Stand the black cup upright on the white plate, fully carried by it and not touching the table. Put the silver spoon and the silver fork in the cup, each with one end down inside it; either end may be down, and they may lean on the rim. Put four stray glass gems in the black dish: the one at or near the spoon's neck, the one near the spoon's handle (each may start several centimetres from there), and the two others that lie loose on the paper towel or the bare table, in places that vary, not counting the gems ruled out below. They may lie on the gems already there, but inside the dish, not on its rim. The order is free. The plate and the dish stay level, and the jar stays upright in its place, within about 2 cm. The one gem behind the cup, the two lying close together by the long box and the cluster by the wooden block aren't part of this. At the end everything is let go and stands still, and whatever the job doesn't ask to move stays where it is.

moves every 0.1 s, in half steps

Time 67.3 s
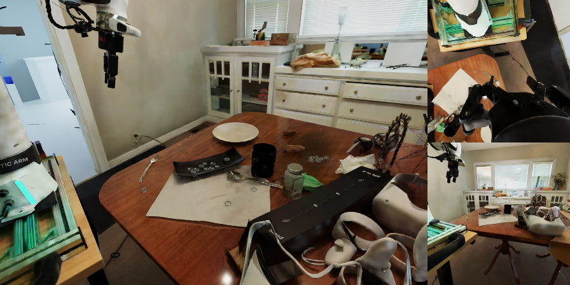C527 R407540437476596485449501586088e355429359

R509502483499504501460
R516504468499506504460
R535542433494516511460
R548580400491526520470
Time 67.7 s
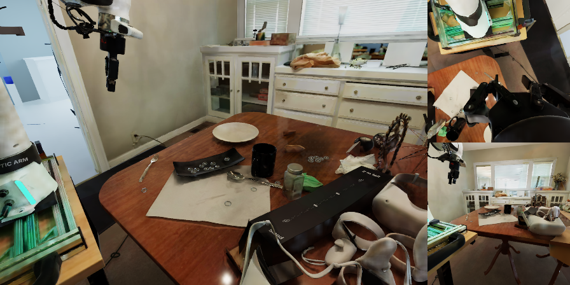C527 R409542433473595485454501589063e356429359

R558616379490534524479
R565640375490540524488
R564652379496544513500
R563656384497548503500
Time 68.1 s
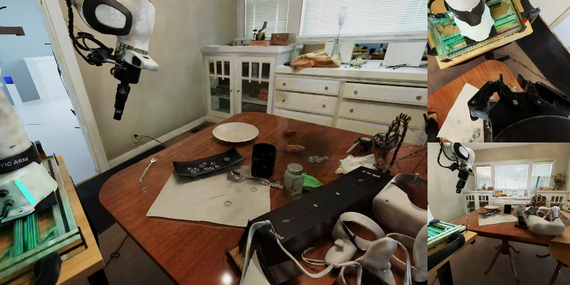C527 R418561415461592490476500597046e366428366

R557658386502548484500
R554658389502548467500
R547658396501544455500
R540658403499544448500
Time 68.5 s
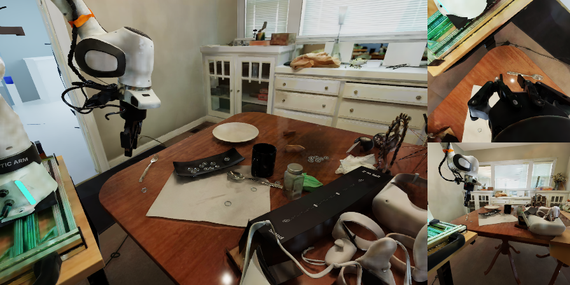C527 R429586400476597501500499600046e380429372

R525646423496538453500
R519638437495530460500
R511616453493518476500
R506600472493508487500e676586521
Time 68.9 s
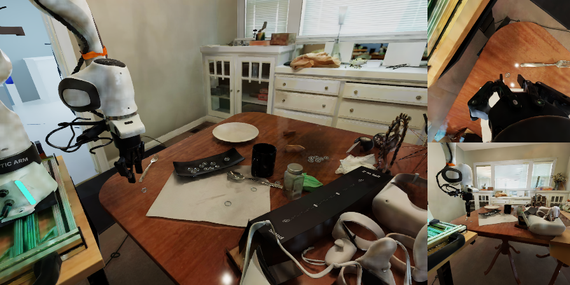C527 R431603391498600501515500599046e398435381

R503572489497504497500
R506546500
R510522504
R508506503
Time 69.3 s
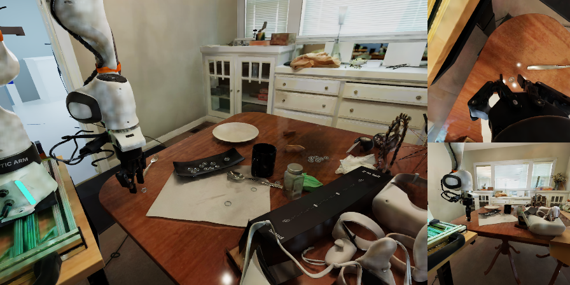C527 R431611390497600500517501599046e412443382

R507500502
R504498499
R504498496
R501498496
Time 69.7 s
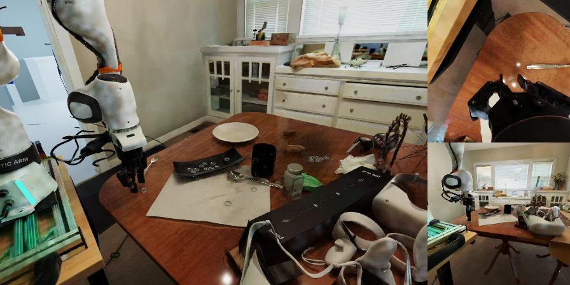C527 R432611390498600500517500599046e413443382

hold
hold
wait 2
R503504503
R506508506
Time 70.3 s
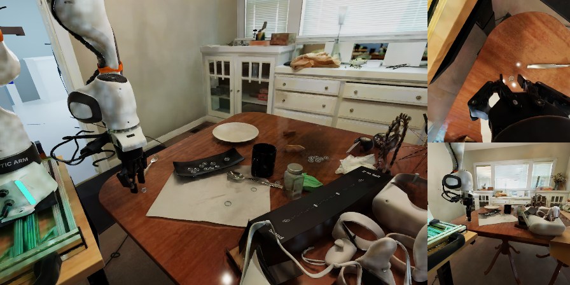C527 R432611390498600500517500599046e413443381

R507510507
R508516506
R507520504
R506522503
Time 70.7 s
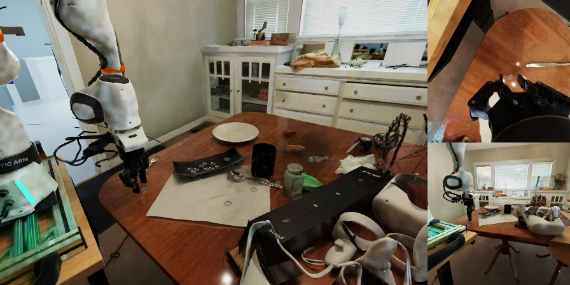C527 R433612391498600501517500599046e414444382

R507524502
R507524502
R508524500
R510524499
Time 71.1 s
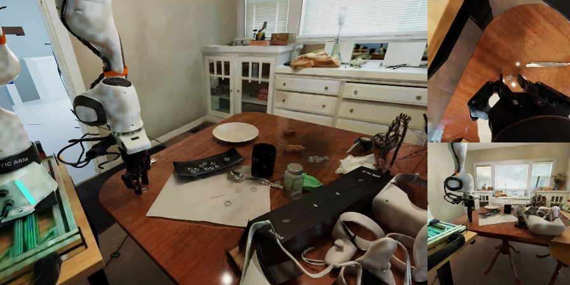C527 R434614392498600501517500599046e417446382

R510524499
R510524496
R510526496e535528496
R510526496e534530495
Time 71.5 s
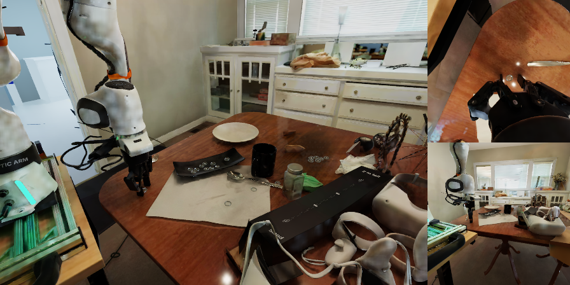C527 R435616392498600500517500599046e420448382

R510526499
R500500500
R500500500500500500500
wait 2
R497498500
R494496500
R493496498
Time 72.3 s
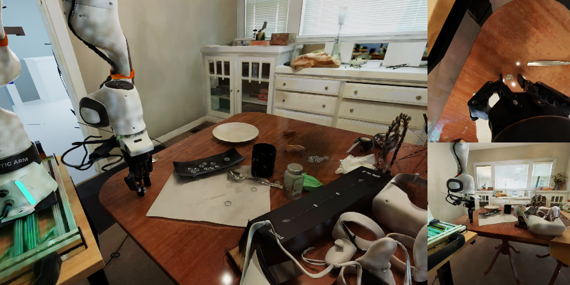C527 R435615392499600500516500599046e420449382

R493496498
R494496497
R494496494
R494496494
R494496494
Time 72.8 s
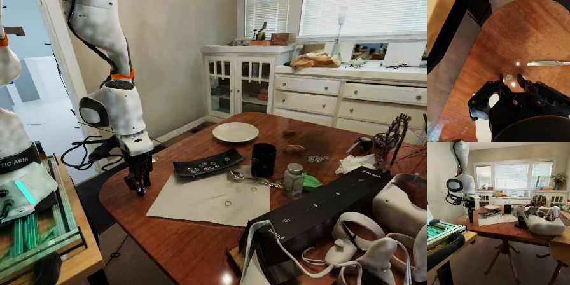C527 R435615392499600500516500599046e420449382

R494496497
R496496499
R499496499
R500496500
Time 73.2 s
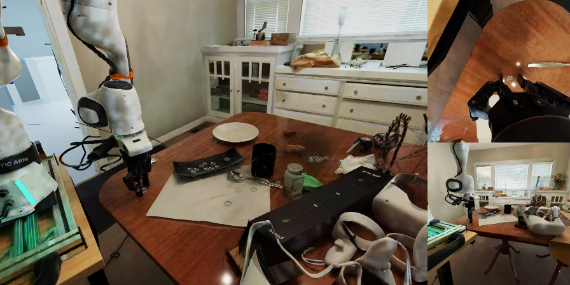C527 R434615392499600500516500599046e420449382

R501496501
hold
hold
hold
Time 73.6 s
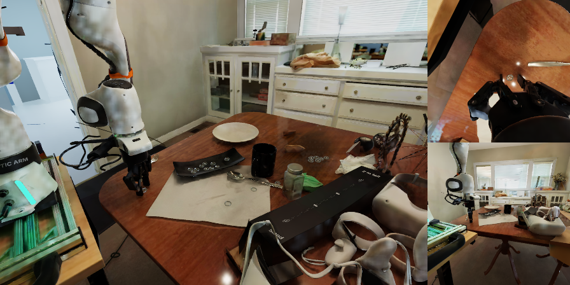C527 R435615392499600500516500599046e419448382

hold
R499500501500500500460
R499502501500500500460
R499502501500500500460
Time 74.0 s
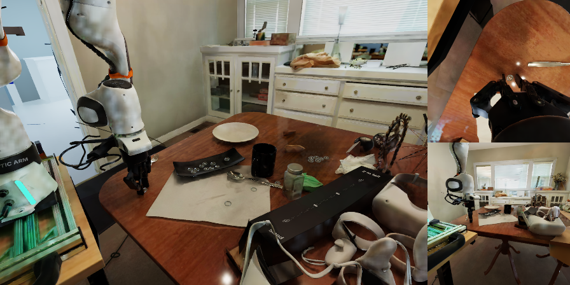C527 R435615392499600500516500599030e419448382

R499500501500500500466
R500500503500500500475
R500500500500500500482
R500500500500500500482
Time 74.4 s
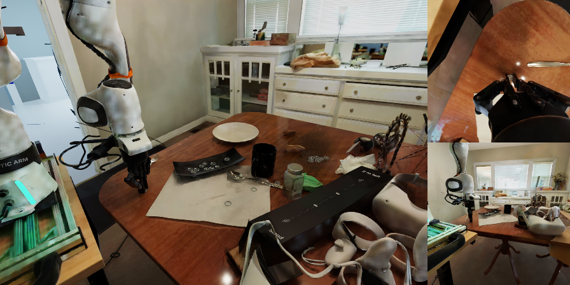C527 R435615392499600500516500599018e419448382

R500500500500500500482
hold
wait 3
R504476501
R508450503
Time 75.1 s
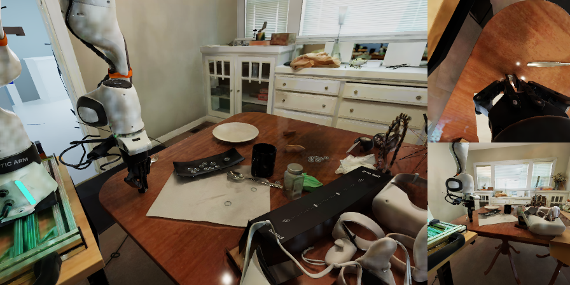C527 R435614392499600500516500599018e417447383

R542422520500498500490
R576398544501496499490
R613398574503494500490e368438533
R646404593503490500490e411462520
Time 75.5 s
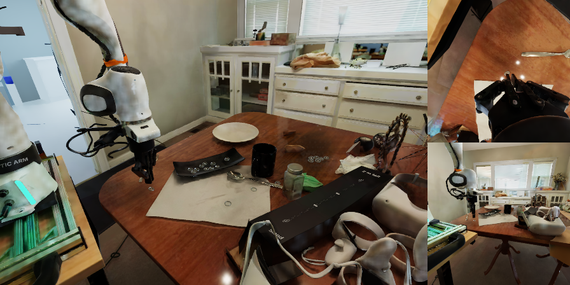C527 R443605395499600499513501599008e404440389

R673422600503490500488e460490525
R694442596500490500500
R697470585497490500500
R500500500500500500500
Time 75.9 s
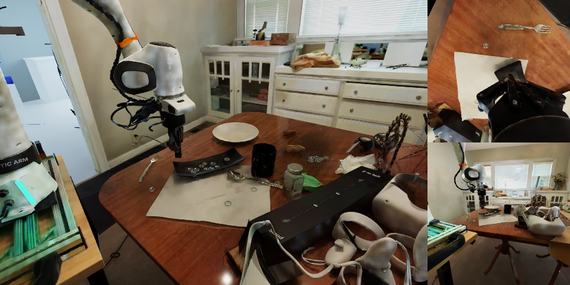C527 R466594410499600503509497600000e399438390

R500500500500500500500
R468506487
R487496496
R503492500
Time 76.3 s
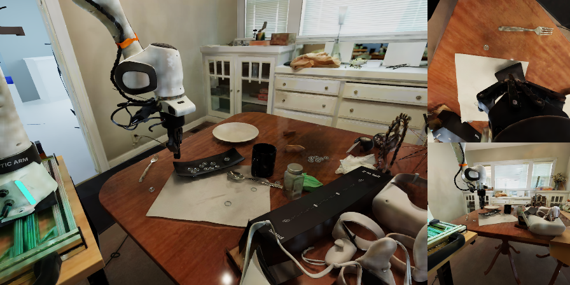C527 R463595409497600503508498600000e399438390

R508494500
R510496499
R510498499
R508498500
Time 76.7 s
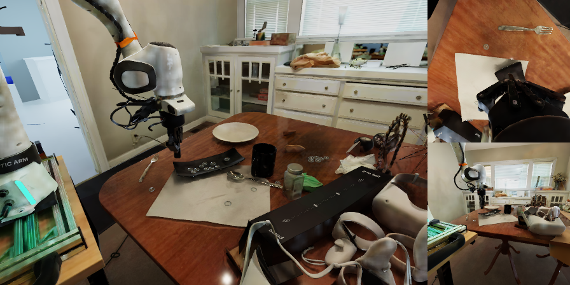C527 R464594409498600503509497600000e398437390

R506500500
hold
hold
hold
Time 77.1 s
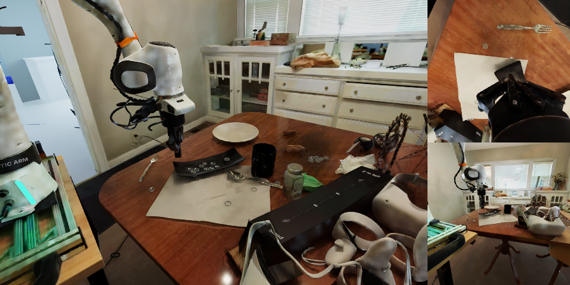C527 R464594410499600503510497599000e398437390

hold
R482498484500498500540
R464496471499498499540
R422516442497496497540
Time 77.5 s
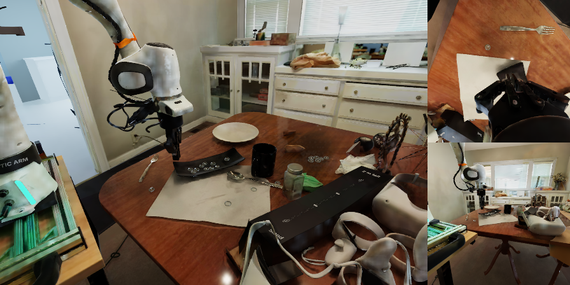C527 R462595407500600503509497600016e398437390

R387536423497492497535
R377554419497492497526
R384566423497492497518
R427564448499494499509
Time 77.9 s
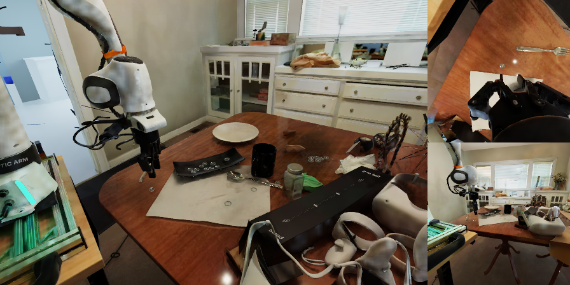C527 R444602395502600501506499600046e399437388

R464568468e609552478
R487554487
R500542503
R510528516
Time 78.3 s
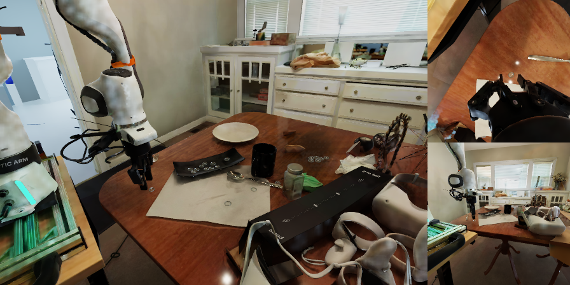C527 R440608390502600499505501600047e409442386

R511516523
R511510523
R510508521
R508506514
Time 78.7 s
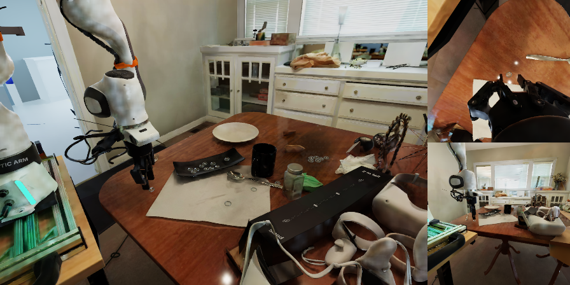C527 R441609392502600501504499600047e411443386

R506506506
R503504500
hold
hold
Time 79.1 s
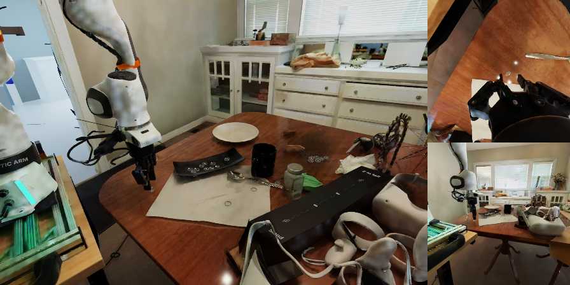C527 R441610392501600501505499600047e412444386

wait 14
R496510501499500501500
R493522501497498503500
R494532500
R496540499
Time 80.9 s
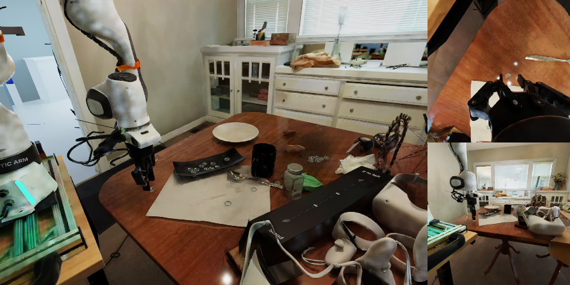C527 R440611393500600501504499600047e413444386

R501534499
R507528496
R510520496
R511514497
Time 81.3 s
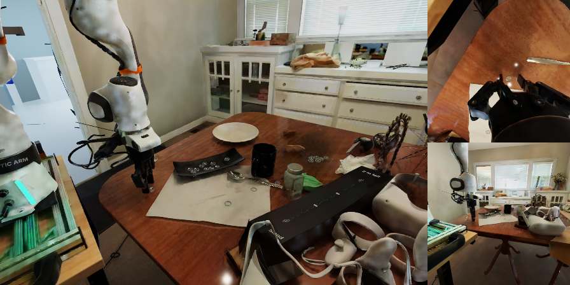C527 R439613393499600500504500600047e416447386

R511512497
R511510497
R509510497
R506510497
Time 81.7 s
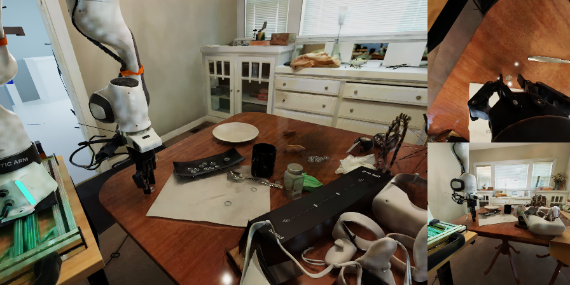C527 R440614393500600500504500600047e418448385

R503506500
hold
hold
hold
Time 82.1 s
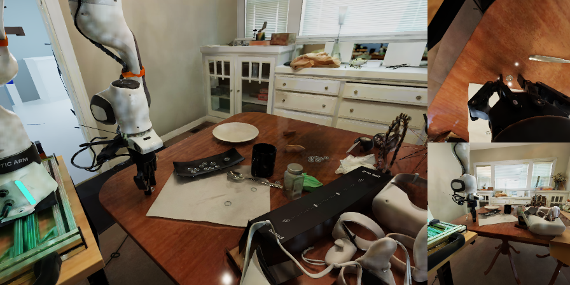C527 R441615393500600500504500600047e419449385

hold
hold
R499498499500502500460
R499498499500502500460
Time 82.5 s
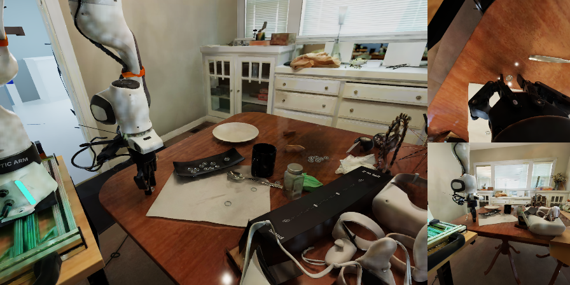C527 R441615393500600500504500600039e419449385

R499498499500502500460
R499498499500502500466
R499494499500502500475
R497494497500502500482
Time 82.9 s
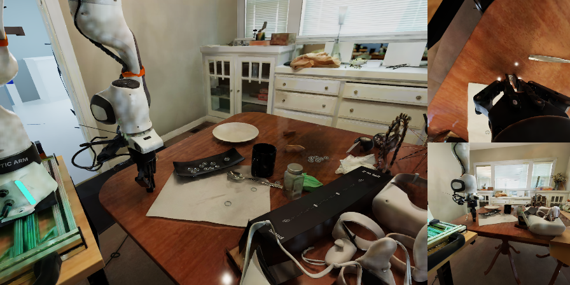C527 R441615393500600500504500600018e419448385

R497494497500502500482
R497494497500502500482
R497494497
R497494497
R497494497
R497494497
R500470500
R503448503
R532416525501498501490
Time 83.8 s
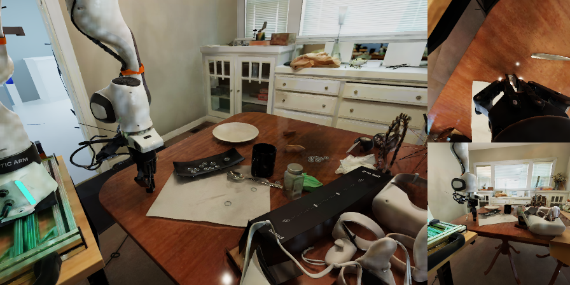C527 R442612391500600499505501600018e413446388

R559392555503494500490
R591390576503492500490e377438505
R616394588501490501490e415458496
R642414591500490503490e462486509
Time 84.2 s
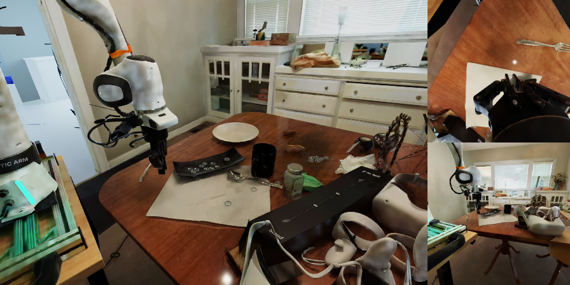C527 R454599401500600501500499600018e399438391

R663434590499490501490
R670468580497490500490
R673498575493488498490
R670534569489488500490
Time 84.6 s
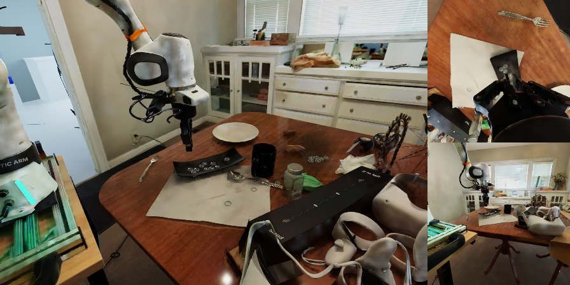C527 R477589415501600505497495600018e399440394

R667562566487486501490
R638592553489488503490
R610614544491488503490
R572614528494490503490
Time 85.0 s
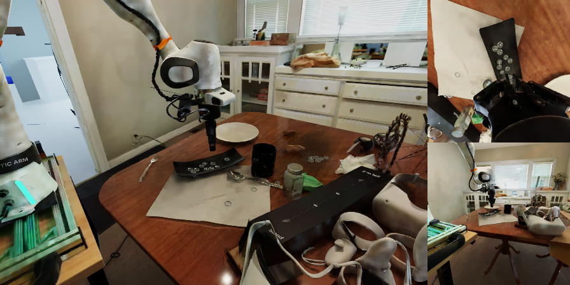C527 R494596422501600501493499600018e410451404

R544604516497492503490
R528574512500494503490
R521546510500494500490
R520528509501494499490
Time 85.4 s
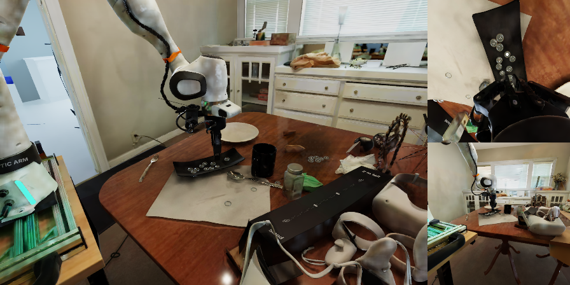C527 R497605423500600499493501600018e415458408

R514520509501494499490
R513520507501494499490
R510522507
R510520504
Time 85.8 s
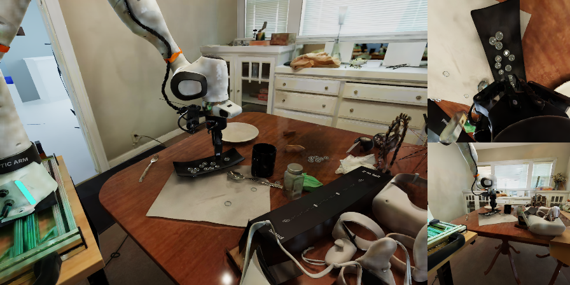C527 R498606424500600500491500600018e416459409

R508518503
R506512500
R503504500
hold
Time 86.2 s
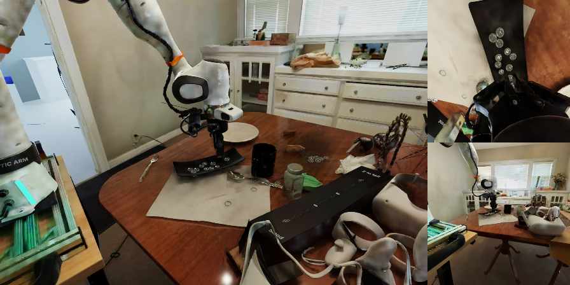C527 R499608424500600499490501599018e417461410

R500496500
R499496501
R497496500
R497496500
R497496500
R497496500
R497496500
R497496500
R497496500
R497496500
R497496500
R496498499
R496498499
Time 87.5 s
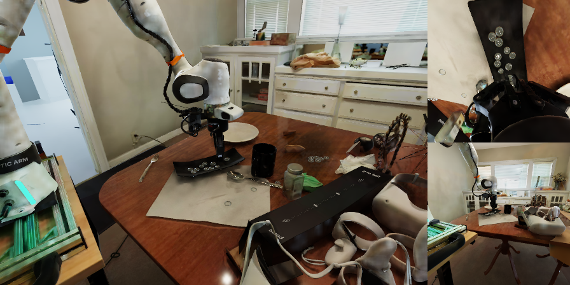C527 R499608424501600500490500599018e417461410

R496500499
R494500497
R496500499500500503516
R496500499500500503516
R499500499500500500516
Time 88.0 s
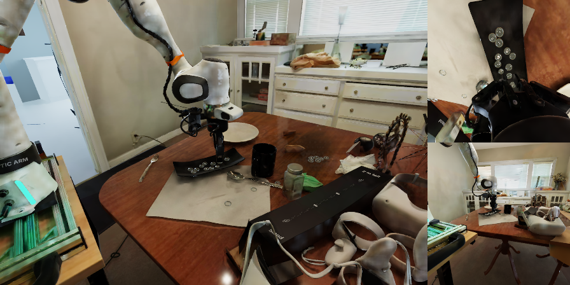C527 R499608424500600500490500599029e417460409

R499500499500500500509
R500470494500502500500
R502442490500504500500
R509424441500512500512
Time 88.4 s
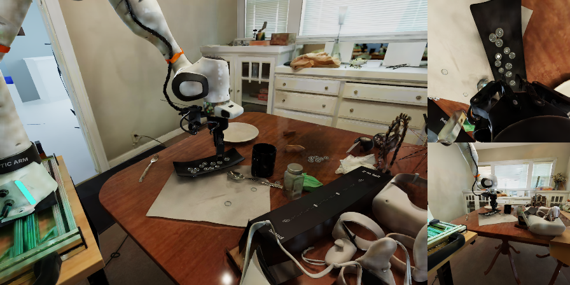C527 R500604423501600501491499600035e416458408

R513416393500518500512
R515446343499526499510
R515476318499530499500
R517512311499530499500
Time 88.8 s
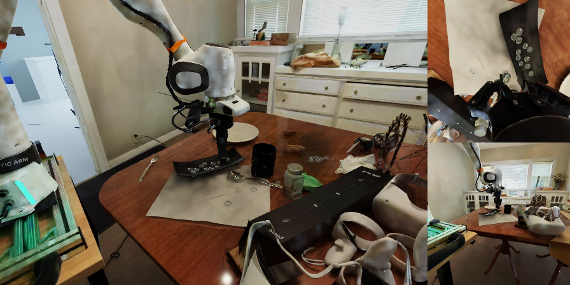C527 R502596401501600501506499600046e416452400

R524536315497530497500
R526554343497524494500
R530566367497518494500
R527574418496510496500
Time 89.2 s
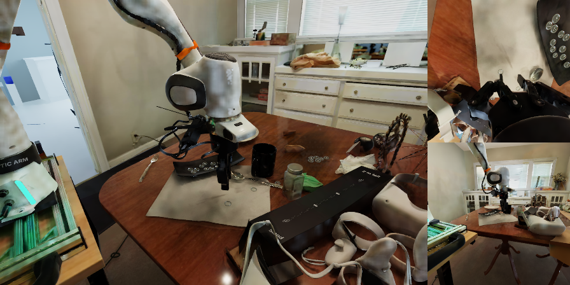C527 R503602376502600502519498598046e422454392

R525576459496504496500
R528558489496500496500
R528540503496498496500
R528524503496498496500
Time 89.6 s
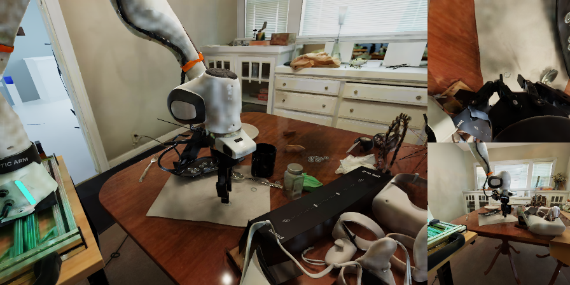C527 R503608373501600501521498598046e426458392

R527514499
R526510495e514514497
R523512495e514514497
R518512493
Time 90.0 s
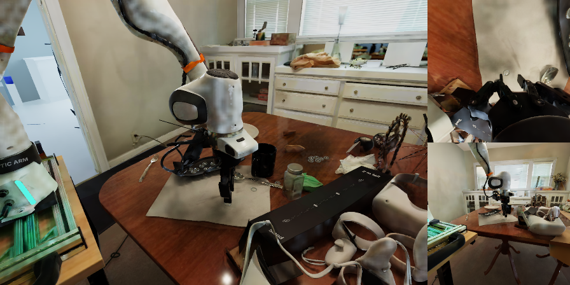C527 R506609373503600501521498598046e427459392

R511512495
R507508496
R503504497
R500498500
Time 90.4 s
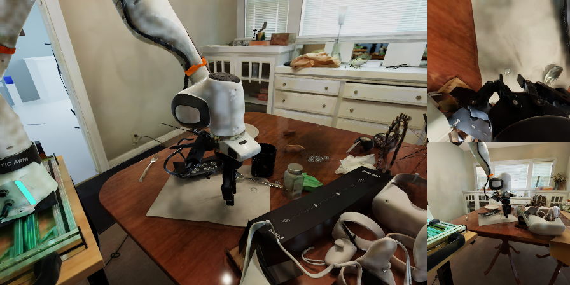C527 R507610373504600500520499598046e428461392

R497496500
R497496500
R497496500
R497496500
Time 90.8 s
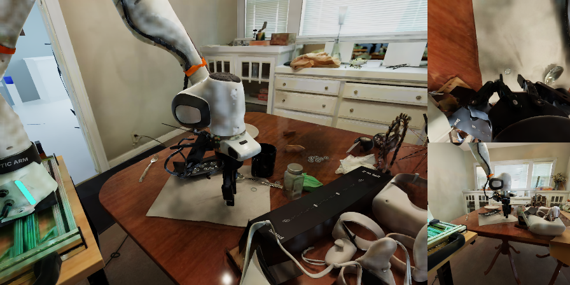C527 R507610373503600500520500598046e429461392

R496496501
R497496503
R497496503
R497496503
R497496500
R497496500
R497496500
R496498501
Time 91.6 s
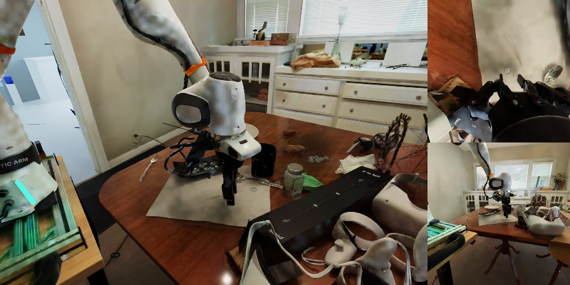C527 R507610373504600500520500598046e428461391

R494498500
R494500500
R496500499
hold
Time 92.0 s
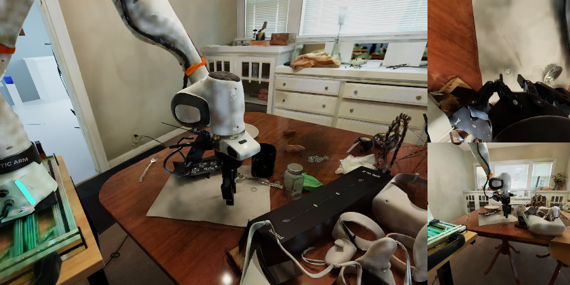C527 R507610373503600500521500598046e428460391

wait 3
R492508500500500503500
R482516498
R477524497500500506500
R477528497500500506500
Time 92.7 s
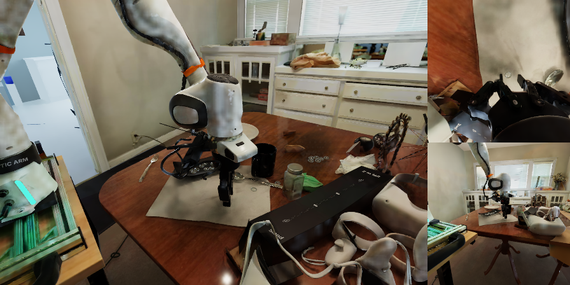C527 R504611373501600500521500598046e428460391

R489522497
R496516496
R501514496
R504512496
R504512496
R504512496
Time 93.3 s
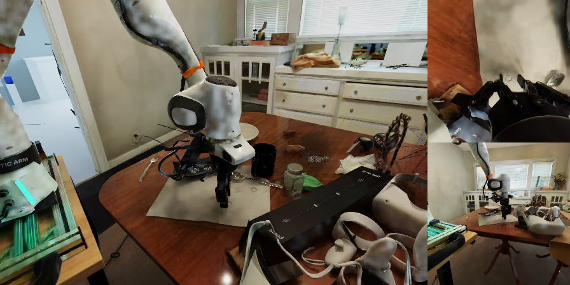C527 R502612373500600500521500598046e428461391

R504512496
R506510497
R508506500
R508504500
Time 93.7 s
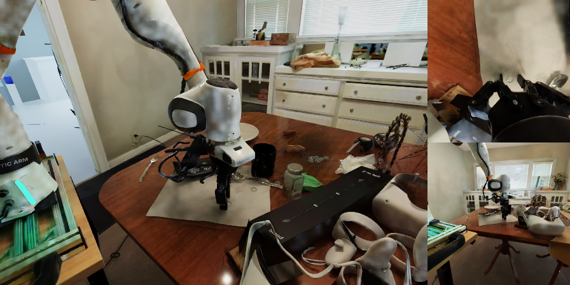C527 R502614372500600500521500598046e429462391

R507502502
R504500501
hold
hold
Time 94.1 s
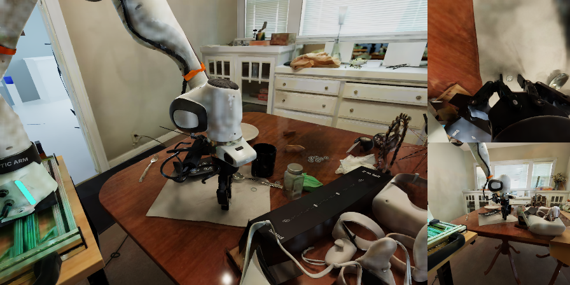C527 R503614372500600499521501598046e429462392

hold
hold
R499498501501500501460
R497498500501500501460
R497498500501500501460
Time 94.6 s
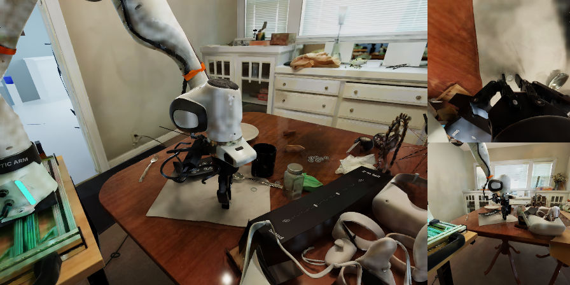C527 R503614372500600500521500598030e429462392

R497498500500500500466
R499498501500500500475
R499498501500500500482
R499498501500500500482
R499498501500500500482
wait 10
R497474503500498500490
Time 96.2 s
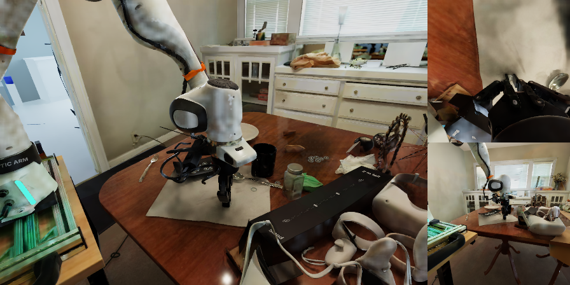C527 R503614372500600500521500598019e429462392

R494450506
R474424536500488503490
R451406564500480503490
R424416602499468501490
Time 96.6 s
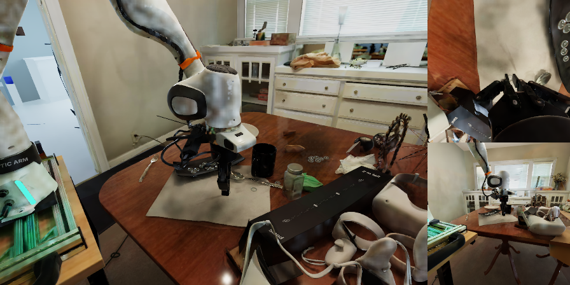C527 R502605379500600501514499599019e423456393

R403432624499464501490
R389460636496460501490
R391478634496458499490
R399498626494462497490
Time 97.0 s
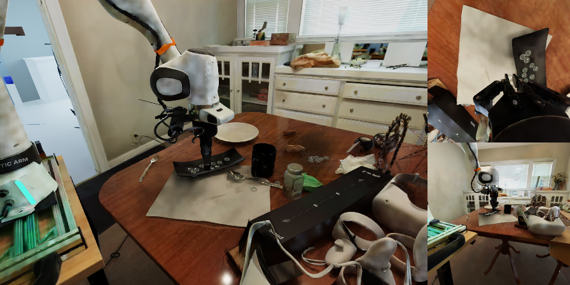C527 R487599401498600502491498600019e412448397

R408510623496464496490
R425522604496472496490
R441530585496478496490
R468538548496488496490
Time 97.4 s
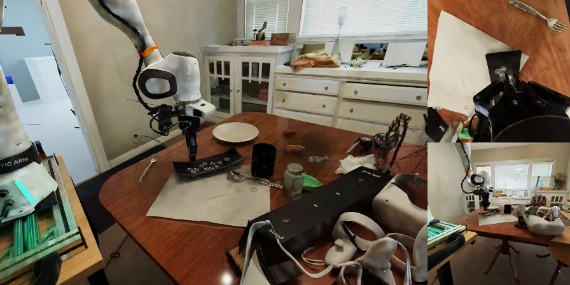C527 R473602419497600502475498597019e406447402

R490544518497496494490
R507538499496500493490
R514528492497504494490
R516518493499504496490
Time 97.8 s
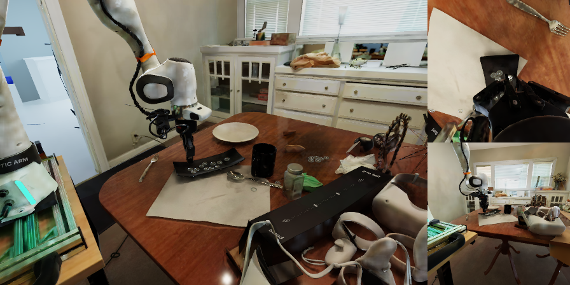C527 R471606420498600500473499596019e407449404

R516512496
R516508499
R516508502
R513508502
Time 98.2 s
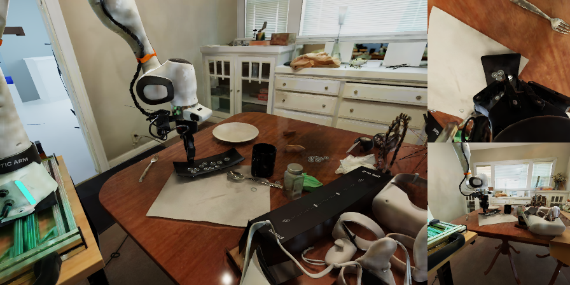C527 R472606420499600500474499596019e408449404

R510508502
R507506502
R503504503
hold
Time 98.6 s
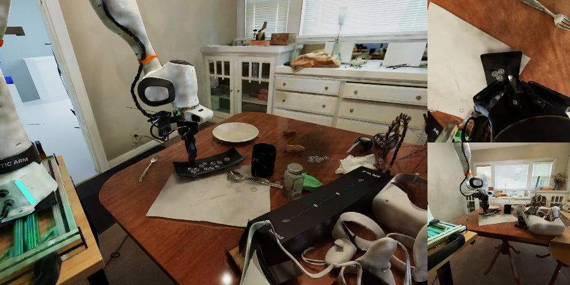C527 R473607420500600500474500597019e409450404

hold
hold
hold
hold
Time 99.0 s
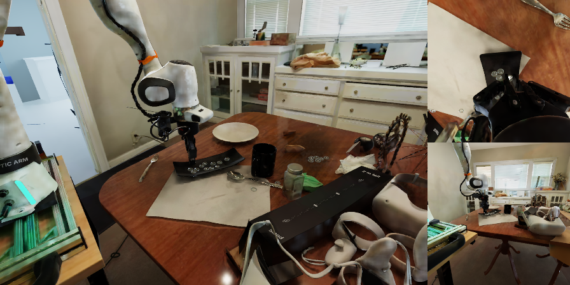C527 R473608420500600500475500597019e409450404

R499498499500500500516
R499498499500500500516
R499498499500500500516
R499498499500500500508
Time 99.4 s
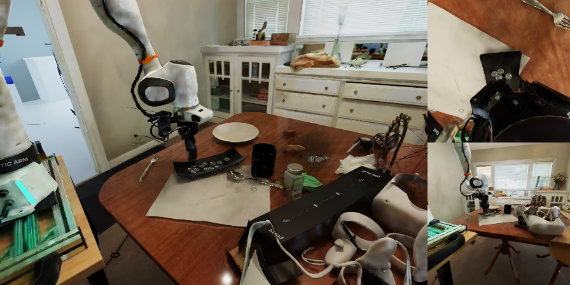C527 R473608420500600500475500597034e409450404

R507470499
R516444499499500499500
R562414501500498494510
R596392504502498493510
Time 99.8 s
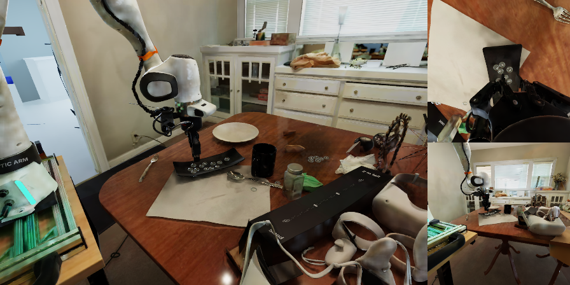C527 R480601421503600500475500597040e408448403

R634390506504498490508
R657396504504498487500
R670414502503496486500
R678430500500494486500
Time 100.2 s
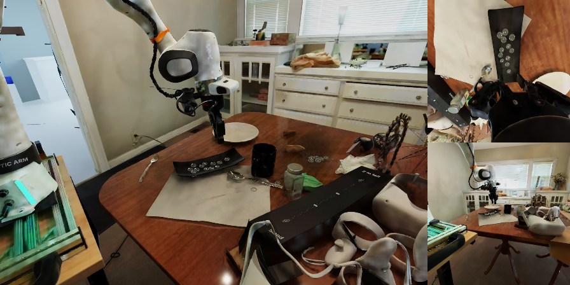C527 R503585423513599505477498597045e408447399

R685454498499492487500
R692472497497492486500
R675504500496492490500
R657530507496492493500
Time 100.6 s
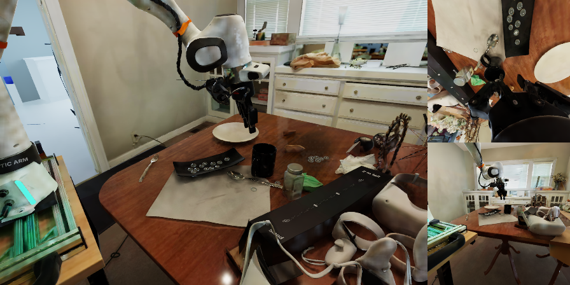C527 R530577421522597506477499597045e417454400

R606556511497492497500
R563572514499492501500
R531558512500492503500
R515536510500492503500
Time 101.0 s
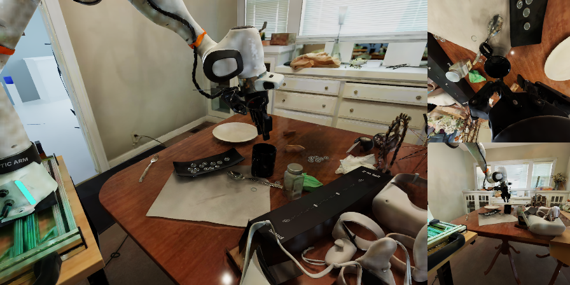C527 R539585422523597505477500597045e425463402

R511514509500492503500
R507504507501492501500
R503502506501492501500
R500504506500492503500
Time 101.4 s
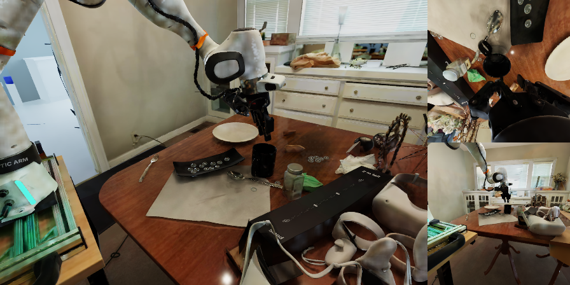C527 R541586422523597506476500597045e425464403

R500506503500494503500
R499506501
R499504501
hold
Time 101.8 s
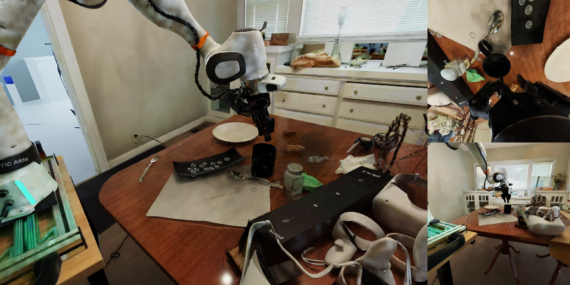C527 R540586423522597506474500596045e426465402

hold
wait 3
R490516498499500501500
R480530497499500504500
R476540495497500506500
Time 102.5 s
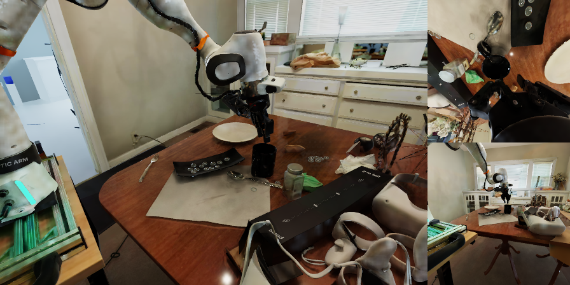C527 R539588423520598506473500596045e426466403

R476546493497500506500
R476546490497502506500
R476544490497502506500
R483528491
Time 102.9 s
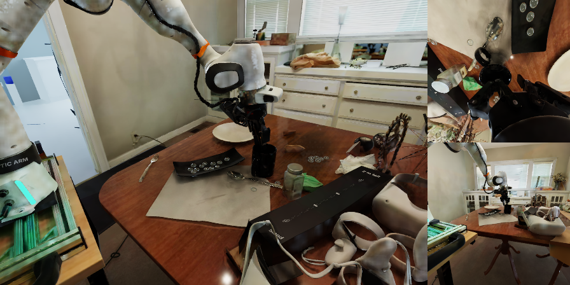C527 R536595422517598504473500596045e428468404

R489514494
R494502497
R497498497
R497496497
R497496497
R496496499
R496496499
R496496499
R496498499
R496496499
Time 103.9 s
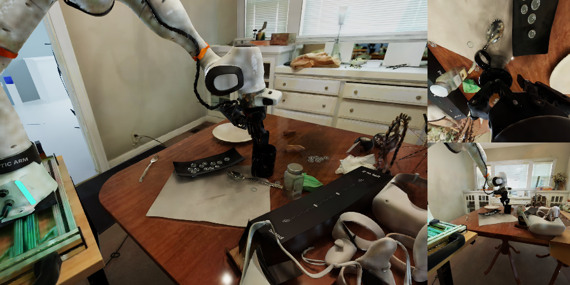C527 R536597421516599504474501596045e428469404

R497496500
R497496500
hold
hold
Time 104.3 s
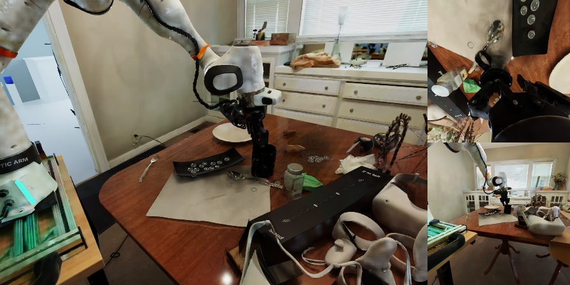C527 R535596421517599504474500597045e428468404

hold
hold
hold
R501502501500500500460
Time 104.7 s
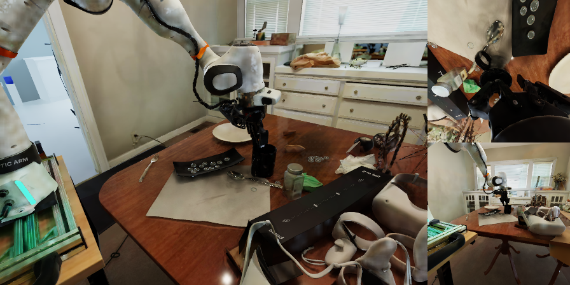C527 R535596421517599504474500597043e427468404

R501502501500500500460
R501502501500500500460
R503502500500500500468
R503502500500500500477
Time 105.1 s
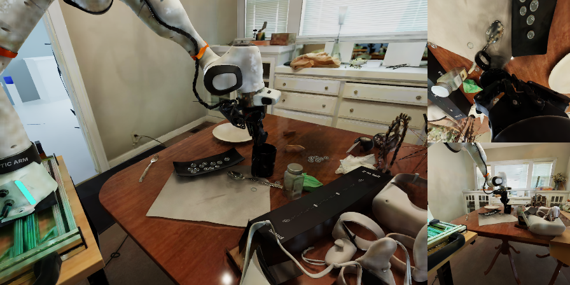C527 R535596422517598504474500597012e427468404

R501502499500500500486
R501502499500500500491
R501502499500500500491
R501484499500500500491
R501464499
R501430499
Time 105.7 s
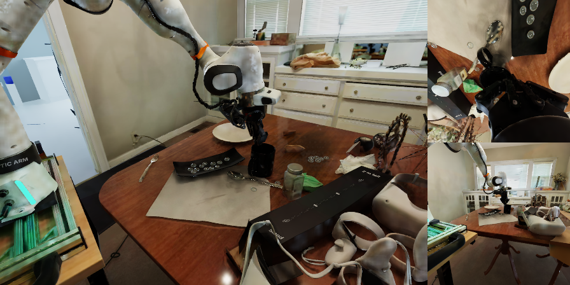C527 R535596422517598505474500597009e427467404

R500396500
R493360510499496501491
R486336520497492503491
R469346558497488503491
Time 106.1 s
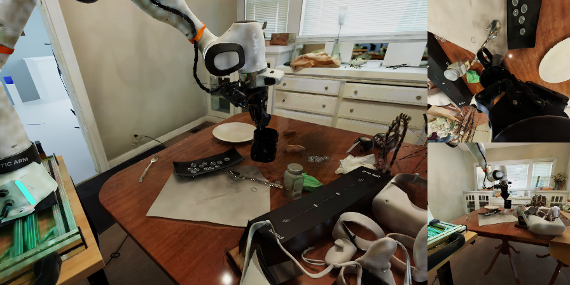C527 R537579425518598506472499596009e423461402

R459366590496484501491
R449406619496480501491
R447440635494478500491
R451470642494478500491
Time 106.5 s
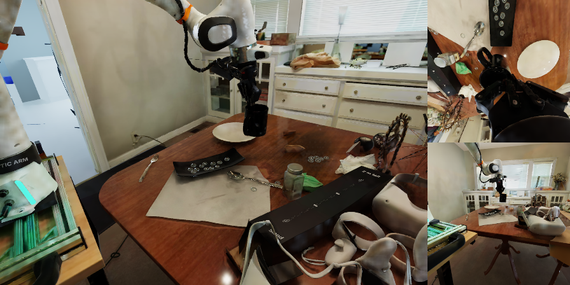C527 R529566444517598509463498593009e415455404

R458486644493476498491
R467498644494476497491
R472510644494476497491
R480526643494476497491
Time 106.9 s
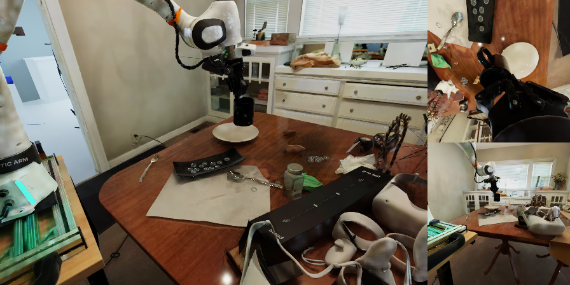C527 R521566467516598512451497587009e413457410

R482538643493476496491
R487556638493478496491
R488570634493480496491e527590557
R497582606493484496491e530592549
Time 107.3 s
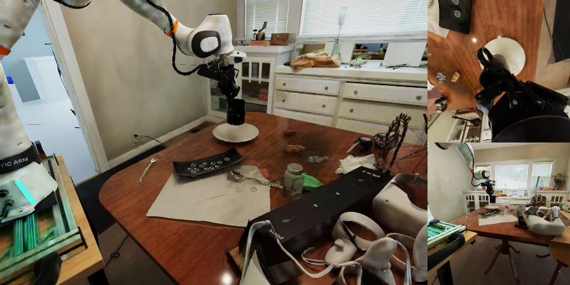C527 R514575488514598514442497581009e414465417

R507590579494486494491
R521578544496492496491
R531564520497496494491
R532534510497498494491
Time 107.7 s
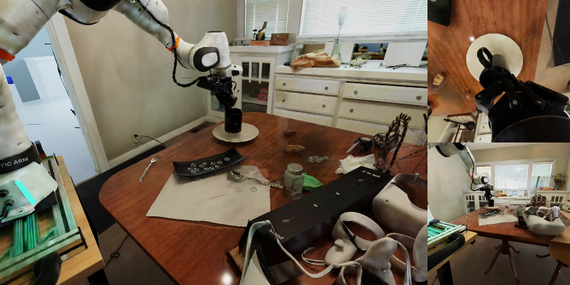C527 R512588495513598513439498579009e417475422

R530510508497498494491
R523494509
R518490510
R515490507
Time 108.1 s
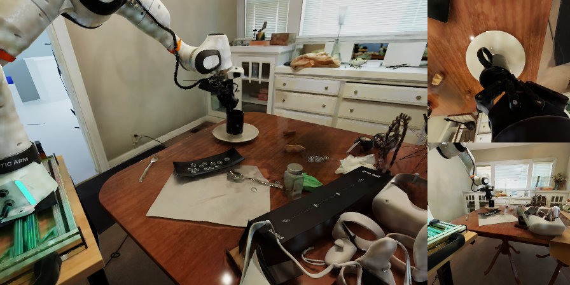C527 R514589495514598513439498579009e418477422

R514494506
R511496503
R508500500
R503502497
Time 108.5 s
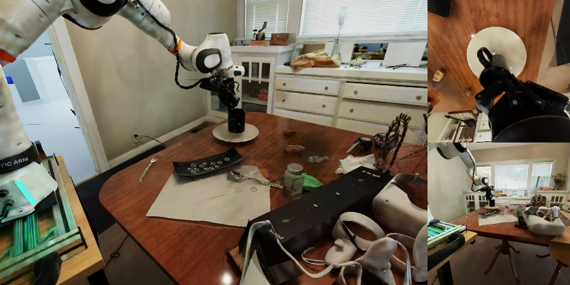C527 R516588496516598513438500579009e418478422

hold
hold
hold
hold
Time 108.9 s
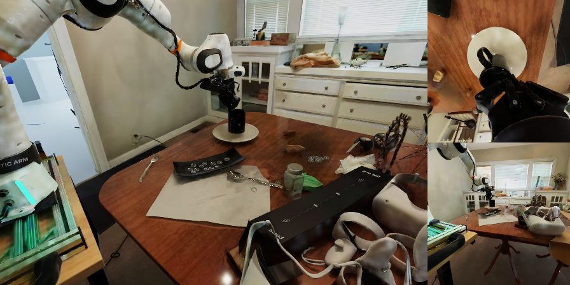C527 R516589496516598512438500579009e418478422

hold
R497504497
R496510496
R496512496
R494516494499500501491
R494518494
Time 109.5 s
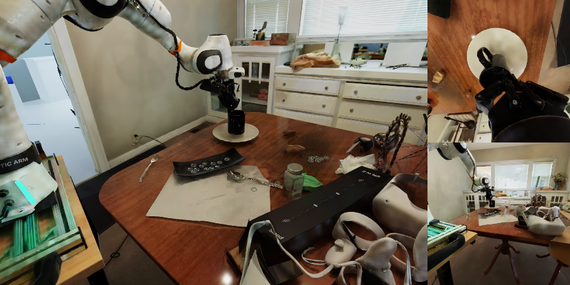C527 R515590495515598511438500579009e418479423

R494518494
R494518494500500503491
R493518496
R494514497
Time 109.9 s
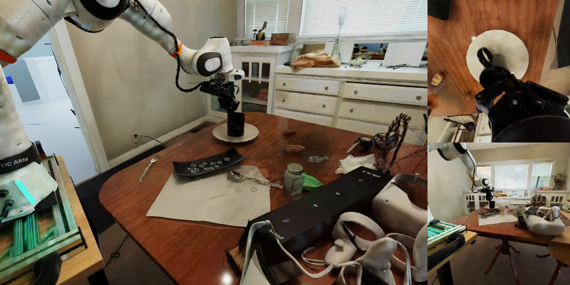C527 R515593494514598510438501579009e419480423

R494514497500500503491
R493514498
R493514498
R500500500500500500491
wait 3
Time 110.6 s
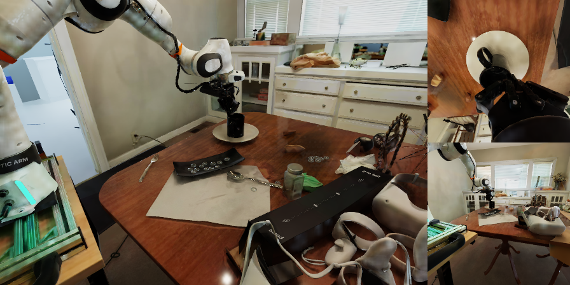C527 R515593494514598510438501579009e419480423

R500500500500500500529
R500500500500500500529
R500500500500500500528
R497504497499500501519
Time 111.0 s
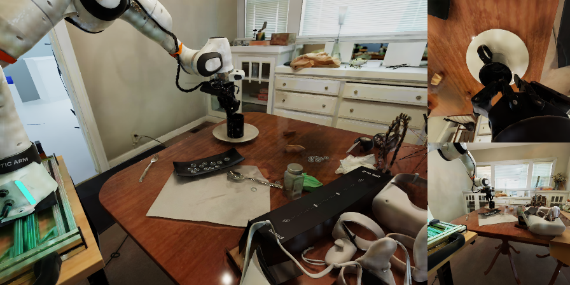C527 R515593495514598511438501579032e419480423

R494508494499500501511
R497508494
R499478496
R497450497
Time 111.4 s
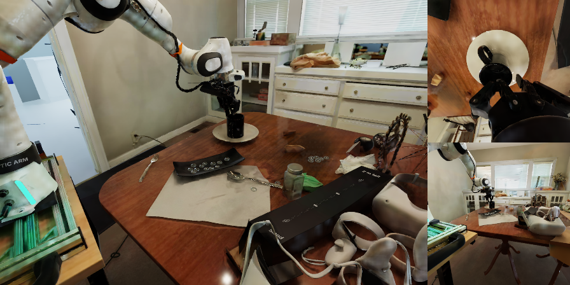C527 R515592494514598510438501579038e419479422

R500400480499508501500
R503358463499516504500
R511358414497528506500
R516374373497536506500
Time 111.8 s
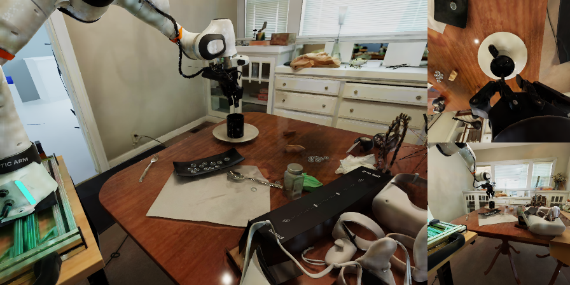C527 R519575488514599508446501584038e417472419

R517426333497542508500
R515468315497546511500
R514506311498552513500
R514526316501554513500
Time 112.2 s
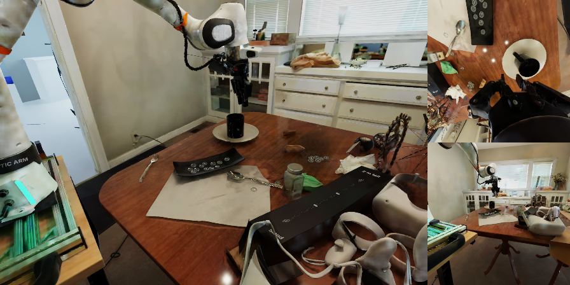C527 R527569460512599501468503595038e417463411

R512540326504556513500
R514546336507558513500
R516554342508558511500
R522562348510558510500
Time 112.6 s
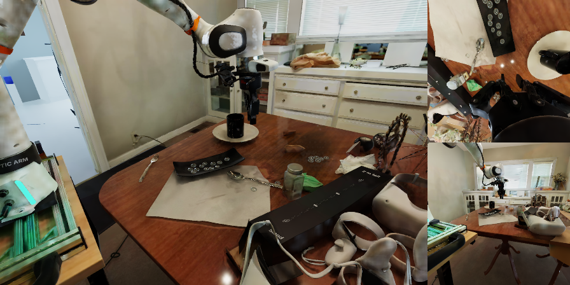C527 R531577432505600498497502600038e422462405

R526574352510556510500e549524458
R532586355508554509500e556538457
R534600366508550506500
R537608377510546504500
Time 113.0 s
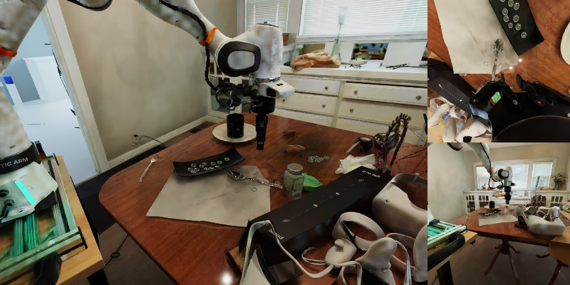C527 R534589405499600498524502597038e430467399

R539612411510538502500
R539612437510530499500
R534596475507520496500
R528580500506512494500
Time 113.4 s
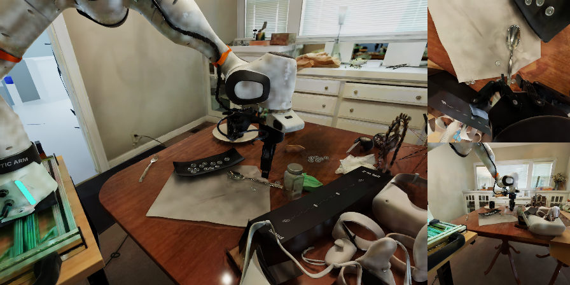C527 R536604392496600500537502593038e437476394

R525550517506506494500
R522524523506504494500
R521508519507504493500
R520500514507504493500
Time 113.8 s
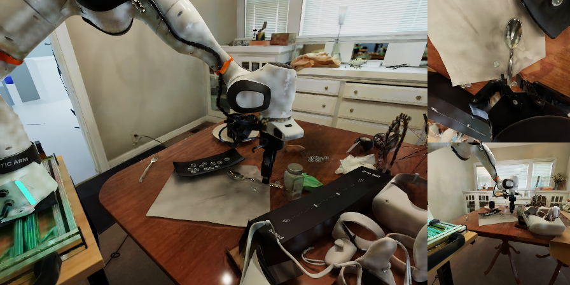C527 R537609393496600500538502592038e439480395

R515500513507504493500
R514502512506502494500
R510502510506502497500
R506504506
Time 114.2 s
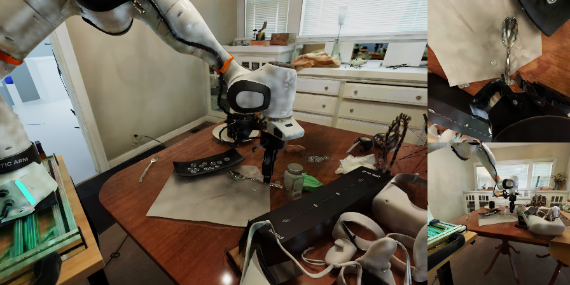C527 R538609394498600502540499592038e439480395

R504504501
R503502500
hold
hold
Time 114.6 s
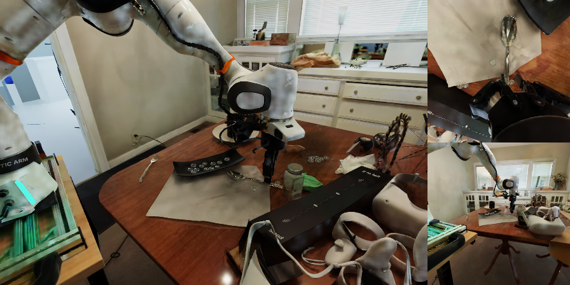C527 R539609394498600503540498591038e439481394

hold
hold
hold
hold
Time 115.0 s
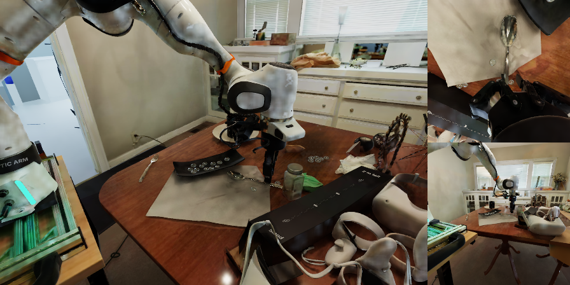C527 R539609395498600503540498592038e439481394

R501506499
R503512500
R504514499
R501516499499500504500
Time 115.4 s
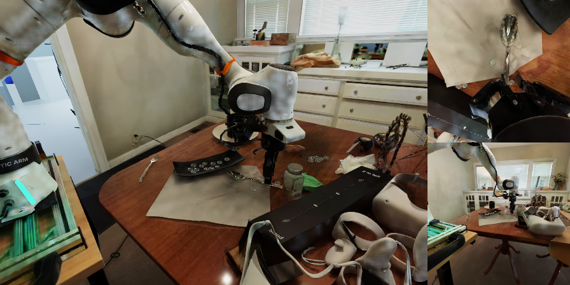C527 R539610394498600503539498592038e439482394

R501518499
R500514500
R494514500
R492514500500502506500
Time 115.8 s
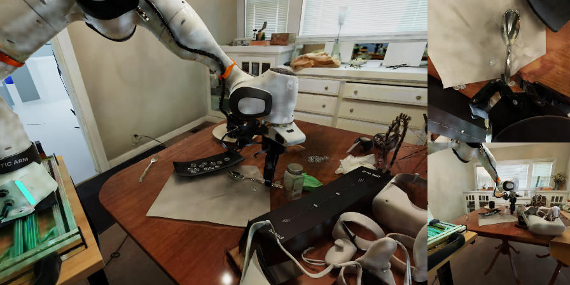C527 R539613394498600502539499592038e440484395

R489512500500502506500
R489512500500502506500
R487512498500502506500
R487512498500502506500
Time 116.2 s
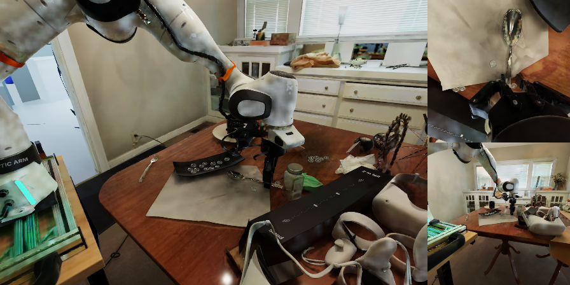C527 R539614394497600502539500592038e440485395

R486516500500502506500
R482520498500502508500
R500500500500500500500
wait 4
R500498500
R500498500500500500462
R500498500500500500462
R497500500500500500465
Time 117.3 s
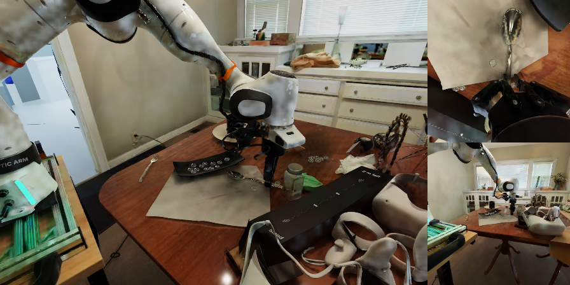C527 R539614394497600502539499592022e441485394

R497500500500500500474
R496502501500500500483
R496502501500500500487
R496502501500500500487
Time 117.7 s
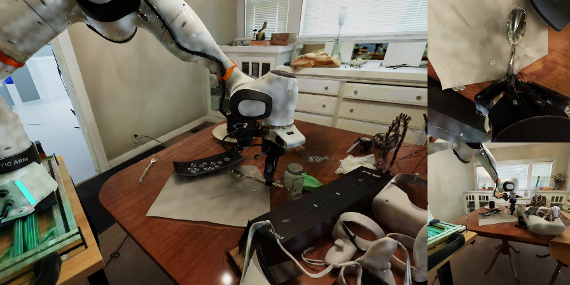C527 R539614394497600502539499592014e440484394

R494502500500500500487
R494502500
R494502500
R494500500
R494500500
R494472500
R494444500
R495396521497498494490
R494354542495494489490
R488336582486488474490
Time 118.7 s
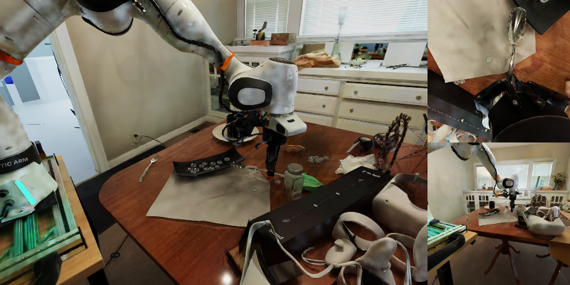C527 R542603398502600503537497593014e437479396

R480336611479486464490
R470352635477484453490
R467366644477484447490
R468378642478482440490
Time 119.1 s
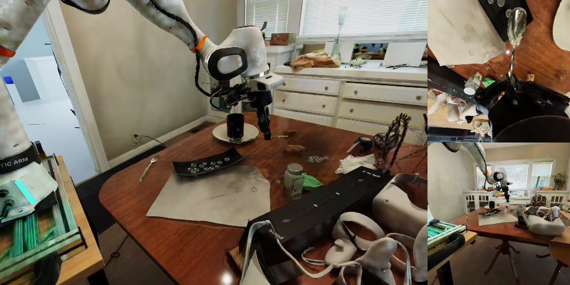C527 R542582422528596495525498597014e422466408

R474382637481480435490
R480384637484480432490
R485386640485478430490
R491388646490480429490
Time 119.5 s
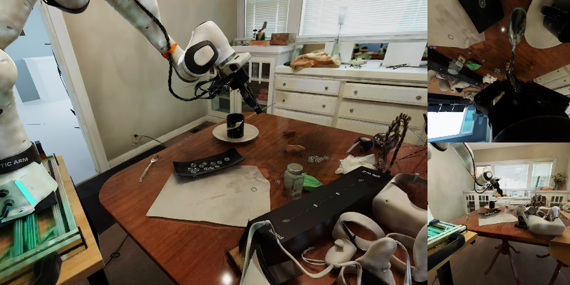C527 R538567446559580495511498599014e404464422

R502390651491480428490
R509398659493480429490
R515402667492480432490
R517416661495484441490
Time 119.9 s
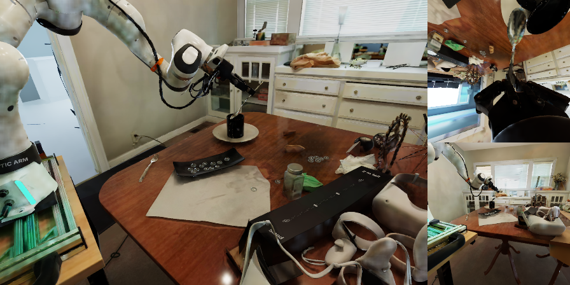C527 R536555468581559500500499600014e389475437

R520428659498486449490
R519458626499490462490
R518482596500492472490
R516488562502496482490
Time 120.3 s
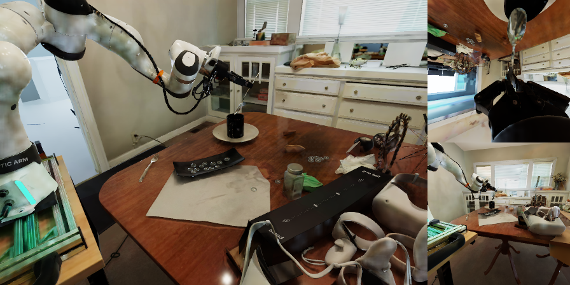C527 R537554483589546503496501600013e383490444

R515480544503498486490
R512470536504498490490
R508464534504498493490
R505464534504498493490
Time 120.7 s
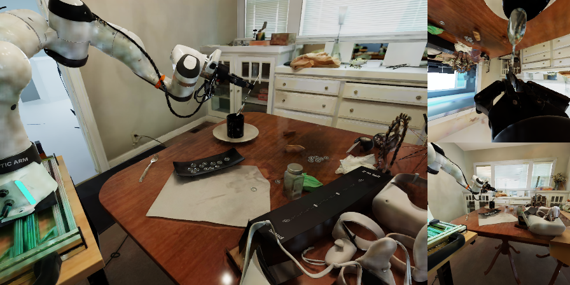C527 R538554484590543503496502600013e383495445

R504466533506498494490
R501476527
R500488517
R498498507
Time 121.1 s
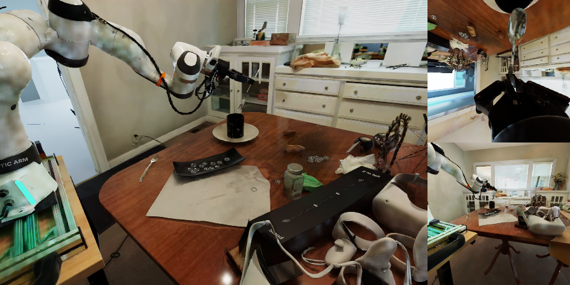C527 R539550488591541506494499600013e383495445

hold
R499504496
R499502496
R497500497
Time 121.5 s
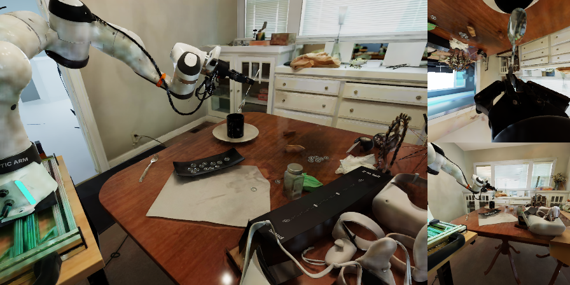C527 R539551488591541505495500600013e383496445

hold
hold
hold
hold
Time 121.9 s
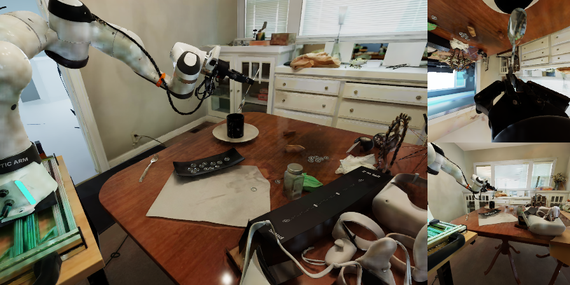C527 R539551488591541505495500600013e382496446

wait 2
R496524496
R492546494499500504490
R487568493
R485582493
R486586494500498506490
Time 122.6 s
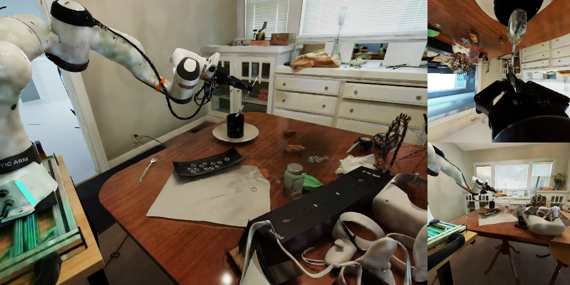C527 R537559487590543503496501600013e382499446

R487582496
R490570498501496504490
R493558501503496506490
R497550503503496506490
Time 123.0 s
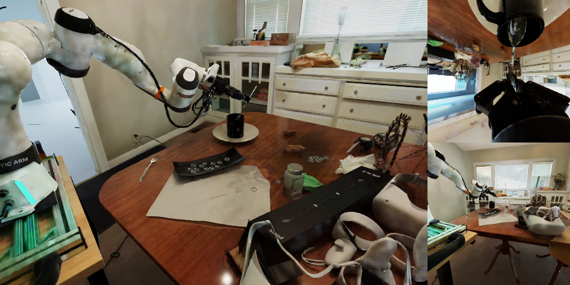C527 R535570485589545502496502600013e382504447

R500546506504496504490
R503546506506496506490
R504550507504496507490
R508538509504496504490
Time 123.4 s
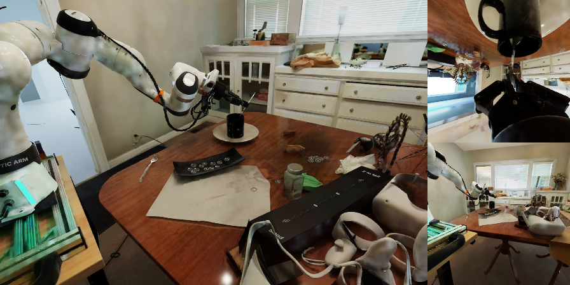C527 R533576485588548502497502600013e382505447

R510524510504496501490
R510514510504496501490
R510510510504496501490
R508508509
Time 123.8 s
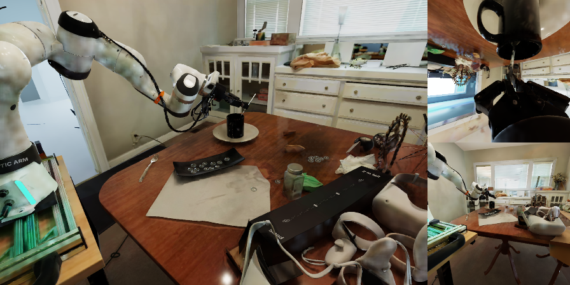C527 R534577485587549502496502600013e383506446

R510508507
R508508506
R506504506
R501502504
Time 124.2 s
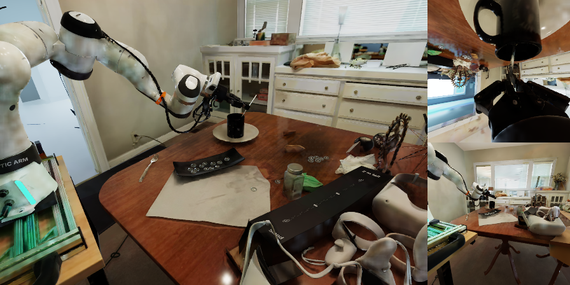C527 R535578486587549504495500600013e385506446

hold
hold
hold
hold
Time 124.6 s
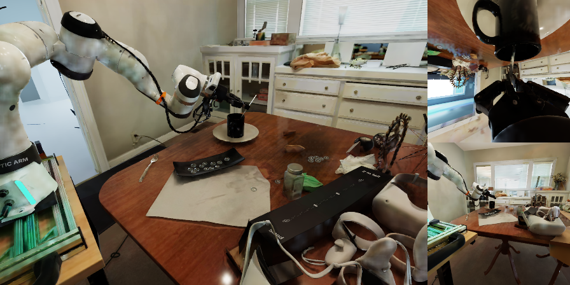C527 R535578486587549505495499600013e385506446

hold
hold
hold
hold
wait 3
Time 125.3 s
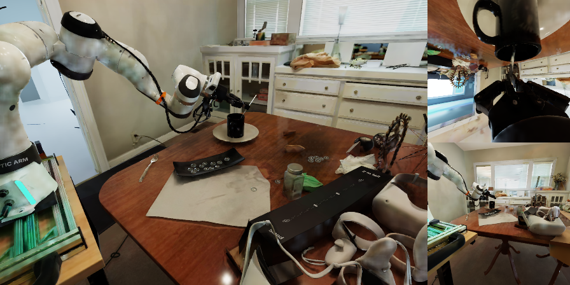C527 R535578486587549505495500600013e385506446

hold
hold
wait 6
R500500500499500499519
R500498500499500499519
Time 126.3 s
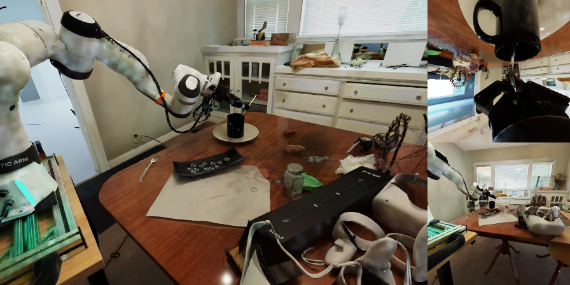C527 R535578486587549504495500600017e385505446

R500500500499500499519
R500498500499500499511
hold
hold
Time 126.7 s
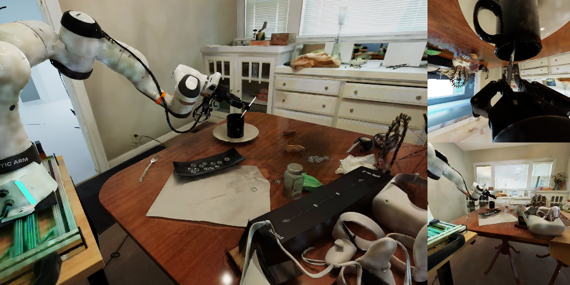C527 R535578486587549505495500600032e385505446

hold
hold
hold
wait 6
R500504497
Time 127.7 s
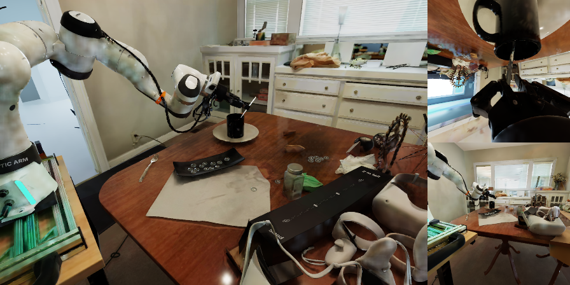C527 R535578486587549505494500600032e384505446

R477490497
R455476497
R415456479501502507514
R385442462503506514514
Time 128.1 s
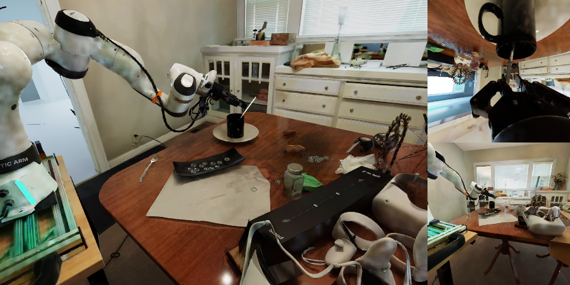C527 R529575485588548503495503600039e379502447

R388454408504512527511
R400470363505514537500
R432500326506518550500
R455522315509518558500
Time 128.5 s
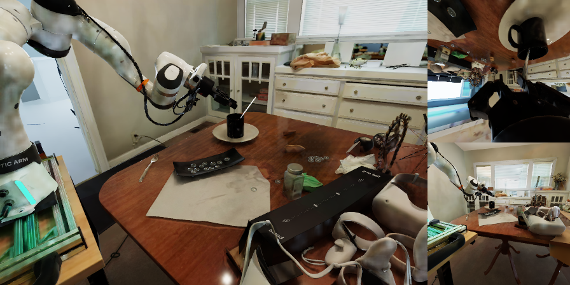C527 R519571465581558494505504600046e374485443

R473534326513516565500
R488532339517516567500
R502526353523516567500
R510518362526518564500
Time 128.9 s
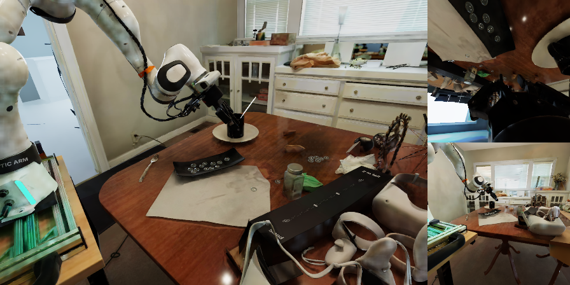C527 R518582434557581485517506598046e393464428

R519518367529518561500
R529518369527518557500
R540526372528518551500
R549536372526520547500
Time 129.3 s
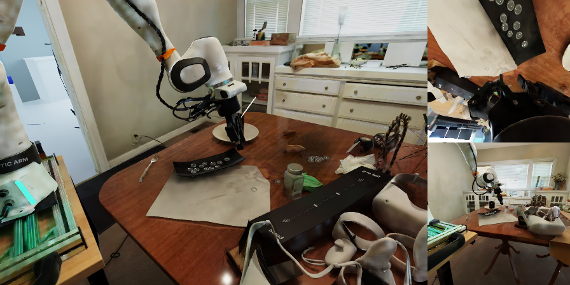C527 R520589409527596489526504596046e414455406

R551556378525520540500
R555572385524520536500
R554588412519516529500
R550600434515514521500
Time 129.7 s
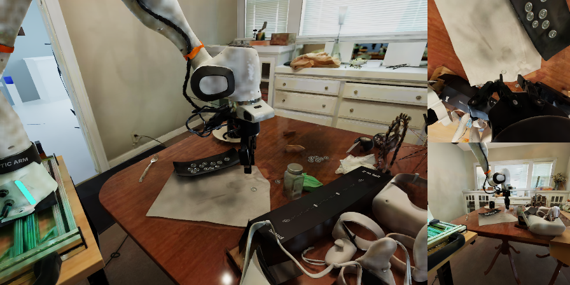C527 R523599389506600496534501594046e427460394

R543592470511510511500
R537580495510508504500
R531548509508506500500
R530522510506504497500
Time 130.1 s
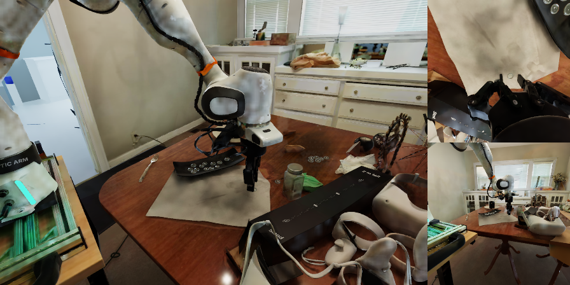C527 R524611387501600498536502593046e434469392

R530502508506504497500
R528494503506504497500
R523494500506506497500
R521496499506506497500
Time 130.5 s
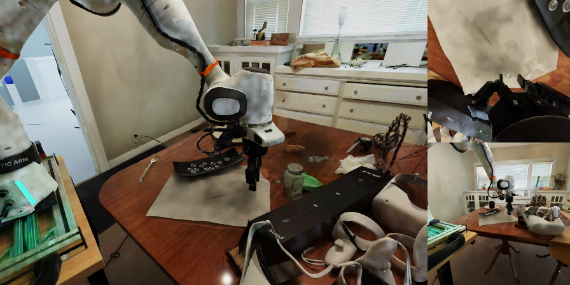C527 R526610388502600499536501593046e435470392

R517498497506504497500
R511500497
R506502500
hold
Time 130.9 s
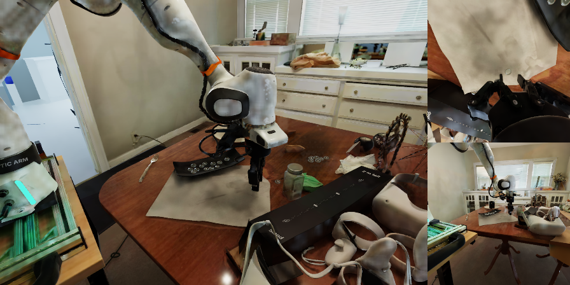C527 R528610387503600501538498593046e435471391

hold
hold
hold
hold
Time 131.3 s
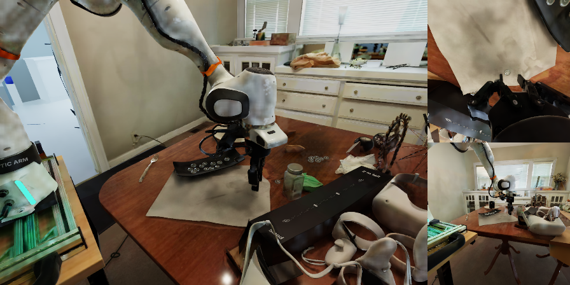C527 R528611387503600501538498593046e436471391

hold
R493506498499500501500
R484514498499500504500
R482520498497500506500
R479524498497500506500
R484518498
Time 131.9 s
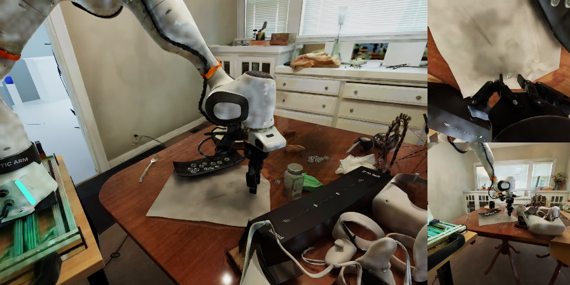C527 R526613387501600501538499593046e436472391

R490510501
R493504501
R497500503
hold
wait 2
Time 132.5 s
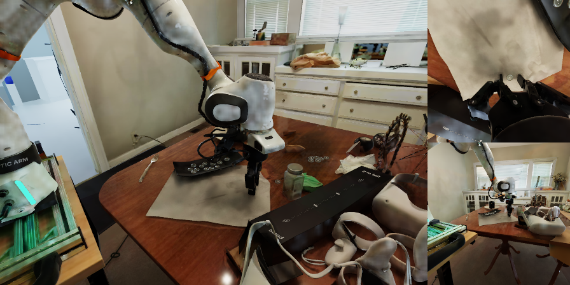C527 R525614387500600500537500593046e436473391

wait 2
R499498496
R499498496
R499498496
R499498496
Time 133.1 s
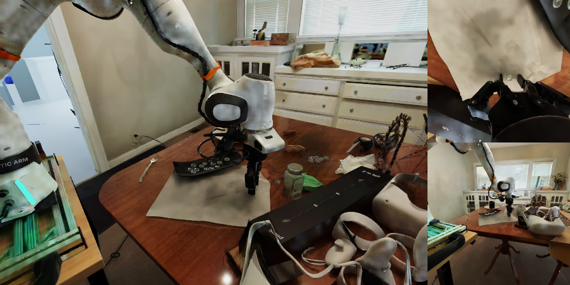C527 R525614387500600500537500593046e436473392

R497498497500502500460
R499498499500502500460
R497500500500502500460
R497500500500502500466
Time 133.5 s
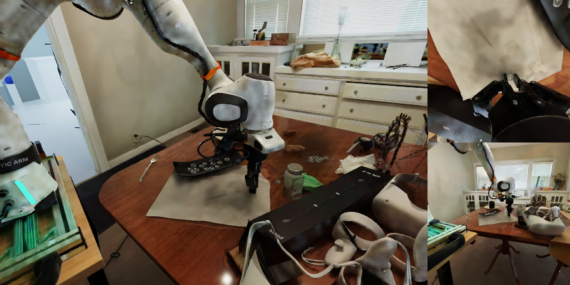C527 R525614387500600500538500593021e436473392

R497500500500500500475
R497500500500500500483
R497500500500500500483
R497500500500500500483
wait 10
R499476504
R496452510500498500490
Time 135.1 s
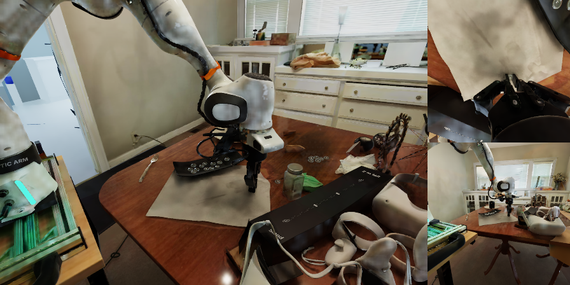C527 R525614387500600500538500593017e435471392

R481416535500490500490
R467386560500484500490
R446368586499476501490
R431362601500472503490
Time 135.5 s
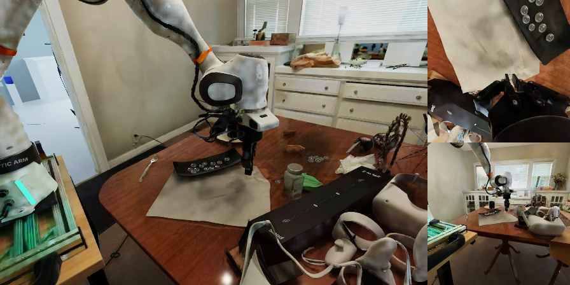C527 R521600397500600500530500595017e428463394

R418384613500468503490
R411406620499466501490
R421478602497468500490
R432542585497470500490
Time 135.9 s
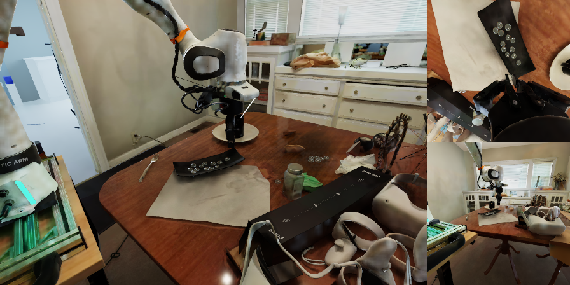C527 R508589416499600501515499599017e418453397

R461586549499476499490
R490608521497480497490
R513596502499484496490
R524580499500488497490
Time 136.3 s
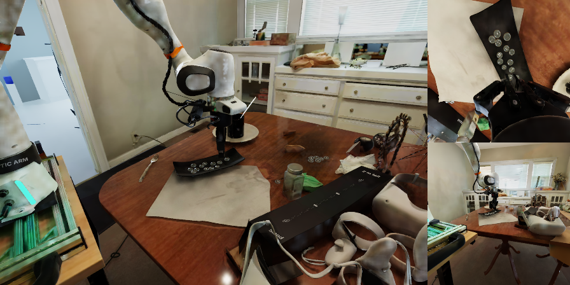C527 R501603420498600498507502600017e419457402

R531548503503492497490
R535522508504494496490
R537506512506494494490
R534500515507496496490
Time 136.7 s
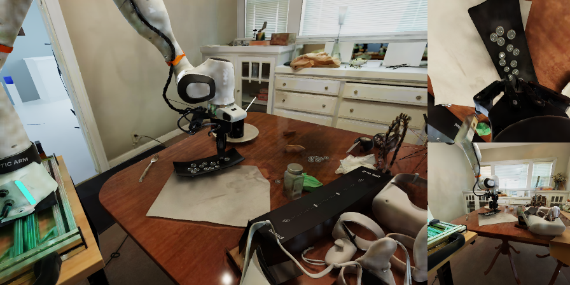C527 R501607419498600497506503600017e422460403

R531500515506496497490
R530502513506496497490
R525504509504496499490
R517506503
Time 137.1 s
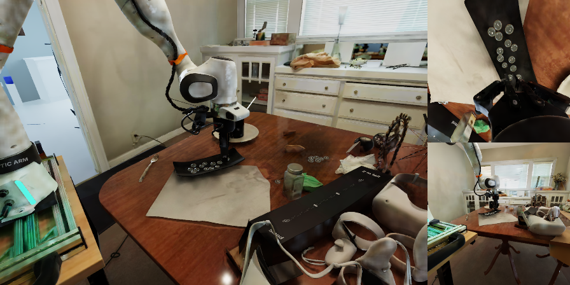C527 R504607421500600500505500600017e422460402

R508506503
R501504501
hold
R496498501
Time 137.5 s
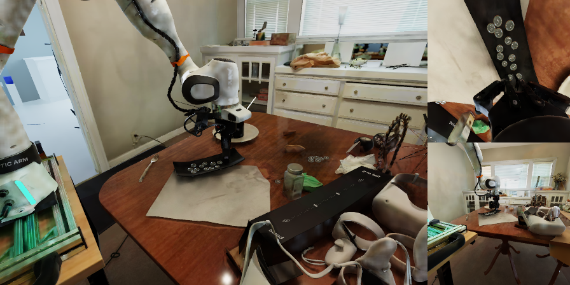C527 R505608421499600500504500600017e424462402

R497496500
R497496500
R497496500
R496496499
R496496499
R496498499
R496498499
R496498499
R496498499
R496498499
R496498499
R496498499
R496498499
R497496500500500500517
R499496499500500500517
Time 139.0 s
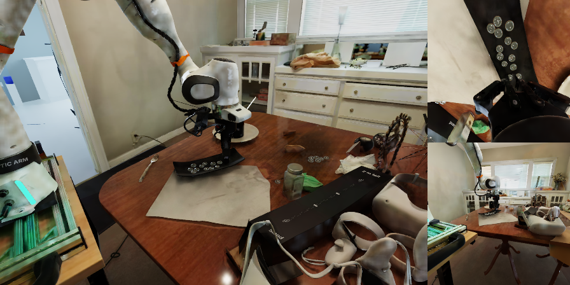C527 R505608421499600500504500600021e423462402

R499496499500500500517
R499498499500500500510
R500474497500504497500
R504450496500508497500
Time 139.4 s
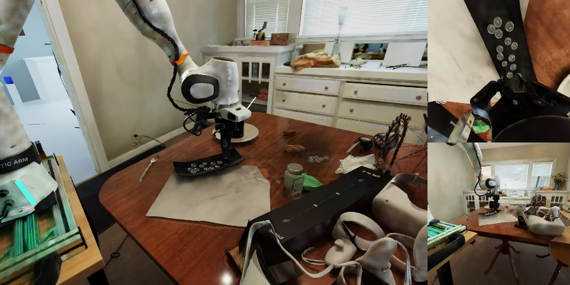C527 R505606421500600500504500600034e423460402

R537426478500528492512
R566410461499546487512
R598430438496566482510
R623454425495578477500
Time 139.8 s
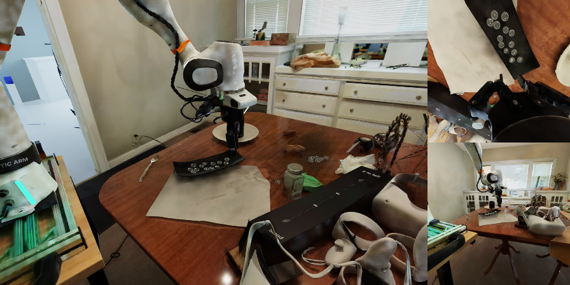C527 R515594414507600499527499596046e420457400

R637492423490586476500
R647520424488590476500
R651554429483586477500
R655576433480582480500
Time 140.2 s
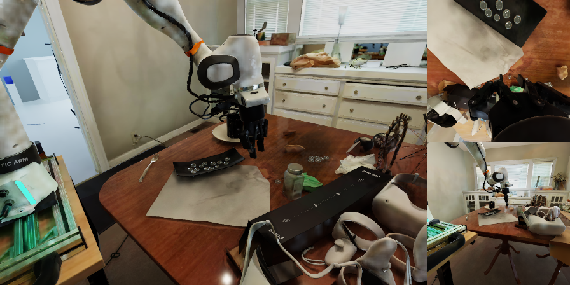C527 R533592400515598490567498574046e424464403

R635594447482566484500
R617606459482552487500
R582602481487532490500
R557594492492518494500
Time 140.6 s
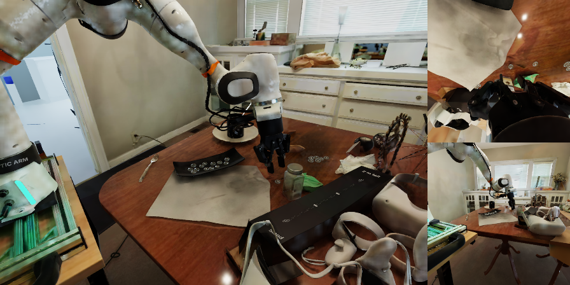C527 R545603394516596479584498555046e432480408

R538568499496508496500
R528542500
R524524502
R520518500
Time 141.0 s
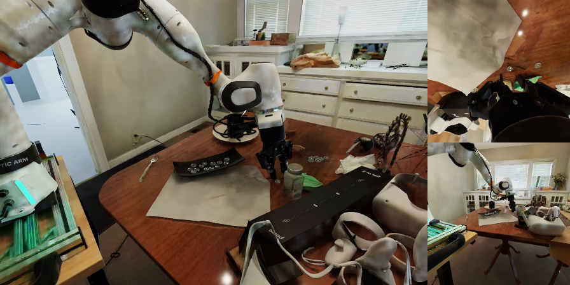C527 R547607394517596477585498553046e434487409

R517518500
R513522499
R510522499
R507518502
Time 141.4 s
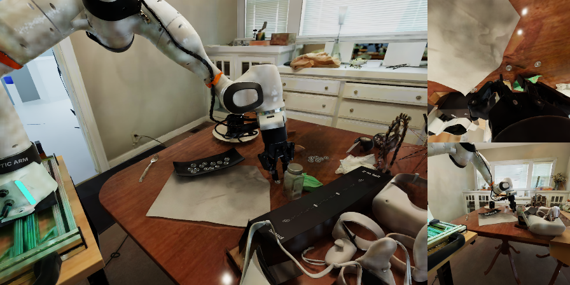C527 R549608393518596477585497553046e434488409

R504512504
R503504506
R500498503
R499496501
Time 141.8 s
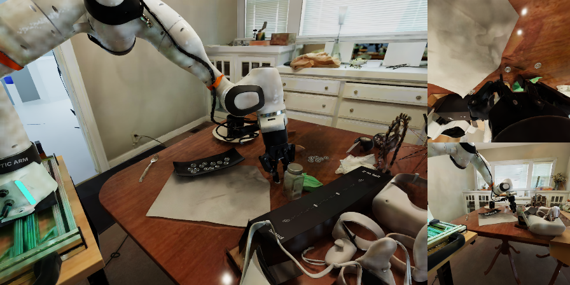C527 R550610394518596477585497553046e435490408

R497496500
R496496499
R496498499
R496498499
R494498500
R497496500
R497496500
R496496499
R496496499
R496496499
R496498499
R496498499
R496500499
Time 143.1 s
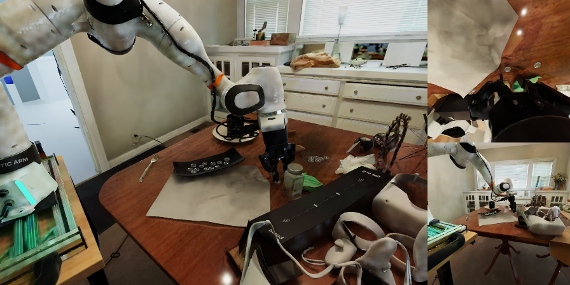C527 R550609394517596477585497552046e435490408

hold
hold
hold
hold
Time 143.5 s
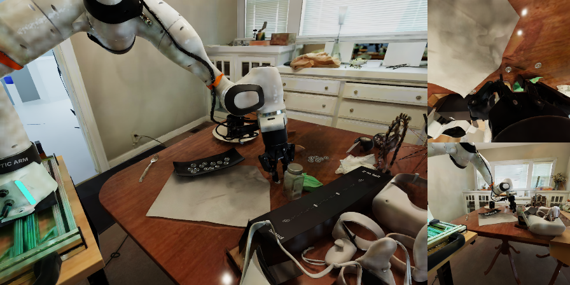C527 R549610394517596477585497552046e435489408

hold
R496510507513500510500
R490520515525500520500
R488526514525498520500
R496526510520498514500
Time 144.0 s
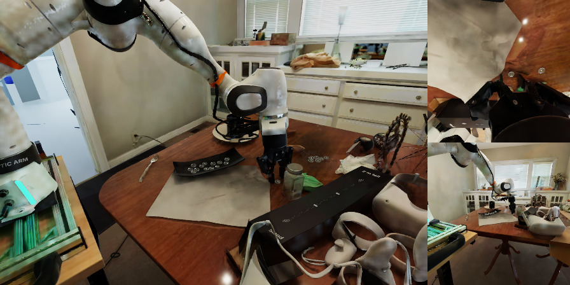C527 R546612394509598484585501552046e437489404

R503520509513498507500
R504518513508500503500
R505514514
R507512513
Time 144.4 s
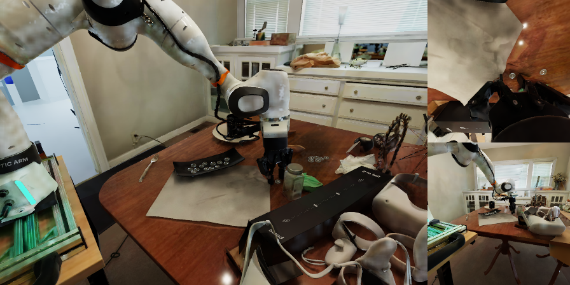C527 R545613395507599486585501552046e438489402

R508510509
R508510506
R508510503
R507510499
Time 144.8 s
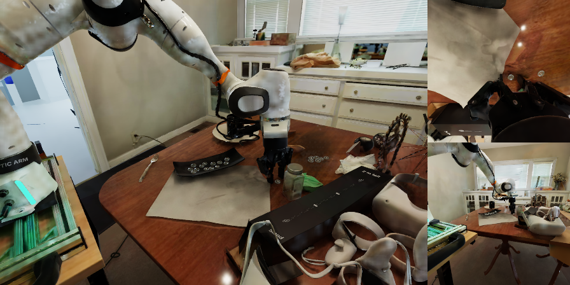C527 R546613396507599489585500552046e438489402

R507510496
R506506494
R504502496
R503500497
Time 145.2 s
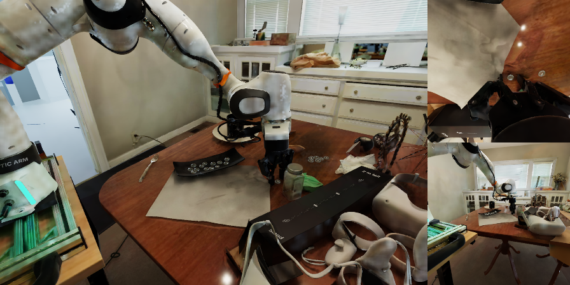C527 R547615396507599489585500552046e439490402

hold
hold
hold
hold
R497498500499500501460
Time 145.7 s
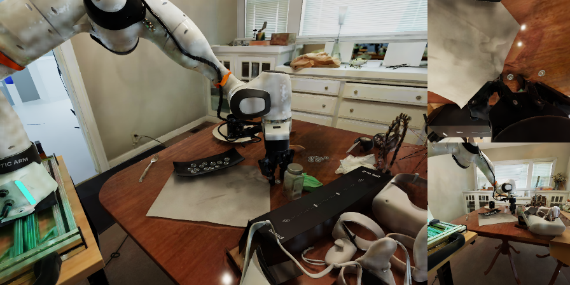C527 R547615396507599489585500552045e439491402

R497498500499500501460
R499500501500500500460
R499500501499500499466
R499500501499500499475
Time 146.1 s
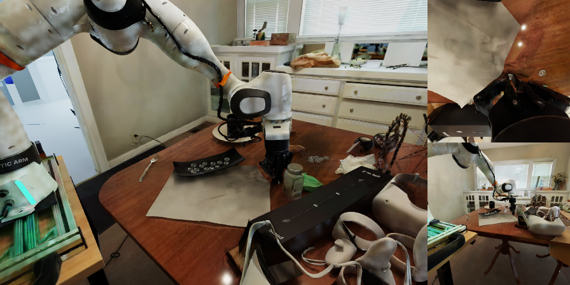C527 R547614396507599488585500552016e439491402

R499500501499500499484
R499500499499500499484
R500500497499500499484
hold
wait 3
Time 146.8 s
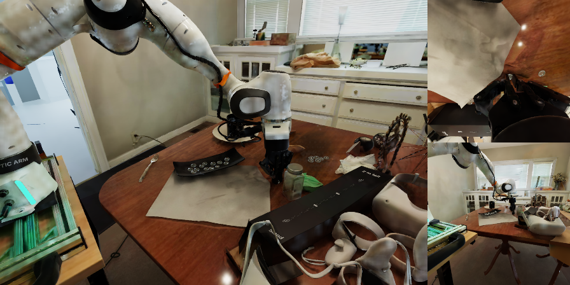C527 R547614396507599488585500553016e439491402

hold
hold
hold
hold
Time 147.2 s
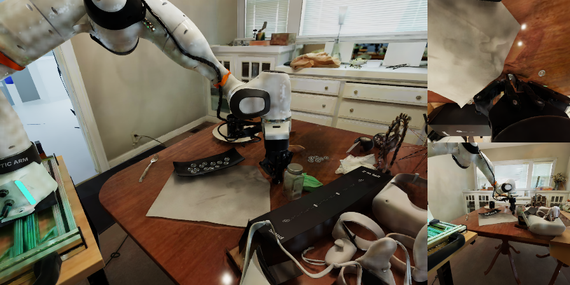C527 R547614396508599488585500553016e438490403

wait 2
R494472503501498501490
R490446504501494501490
R454414528501480501490
R420390550503464503490
R373396576501448504490
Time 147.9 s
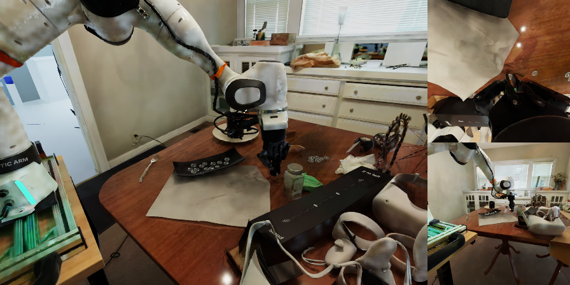C527 R543606400510599489580499561016e434482405

R339410590503436506490
R315438596503430506490
R306458596503426506490
R309480593503428506490
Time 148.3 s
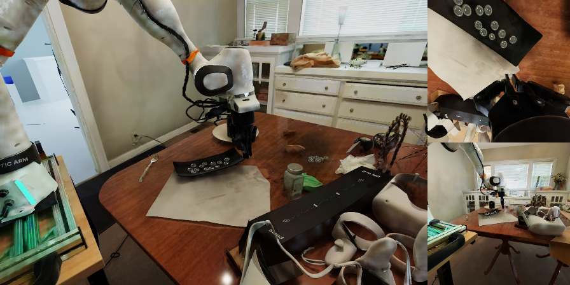C527 R520599415511599492555501583016e421465409

R319494589503430506490
R350512573504442504490
R380526558503454503490
R430532532503468500490
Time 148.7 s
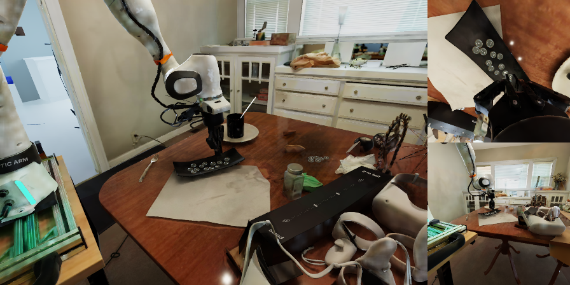C527 R497604427510599495531501595016e413457410

R469534514503480500490e514506492
R496518504503488500490
R513508502503494500490
R520498500
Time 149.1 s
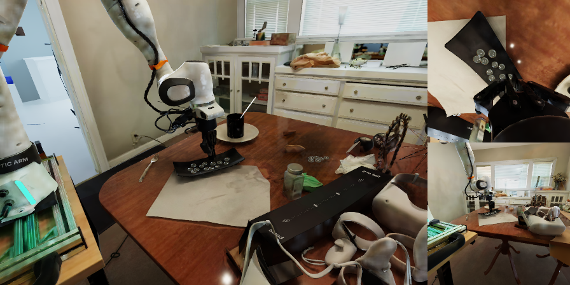C527 R492608428510599496526501596016e413458410

R521494505
R520494506
R518494507
R518494507
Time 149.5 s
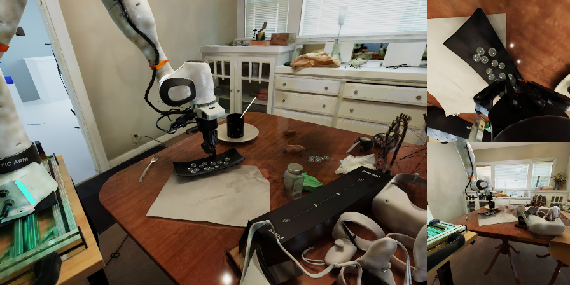C527 R494608428510599497525501597016e414458409

R514494506
R507496504
hold
hold
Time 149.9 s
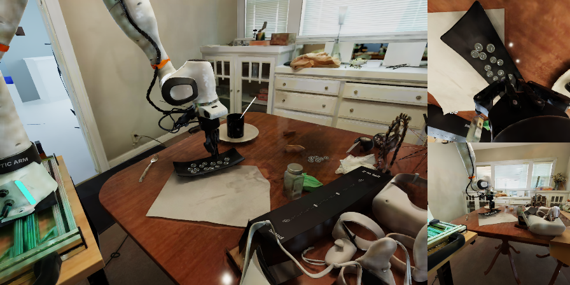C527 R495607428511599498525500597016e415458409

R497502500
hold
hold
hold
hold
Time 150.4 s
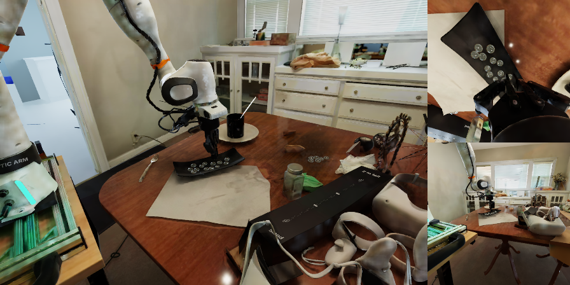C527 R495608429511599498524500597016e415458409

hold
hold
hold
R501500499500500500522
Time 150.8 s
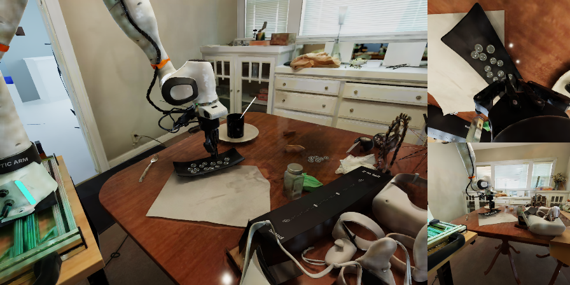C527 R495608428510599498525500597016e415458409

R500500500500500500522
R500500500500500500522
R500500500500500500514
R494474500499492501505
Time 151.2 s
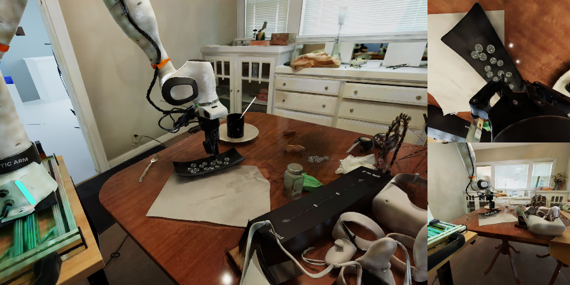C527 R495607428510599497524500597039e415457408

R492448500500486503500
R453420504501462507500
R414398506501440513500
R374404505503422517500
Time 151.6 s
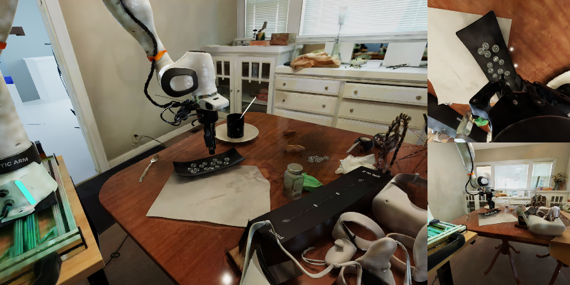C527 R491600429507600498504502600038e411452404

R349418505501412521500
R340442505500406520500
R344458501497404520500
R350474498494404517500
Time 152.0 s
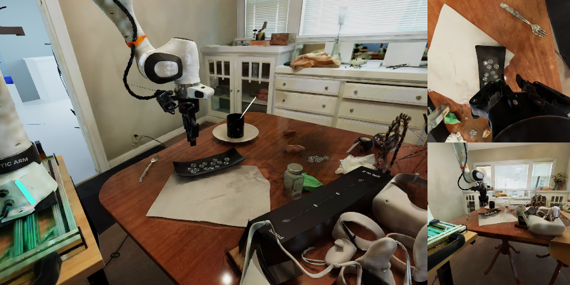C527 R471592431496600496457502590038e403442397

R356484498491404517500
R359496498490404515500
R360502502488404514500
R357518505487404510500
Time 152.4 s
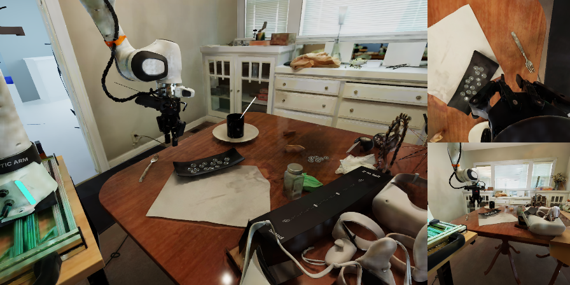C527 R452594431492599486418502558038e398439395

R356532506486406508500
R375552504489418505500
R399570506491430503500
R441574505497454503500
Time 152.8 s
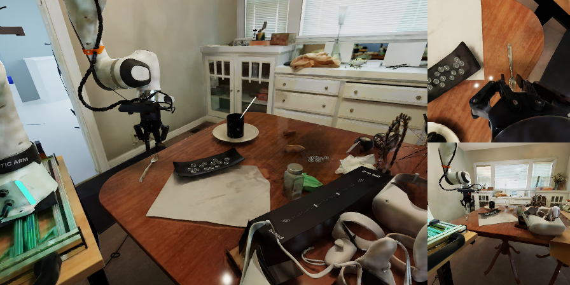C527 R434601431496597475402501519038e395440399

R470572504500472500500
R489550505503486500500
R498528507504494499500
R503512511
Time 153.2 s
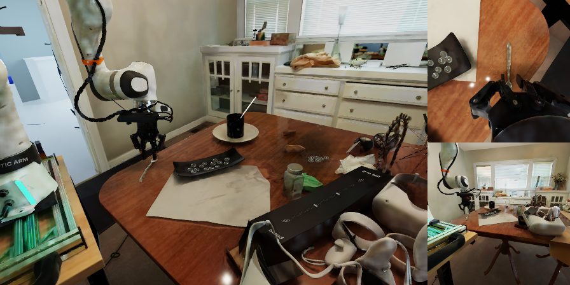C527 R431608430497596473401500512038e397444405

R504502513
R504500513
R503500511
R501500507
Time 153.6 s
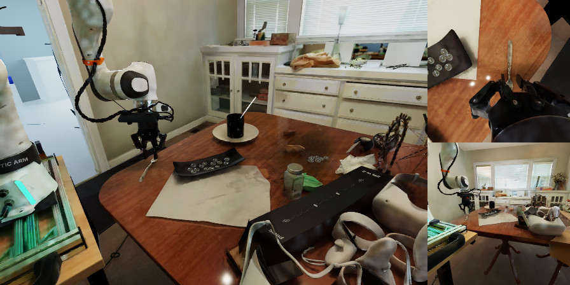C527 R431608432498597475401500511038e398444405

hold
hold
R496502499
R494502497
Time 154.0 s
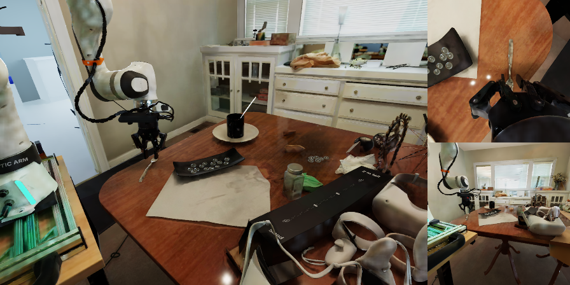C527 R432608432498597475401501511038e397444405

R496500496
hold
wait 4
R500504500
R500510497
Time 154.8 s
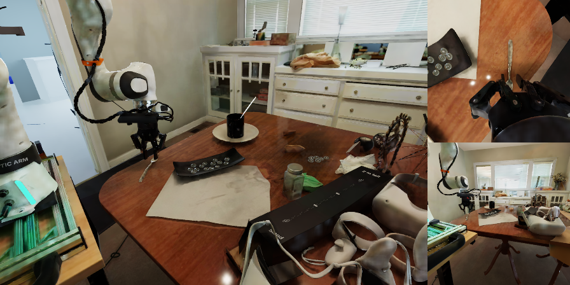C527 R431609432498597475401501511038e397444406

R501512496
R502518493499500501500
R502522493
R501522496
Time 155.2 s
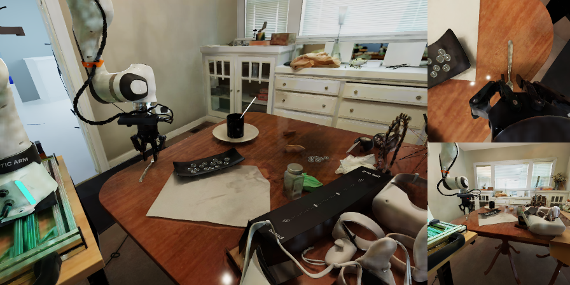C527 R431610431498597475401501511038e398445406

R503522497
R503524497499500501500
R504520499
R504520501
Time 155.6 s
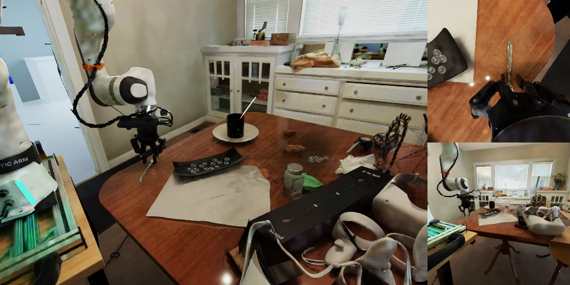C527 R430613430497597475401500511038e399446408

R504520501
R506522503497500500500
R506522503
R506524503
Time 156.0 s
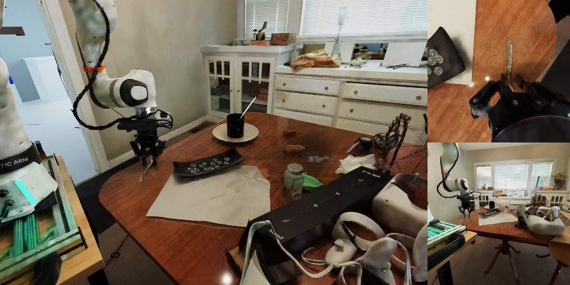C527 R430615429497597474401500511038e400448409

R506524503499502501500
R503526503
R500500500500500500500
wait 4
R500498500
R500498500500500500462
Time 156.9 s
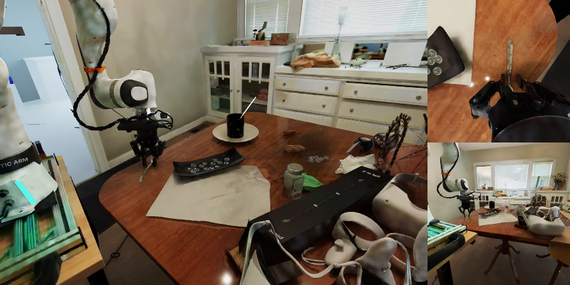C527 R430615429497597474401500511037e400448409

R500498500500500500462
R500498500500500500465
R497500500500500500474
R496500499500500500483
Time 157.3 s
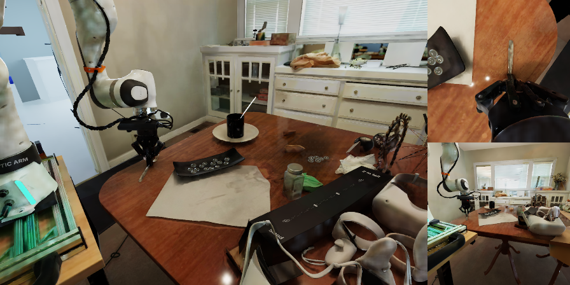C527 R430615429497597475401500511008e400448409

R497500500500500500492
R499500499500500500493
R499500499500500500493
R499500499500500500493
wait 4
R500474500
R501446501503502500493
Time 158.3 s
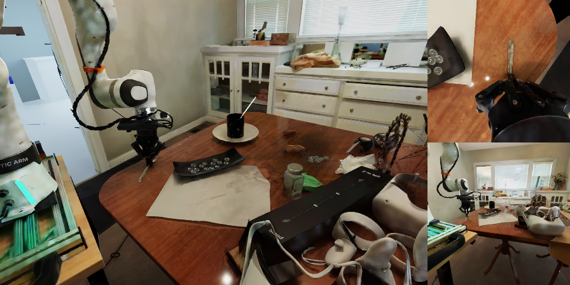C527 R430614429497597475401500510007e399447408

R524402519513502499493
R546364533523502497493
R577344551534500498493
R597340559542500498493
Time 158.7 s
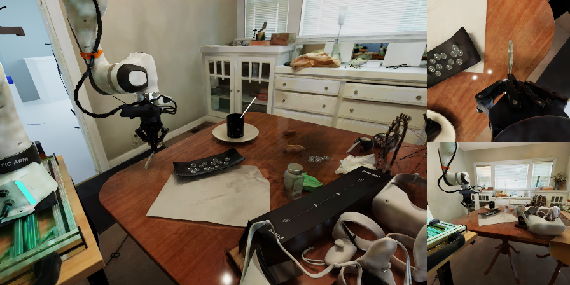C527 R438599436500599487401502512007e395439397

R612354570550498499493
R616370577554498498493
R626388590558496497493
R634400601561496494493
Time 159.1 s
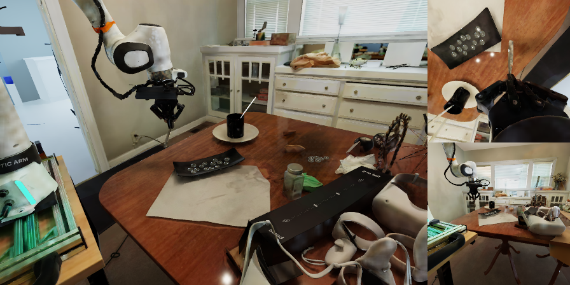C527 R456579446502599515401500513007e391434387

R641412608565496492493
R650418614567496491493
R654428618567494491493
R658436625565494492493
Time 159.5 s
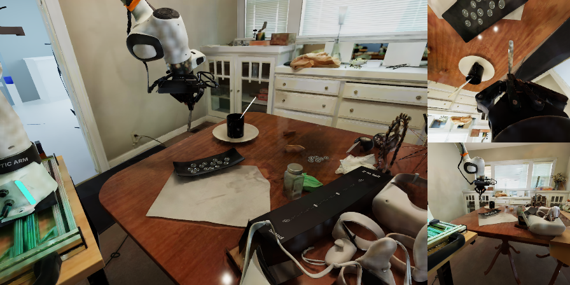C527 R476566459507589546401501514007e395435386

R662444632565494492493
R666448637565494492493
R668456638561494494493
R669462637558496494493
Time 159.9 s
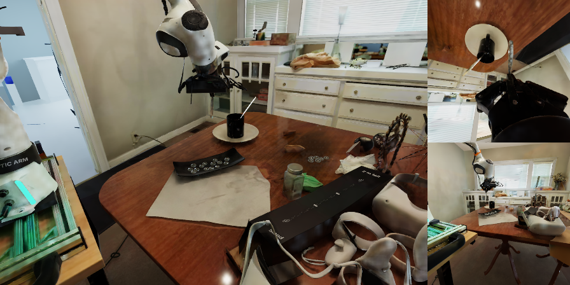C527 R497557474509572569401499513007e408442389

R657478627550496494493
R644492617541498494493
R606514592531498495493
R577528573524498496493
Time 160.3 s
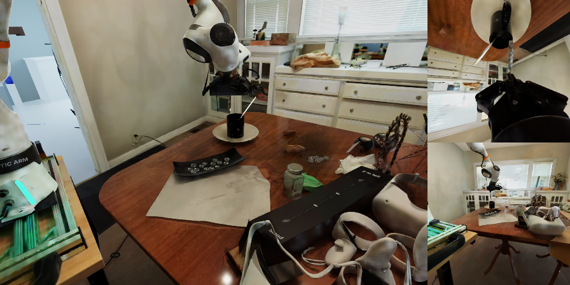C527 R515556486510560579401499513007e421453392

R547522552518498496493
R532510539516498496493
R521496530513498496493
R517488526513498496493
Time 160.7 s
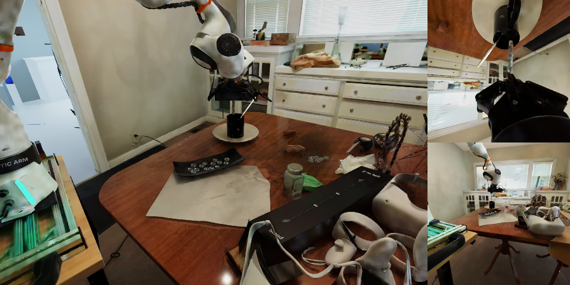C527 R518560489510559580401499513007e425458394

R512488524513496496493
R510490521511496497493
R508496517509498497493
R507500510
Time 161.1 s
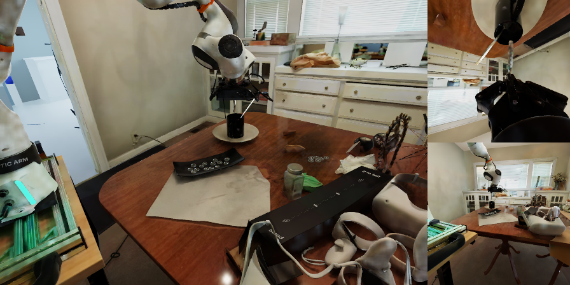C527 R519558491510555583401499512007e426459394

R504502507
hold
hold
hold
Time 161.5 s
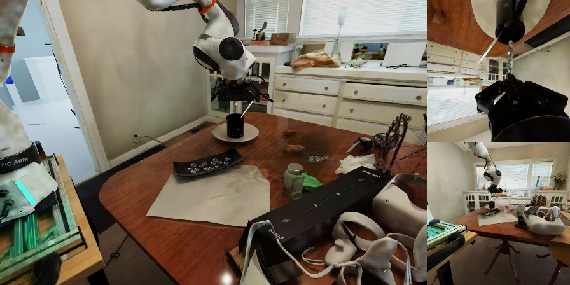C527 R520559492510554584401499512007e426460394

hold
hold
R497500497
R497500497
R497500497
R497500497
R497500497
R496500499
R497500497
R497500497
R496500499
R496500499
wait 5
R499516493
R502538487
R503558483
R506570480
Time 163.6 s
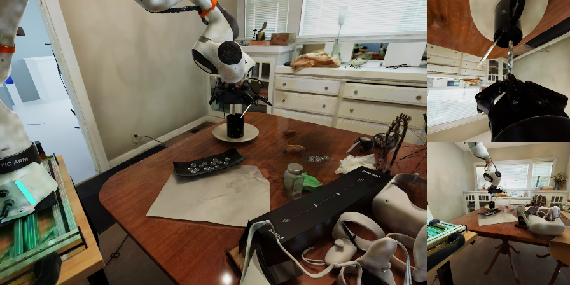C527 R519562490510554583401499512007e427460394

R510578482
R512580486
R513572493
R514562497499500499493
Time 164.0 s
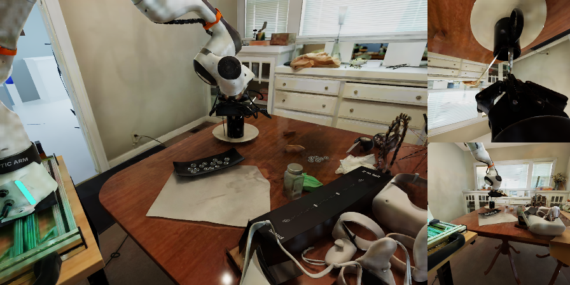C527 R518573487510555583401499512007e430464394

R517554503
R520548506497500497493
R521548507
R521552507496500499493
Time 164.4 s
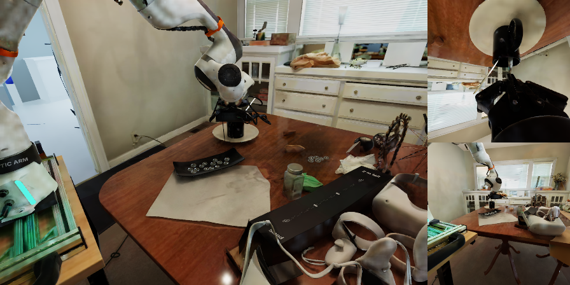C527 R517578486509556583401498512007e432467394

R521544507
R521534507
R521526507
R521520507
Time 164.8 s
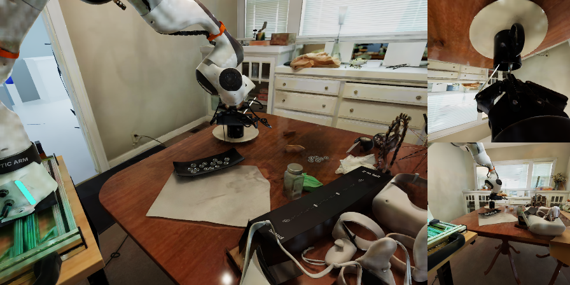C527 R518581486509556582401498512007e433469395

R515516507
R508514506
R504510504
R501504501
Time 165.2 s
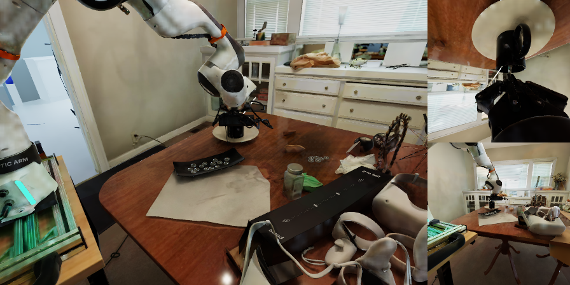C527 R520583487510557582401500512007e434471396

hold
R499498496
R499498496
R497498497
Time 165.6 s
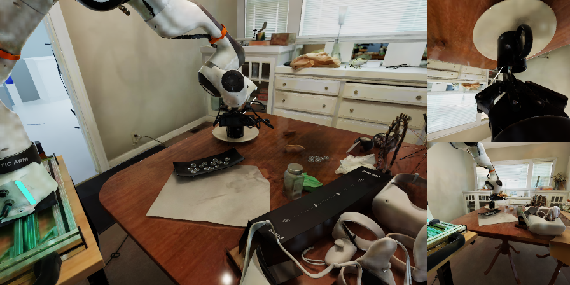C527 R520583487510557582401500512007e434472396

R496496499
R496496499
R496496499
R496496499
R496496499
R496496499
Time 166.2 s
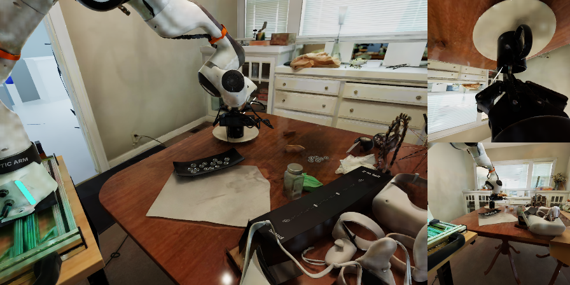C527 R520583487510557582401500512007e434472396

R496496499
R496496499
R496496499
R496498499
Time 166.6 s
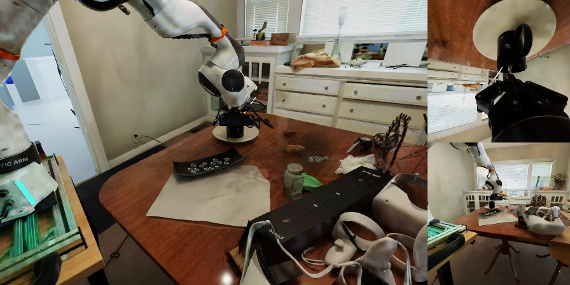C527 R521583487510557582401500512007e434472396

R494500497
R494500497
R496500499
hold
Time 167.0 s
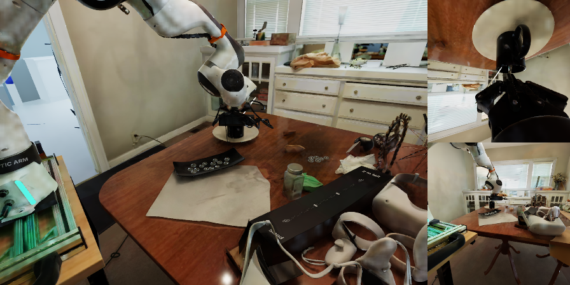C527 R520583487509557581401499512007e434471396

R500500500500500500529
R500500500500500500529
R500500500500500500529
R500500500500500500519
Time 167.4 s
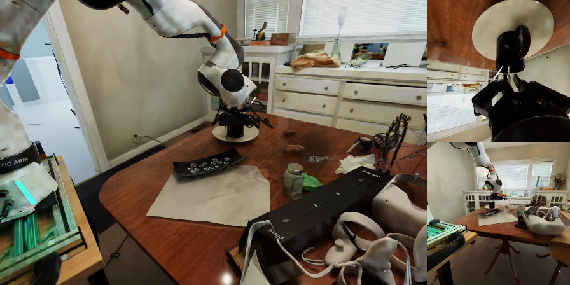C527 R520583487509557581401499512030e434471396

R500500500500500500511
hold
hold
hold
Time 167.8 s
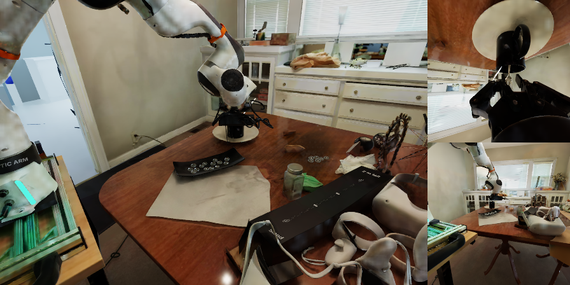C527 R520583487509557581401499512036e433471395

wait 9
R496482476
R494462450
R492432438
R490408435
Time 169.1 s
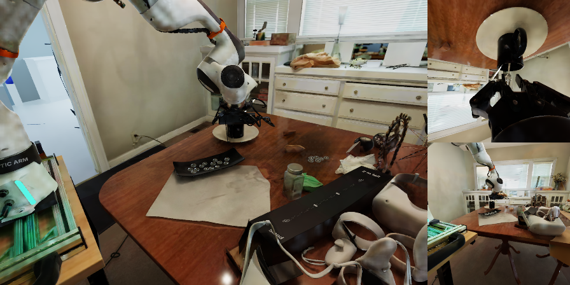C527 R520578482510558581401500512036e431466394

R489386452
R485374470
R483408486
R485448493
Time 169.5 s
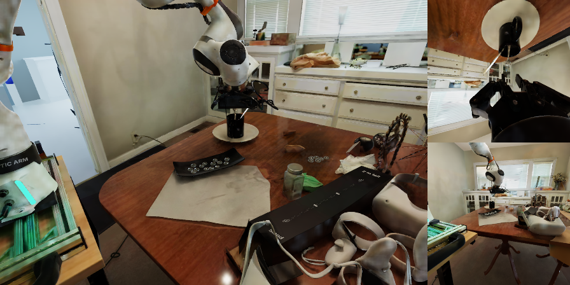C527 R520562477510557581401500513036e426457390

R486484494
R492504497
R496508499
R500504500
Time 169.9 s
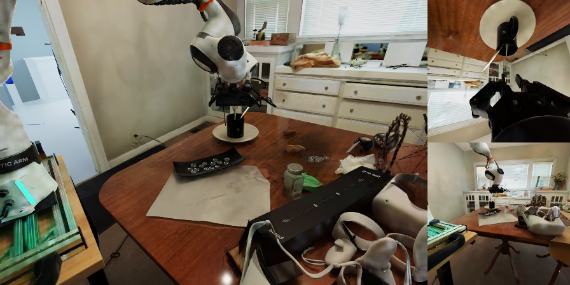C527 R518561477510558581401499512036e424455389

hold
R504500501
R504500501
R504500501
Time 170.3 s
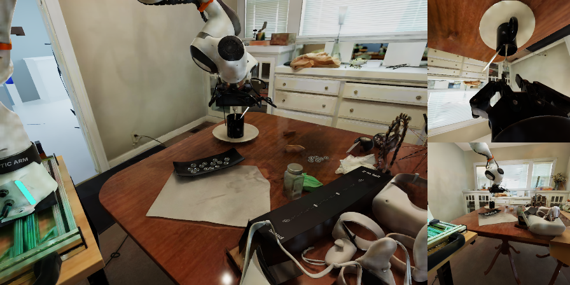C527 R518561476509558581401499512036e424455389

R503500503
R504500504
R504502504
R503502503
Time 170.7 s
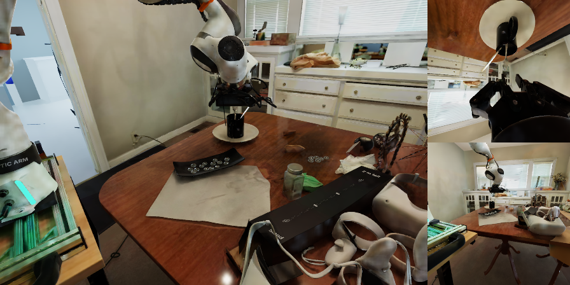C527 R518561476509557581401499512036e424455389

R504502501
R504502501
R504500501
R504500501
hold
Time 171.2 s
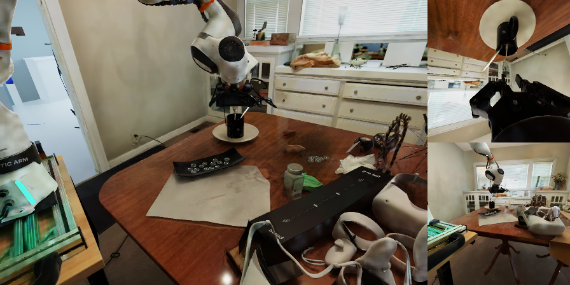C527 R519561477509557581401499512036e424455389

hold
hold
hold
hold
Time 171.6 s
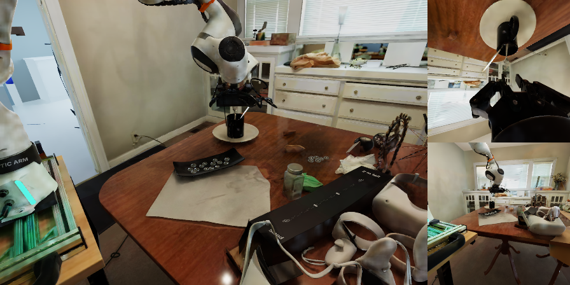C527 R519561477509557582401499512036e424455389

hold
hold
hold
hold
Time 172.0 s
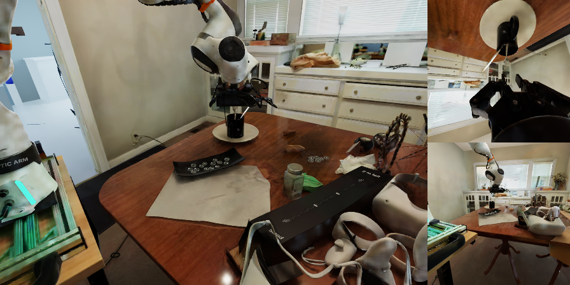C527 R519561477509557582401499512036e424455389

hold
hold
hold
hold
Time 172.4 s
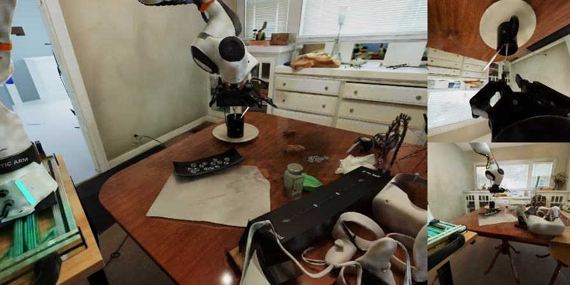C527 R519561477509557581401499512036e424455389

done
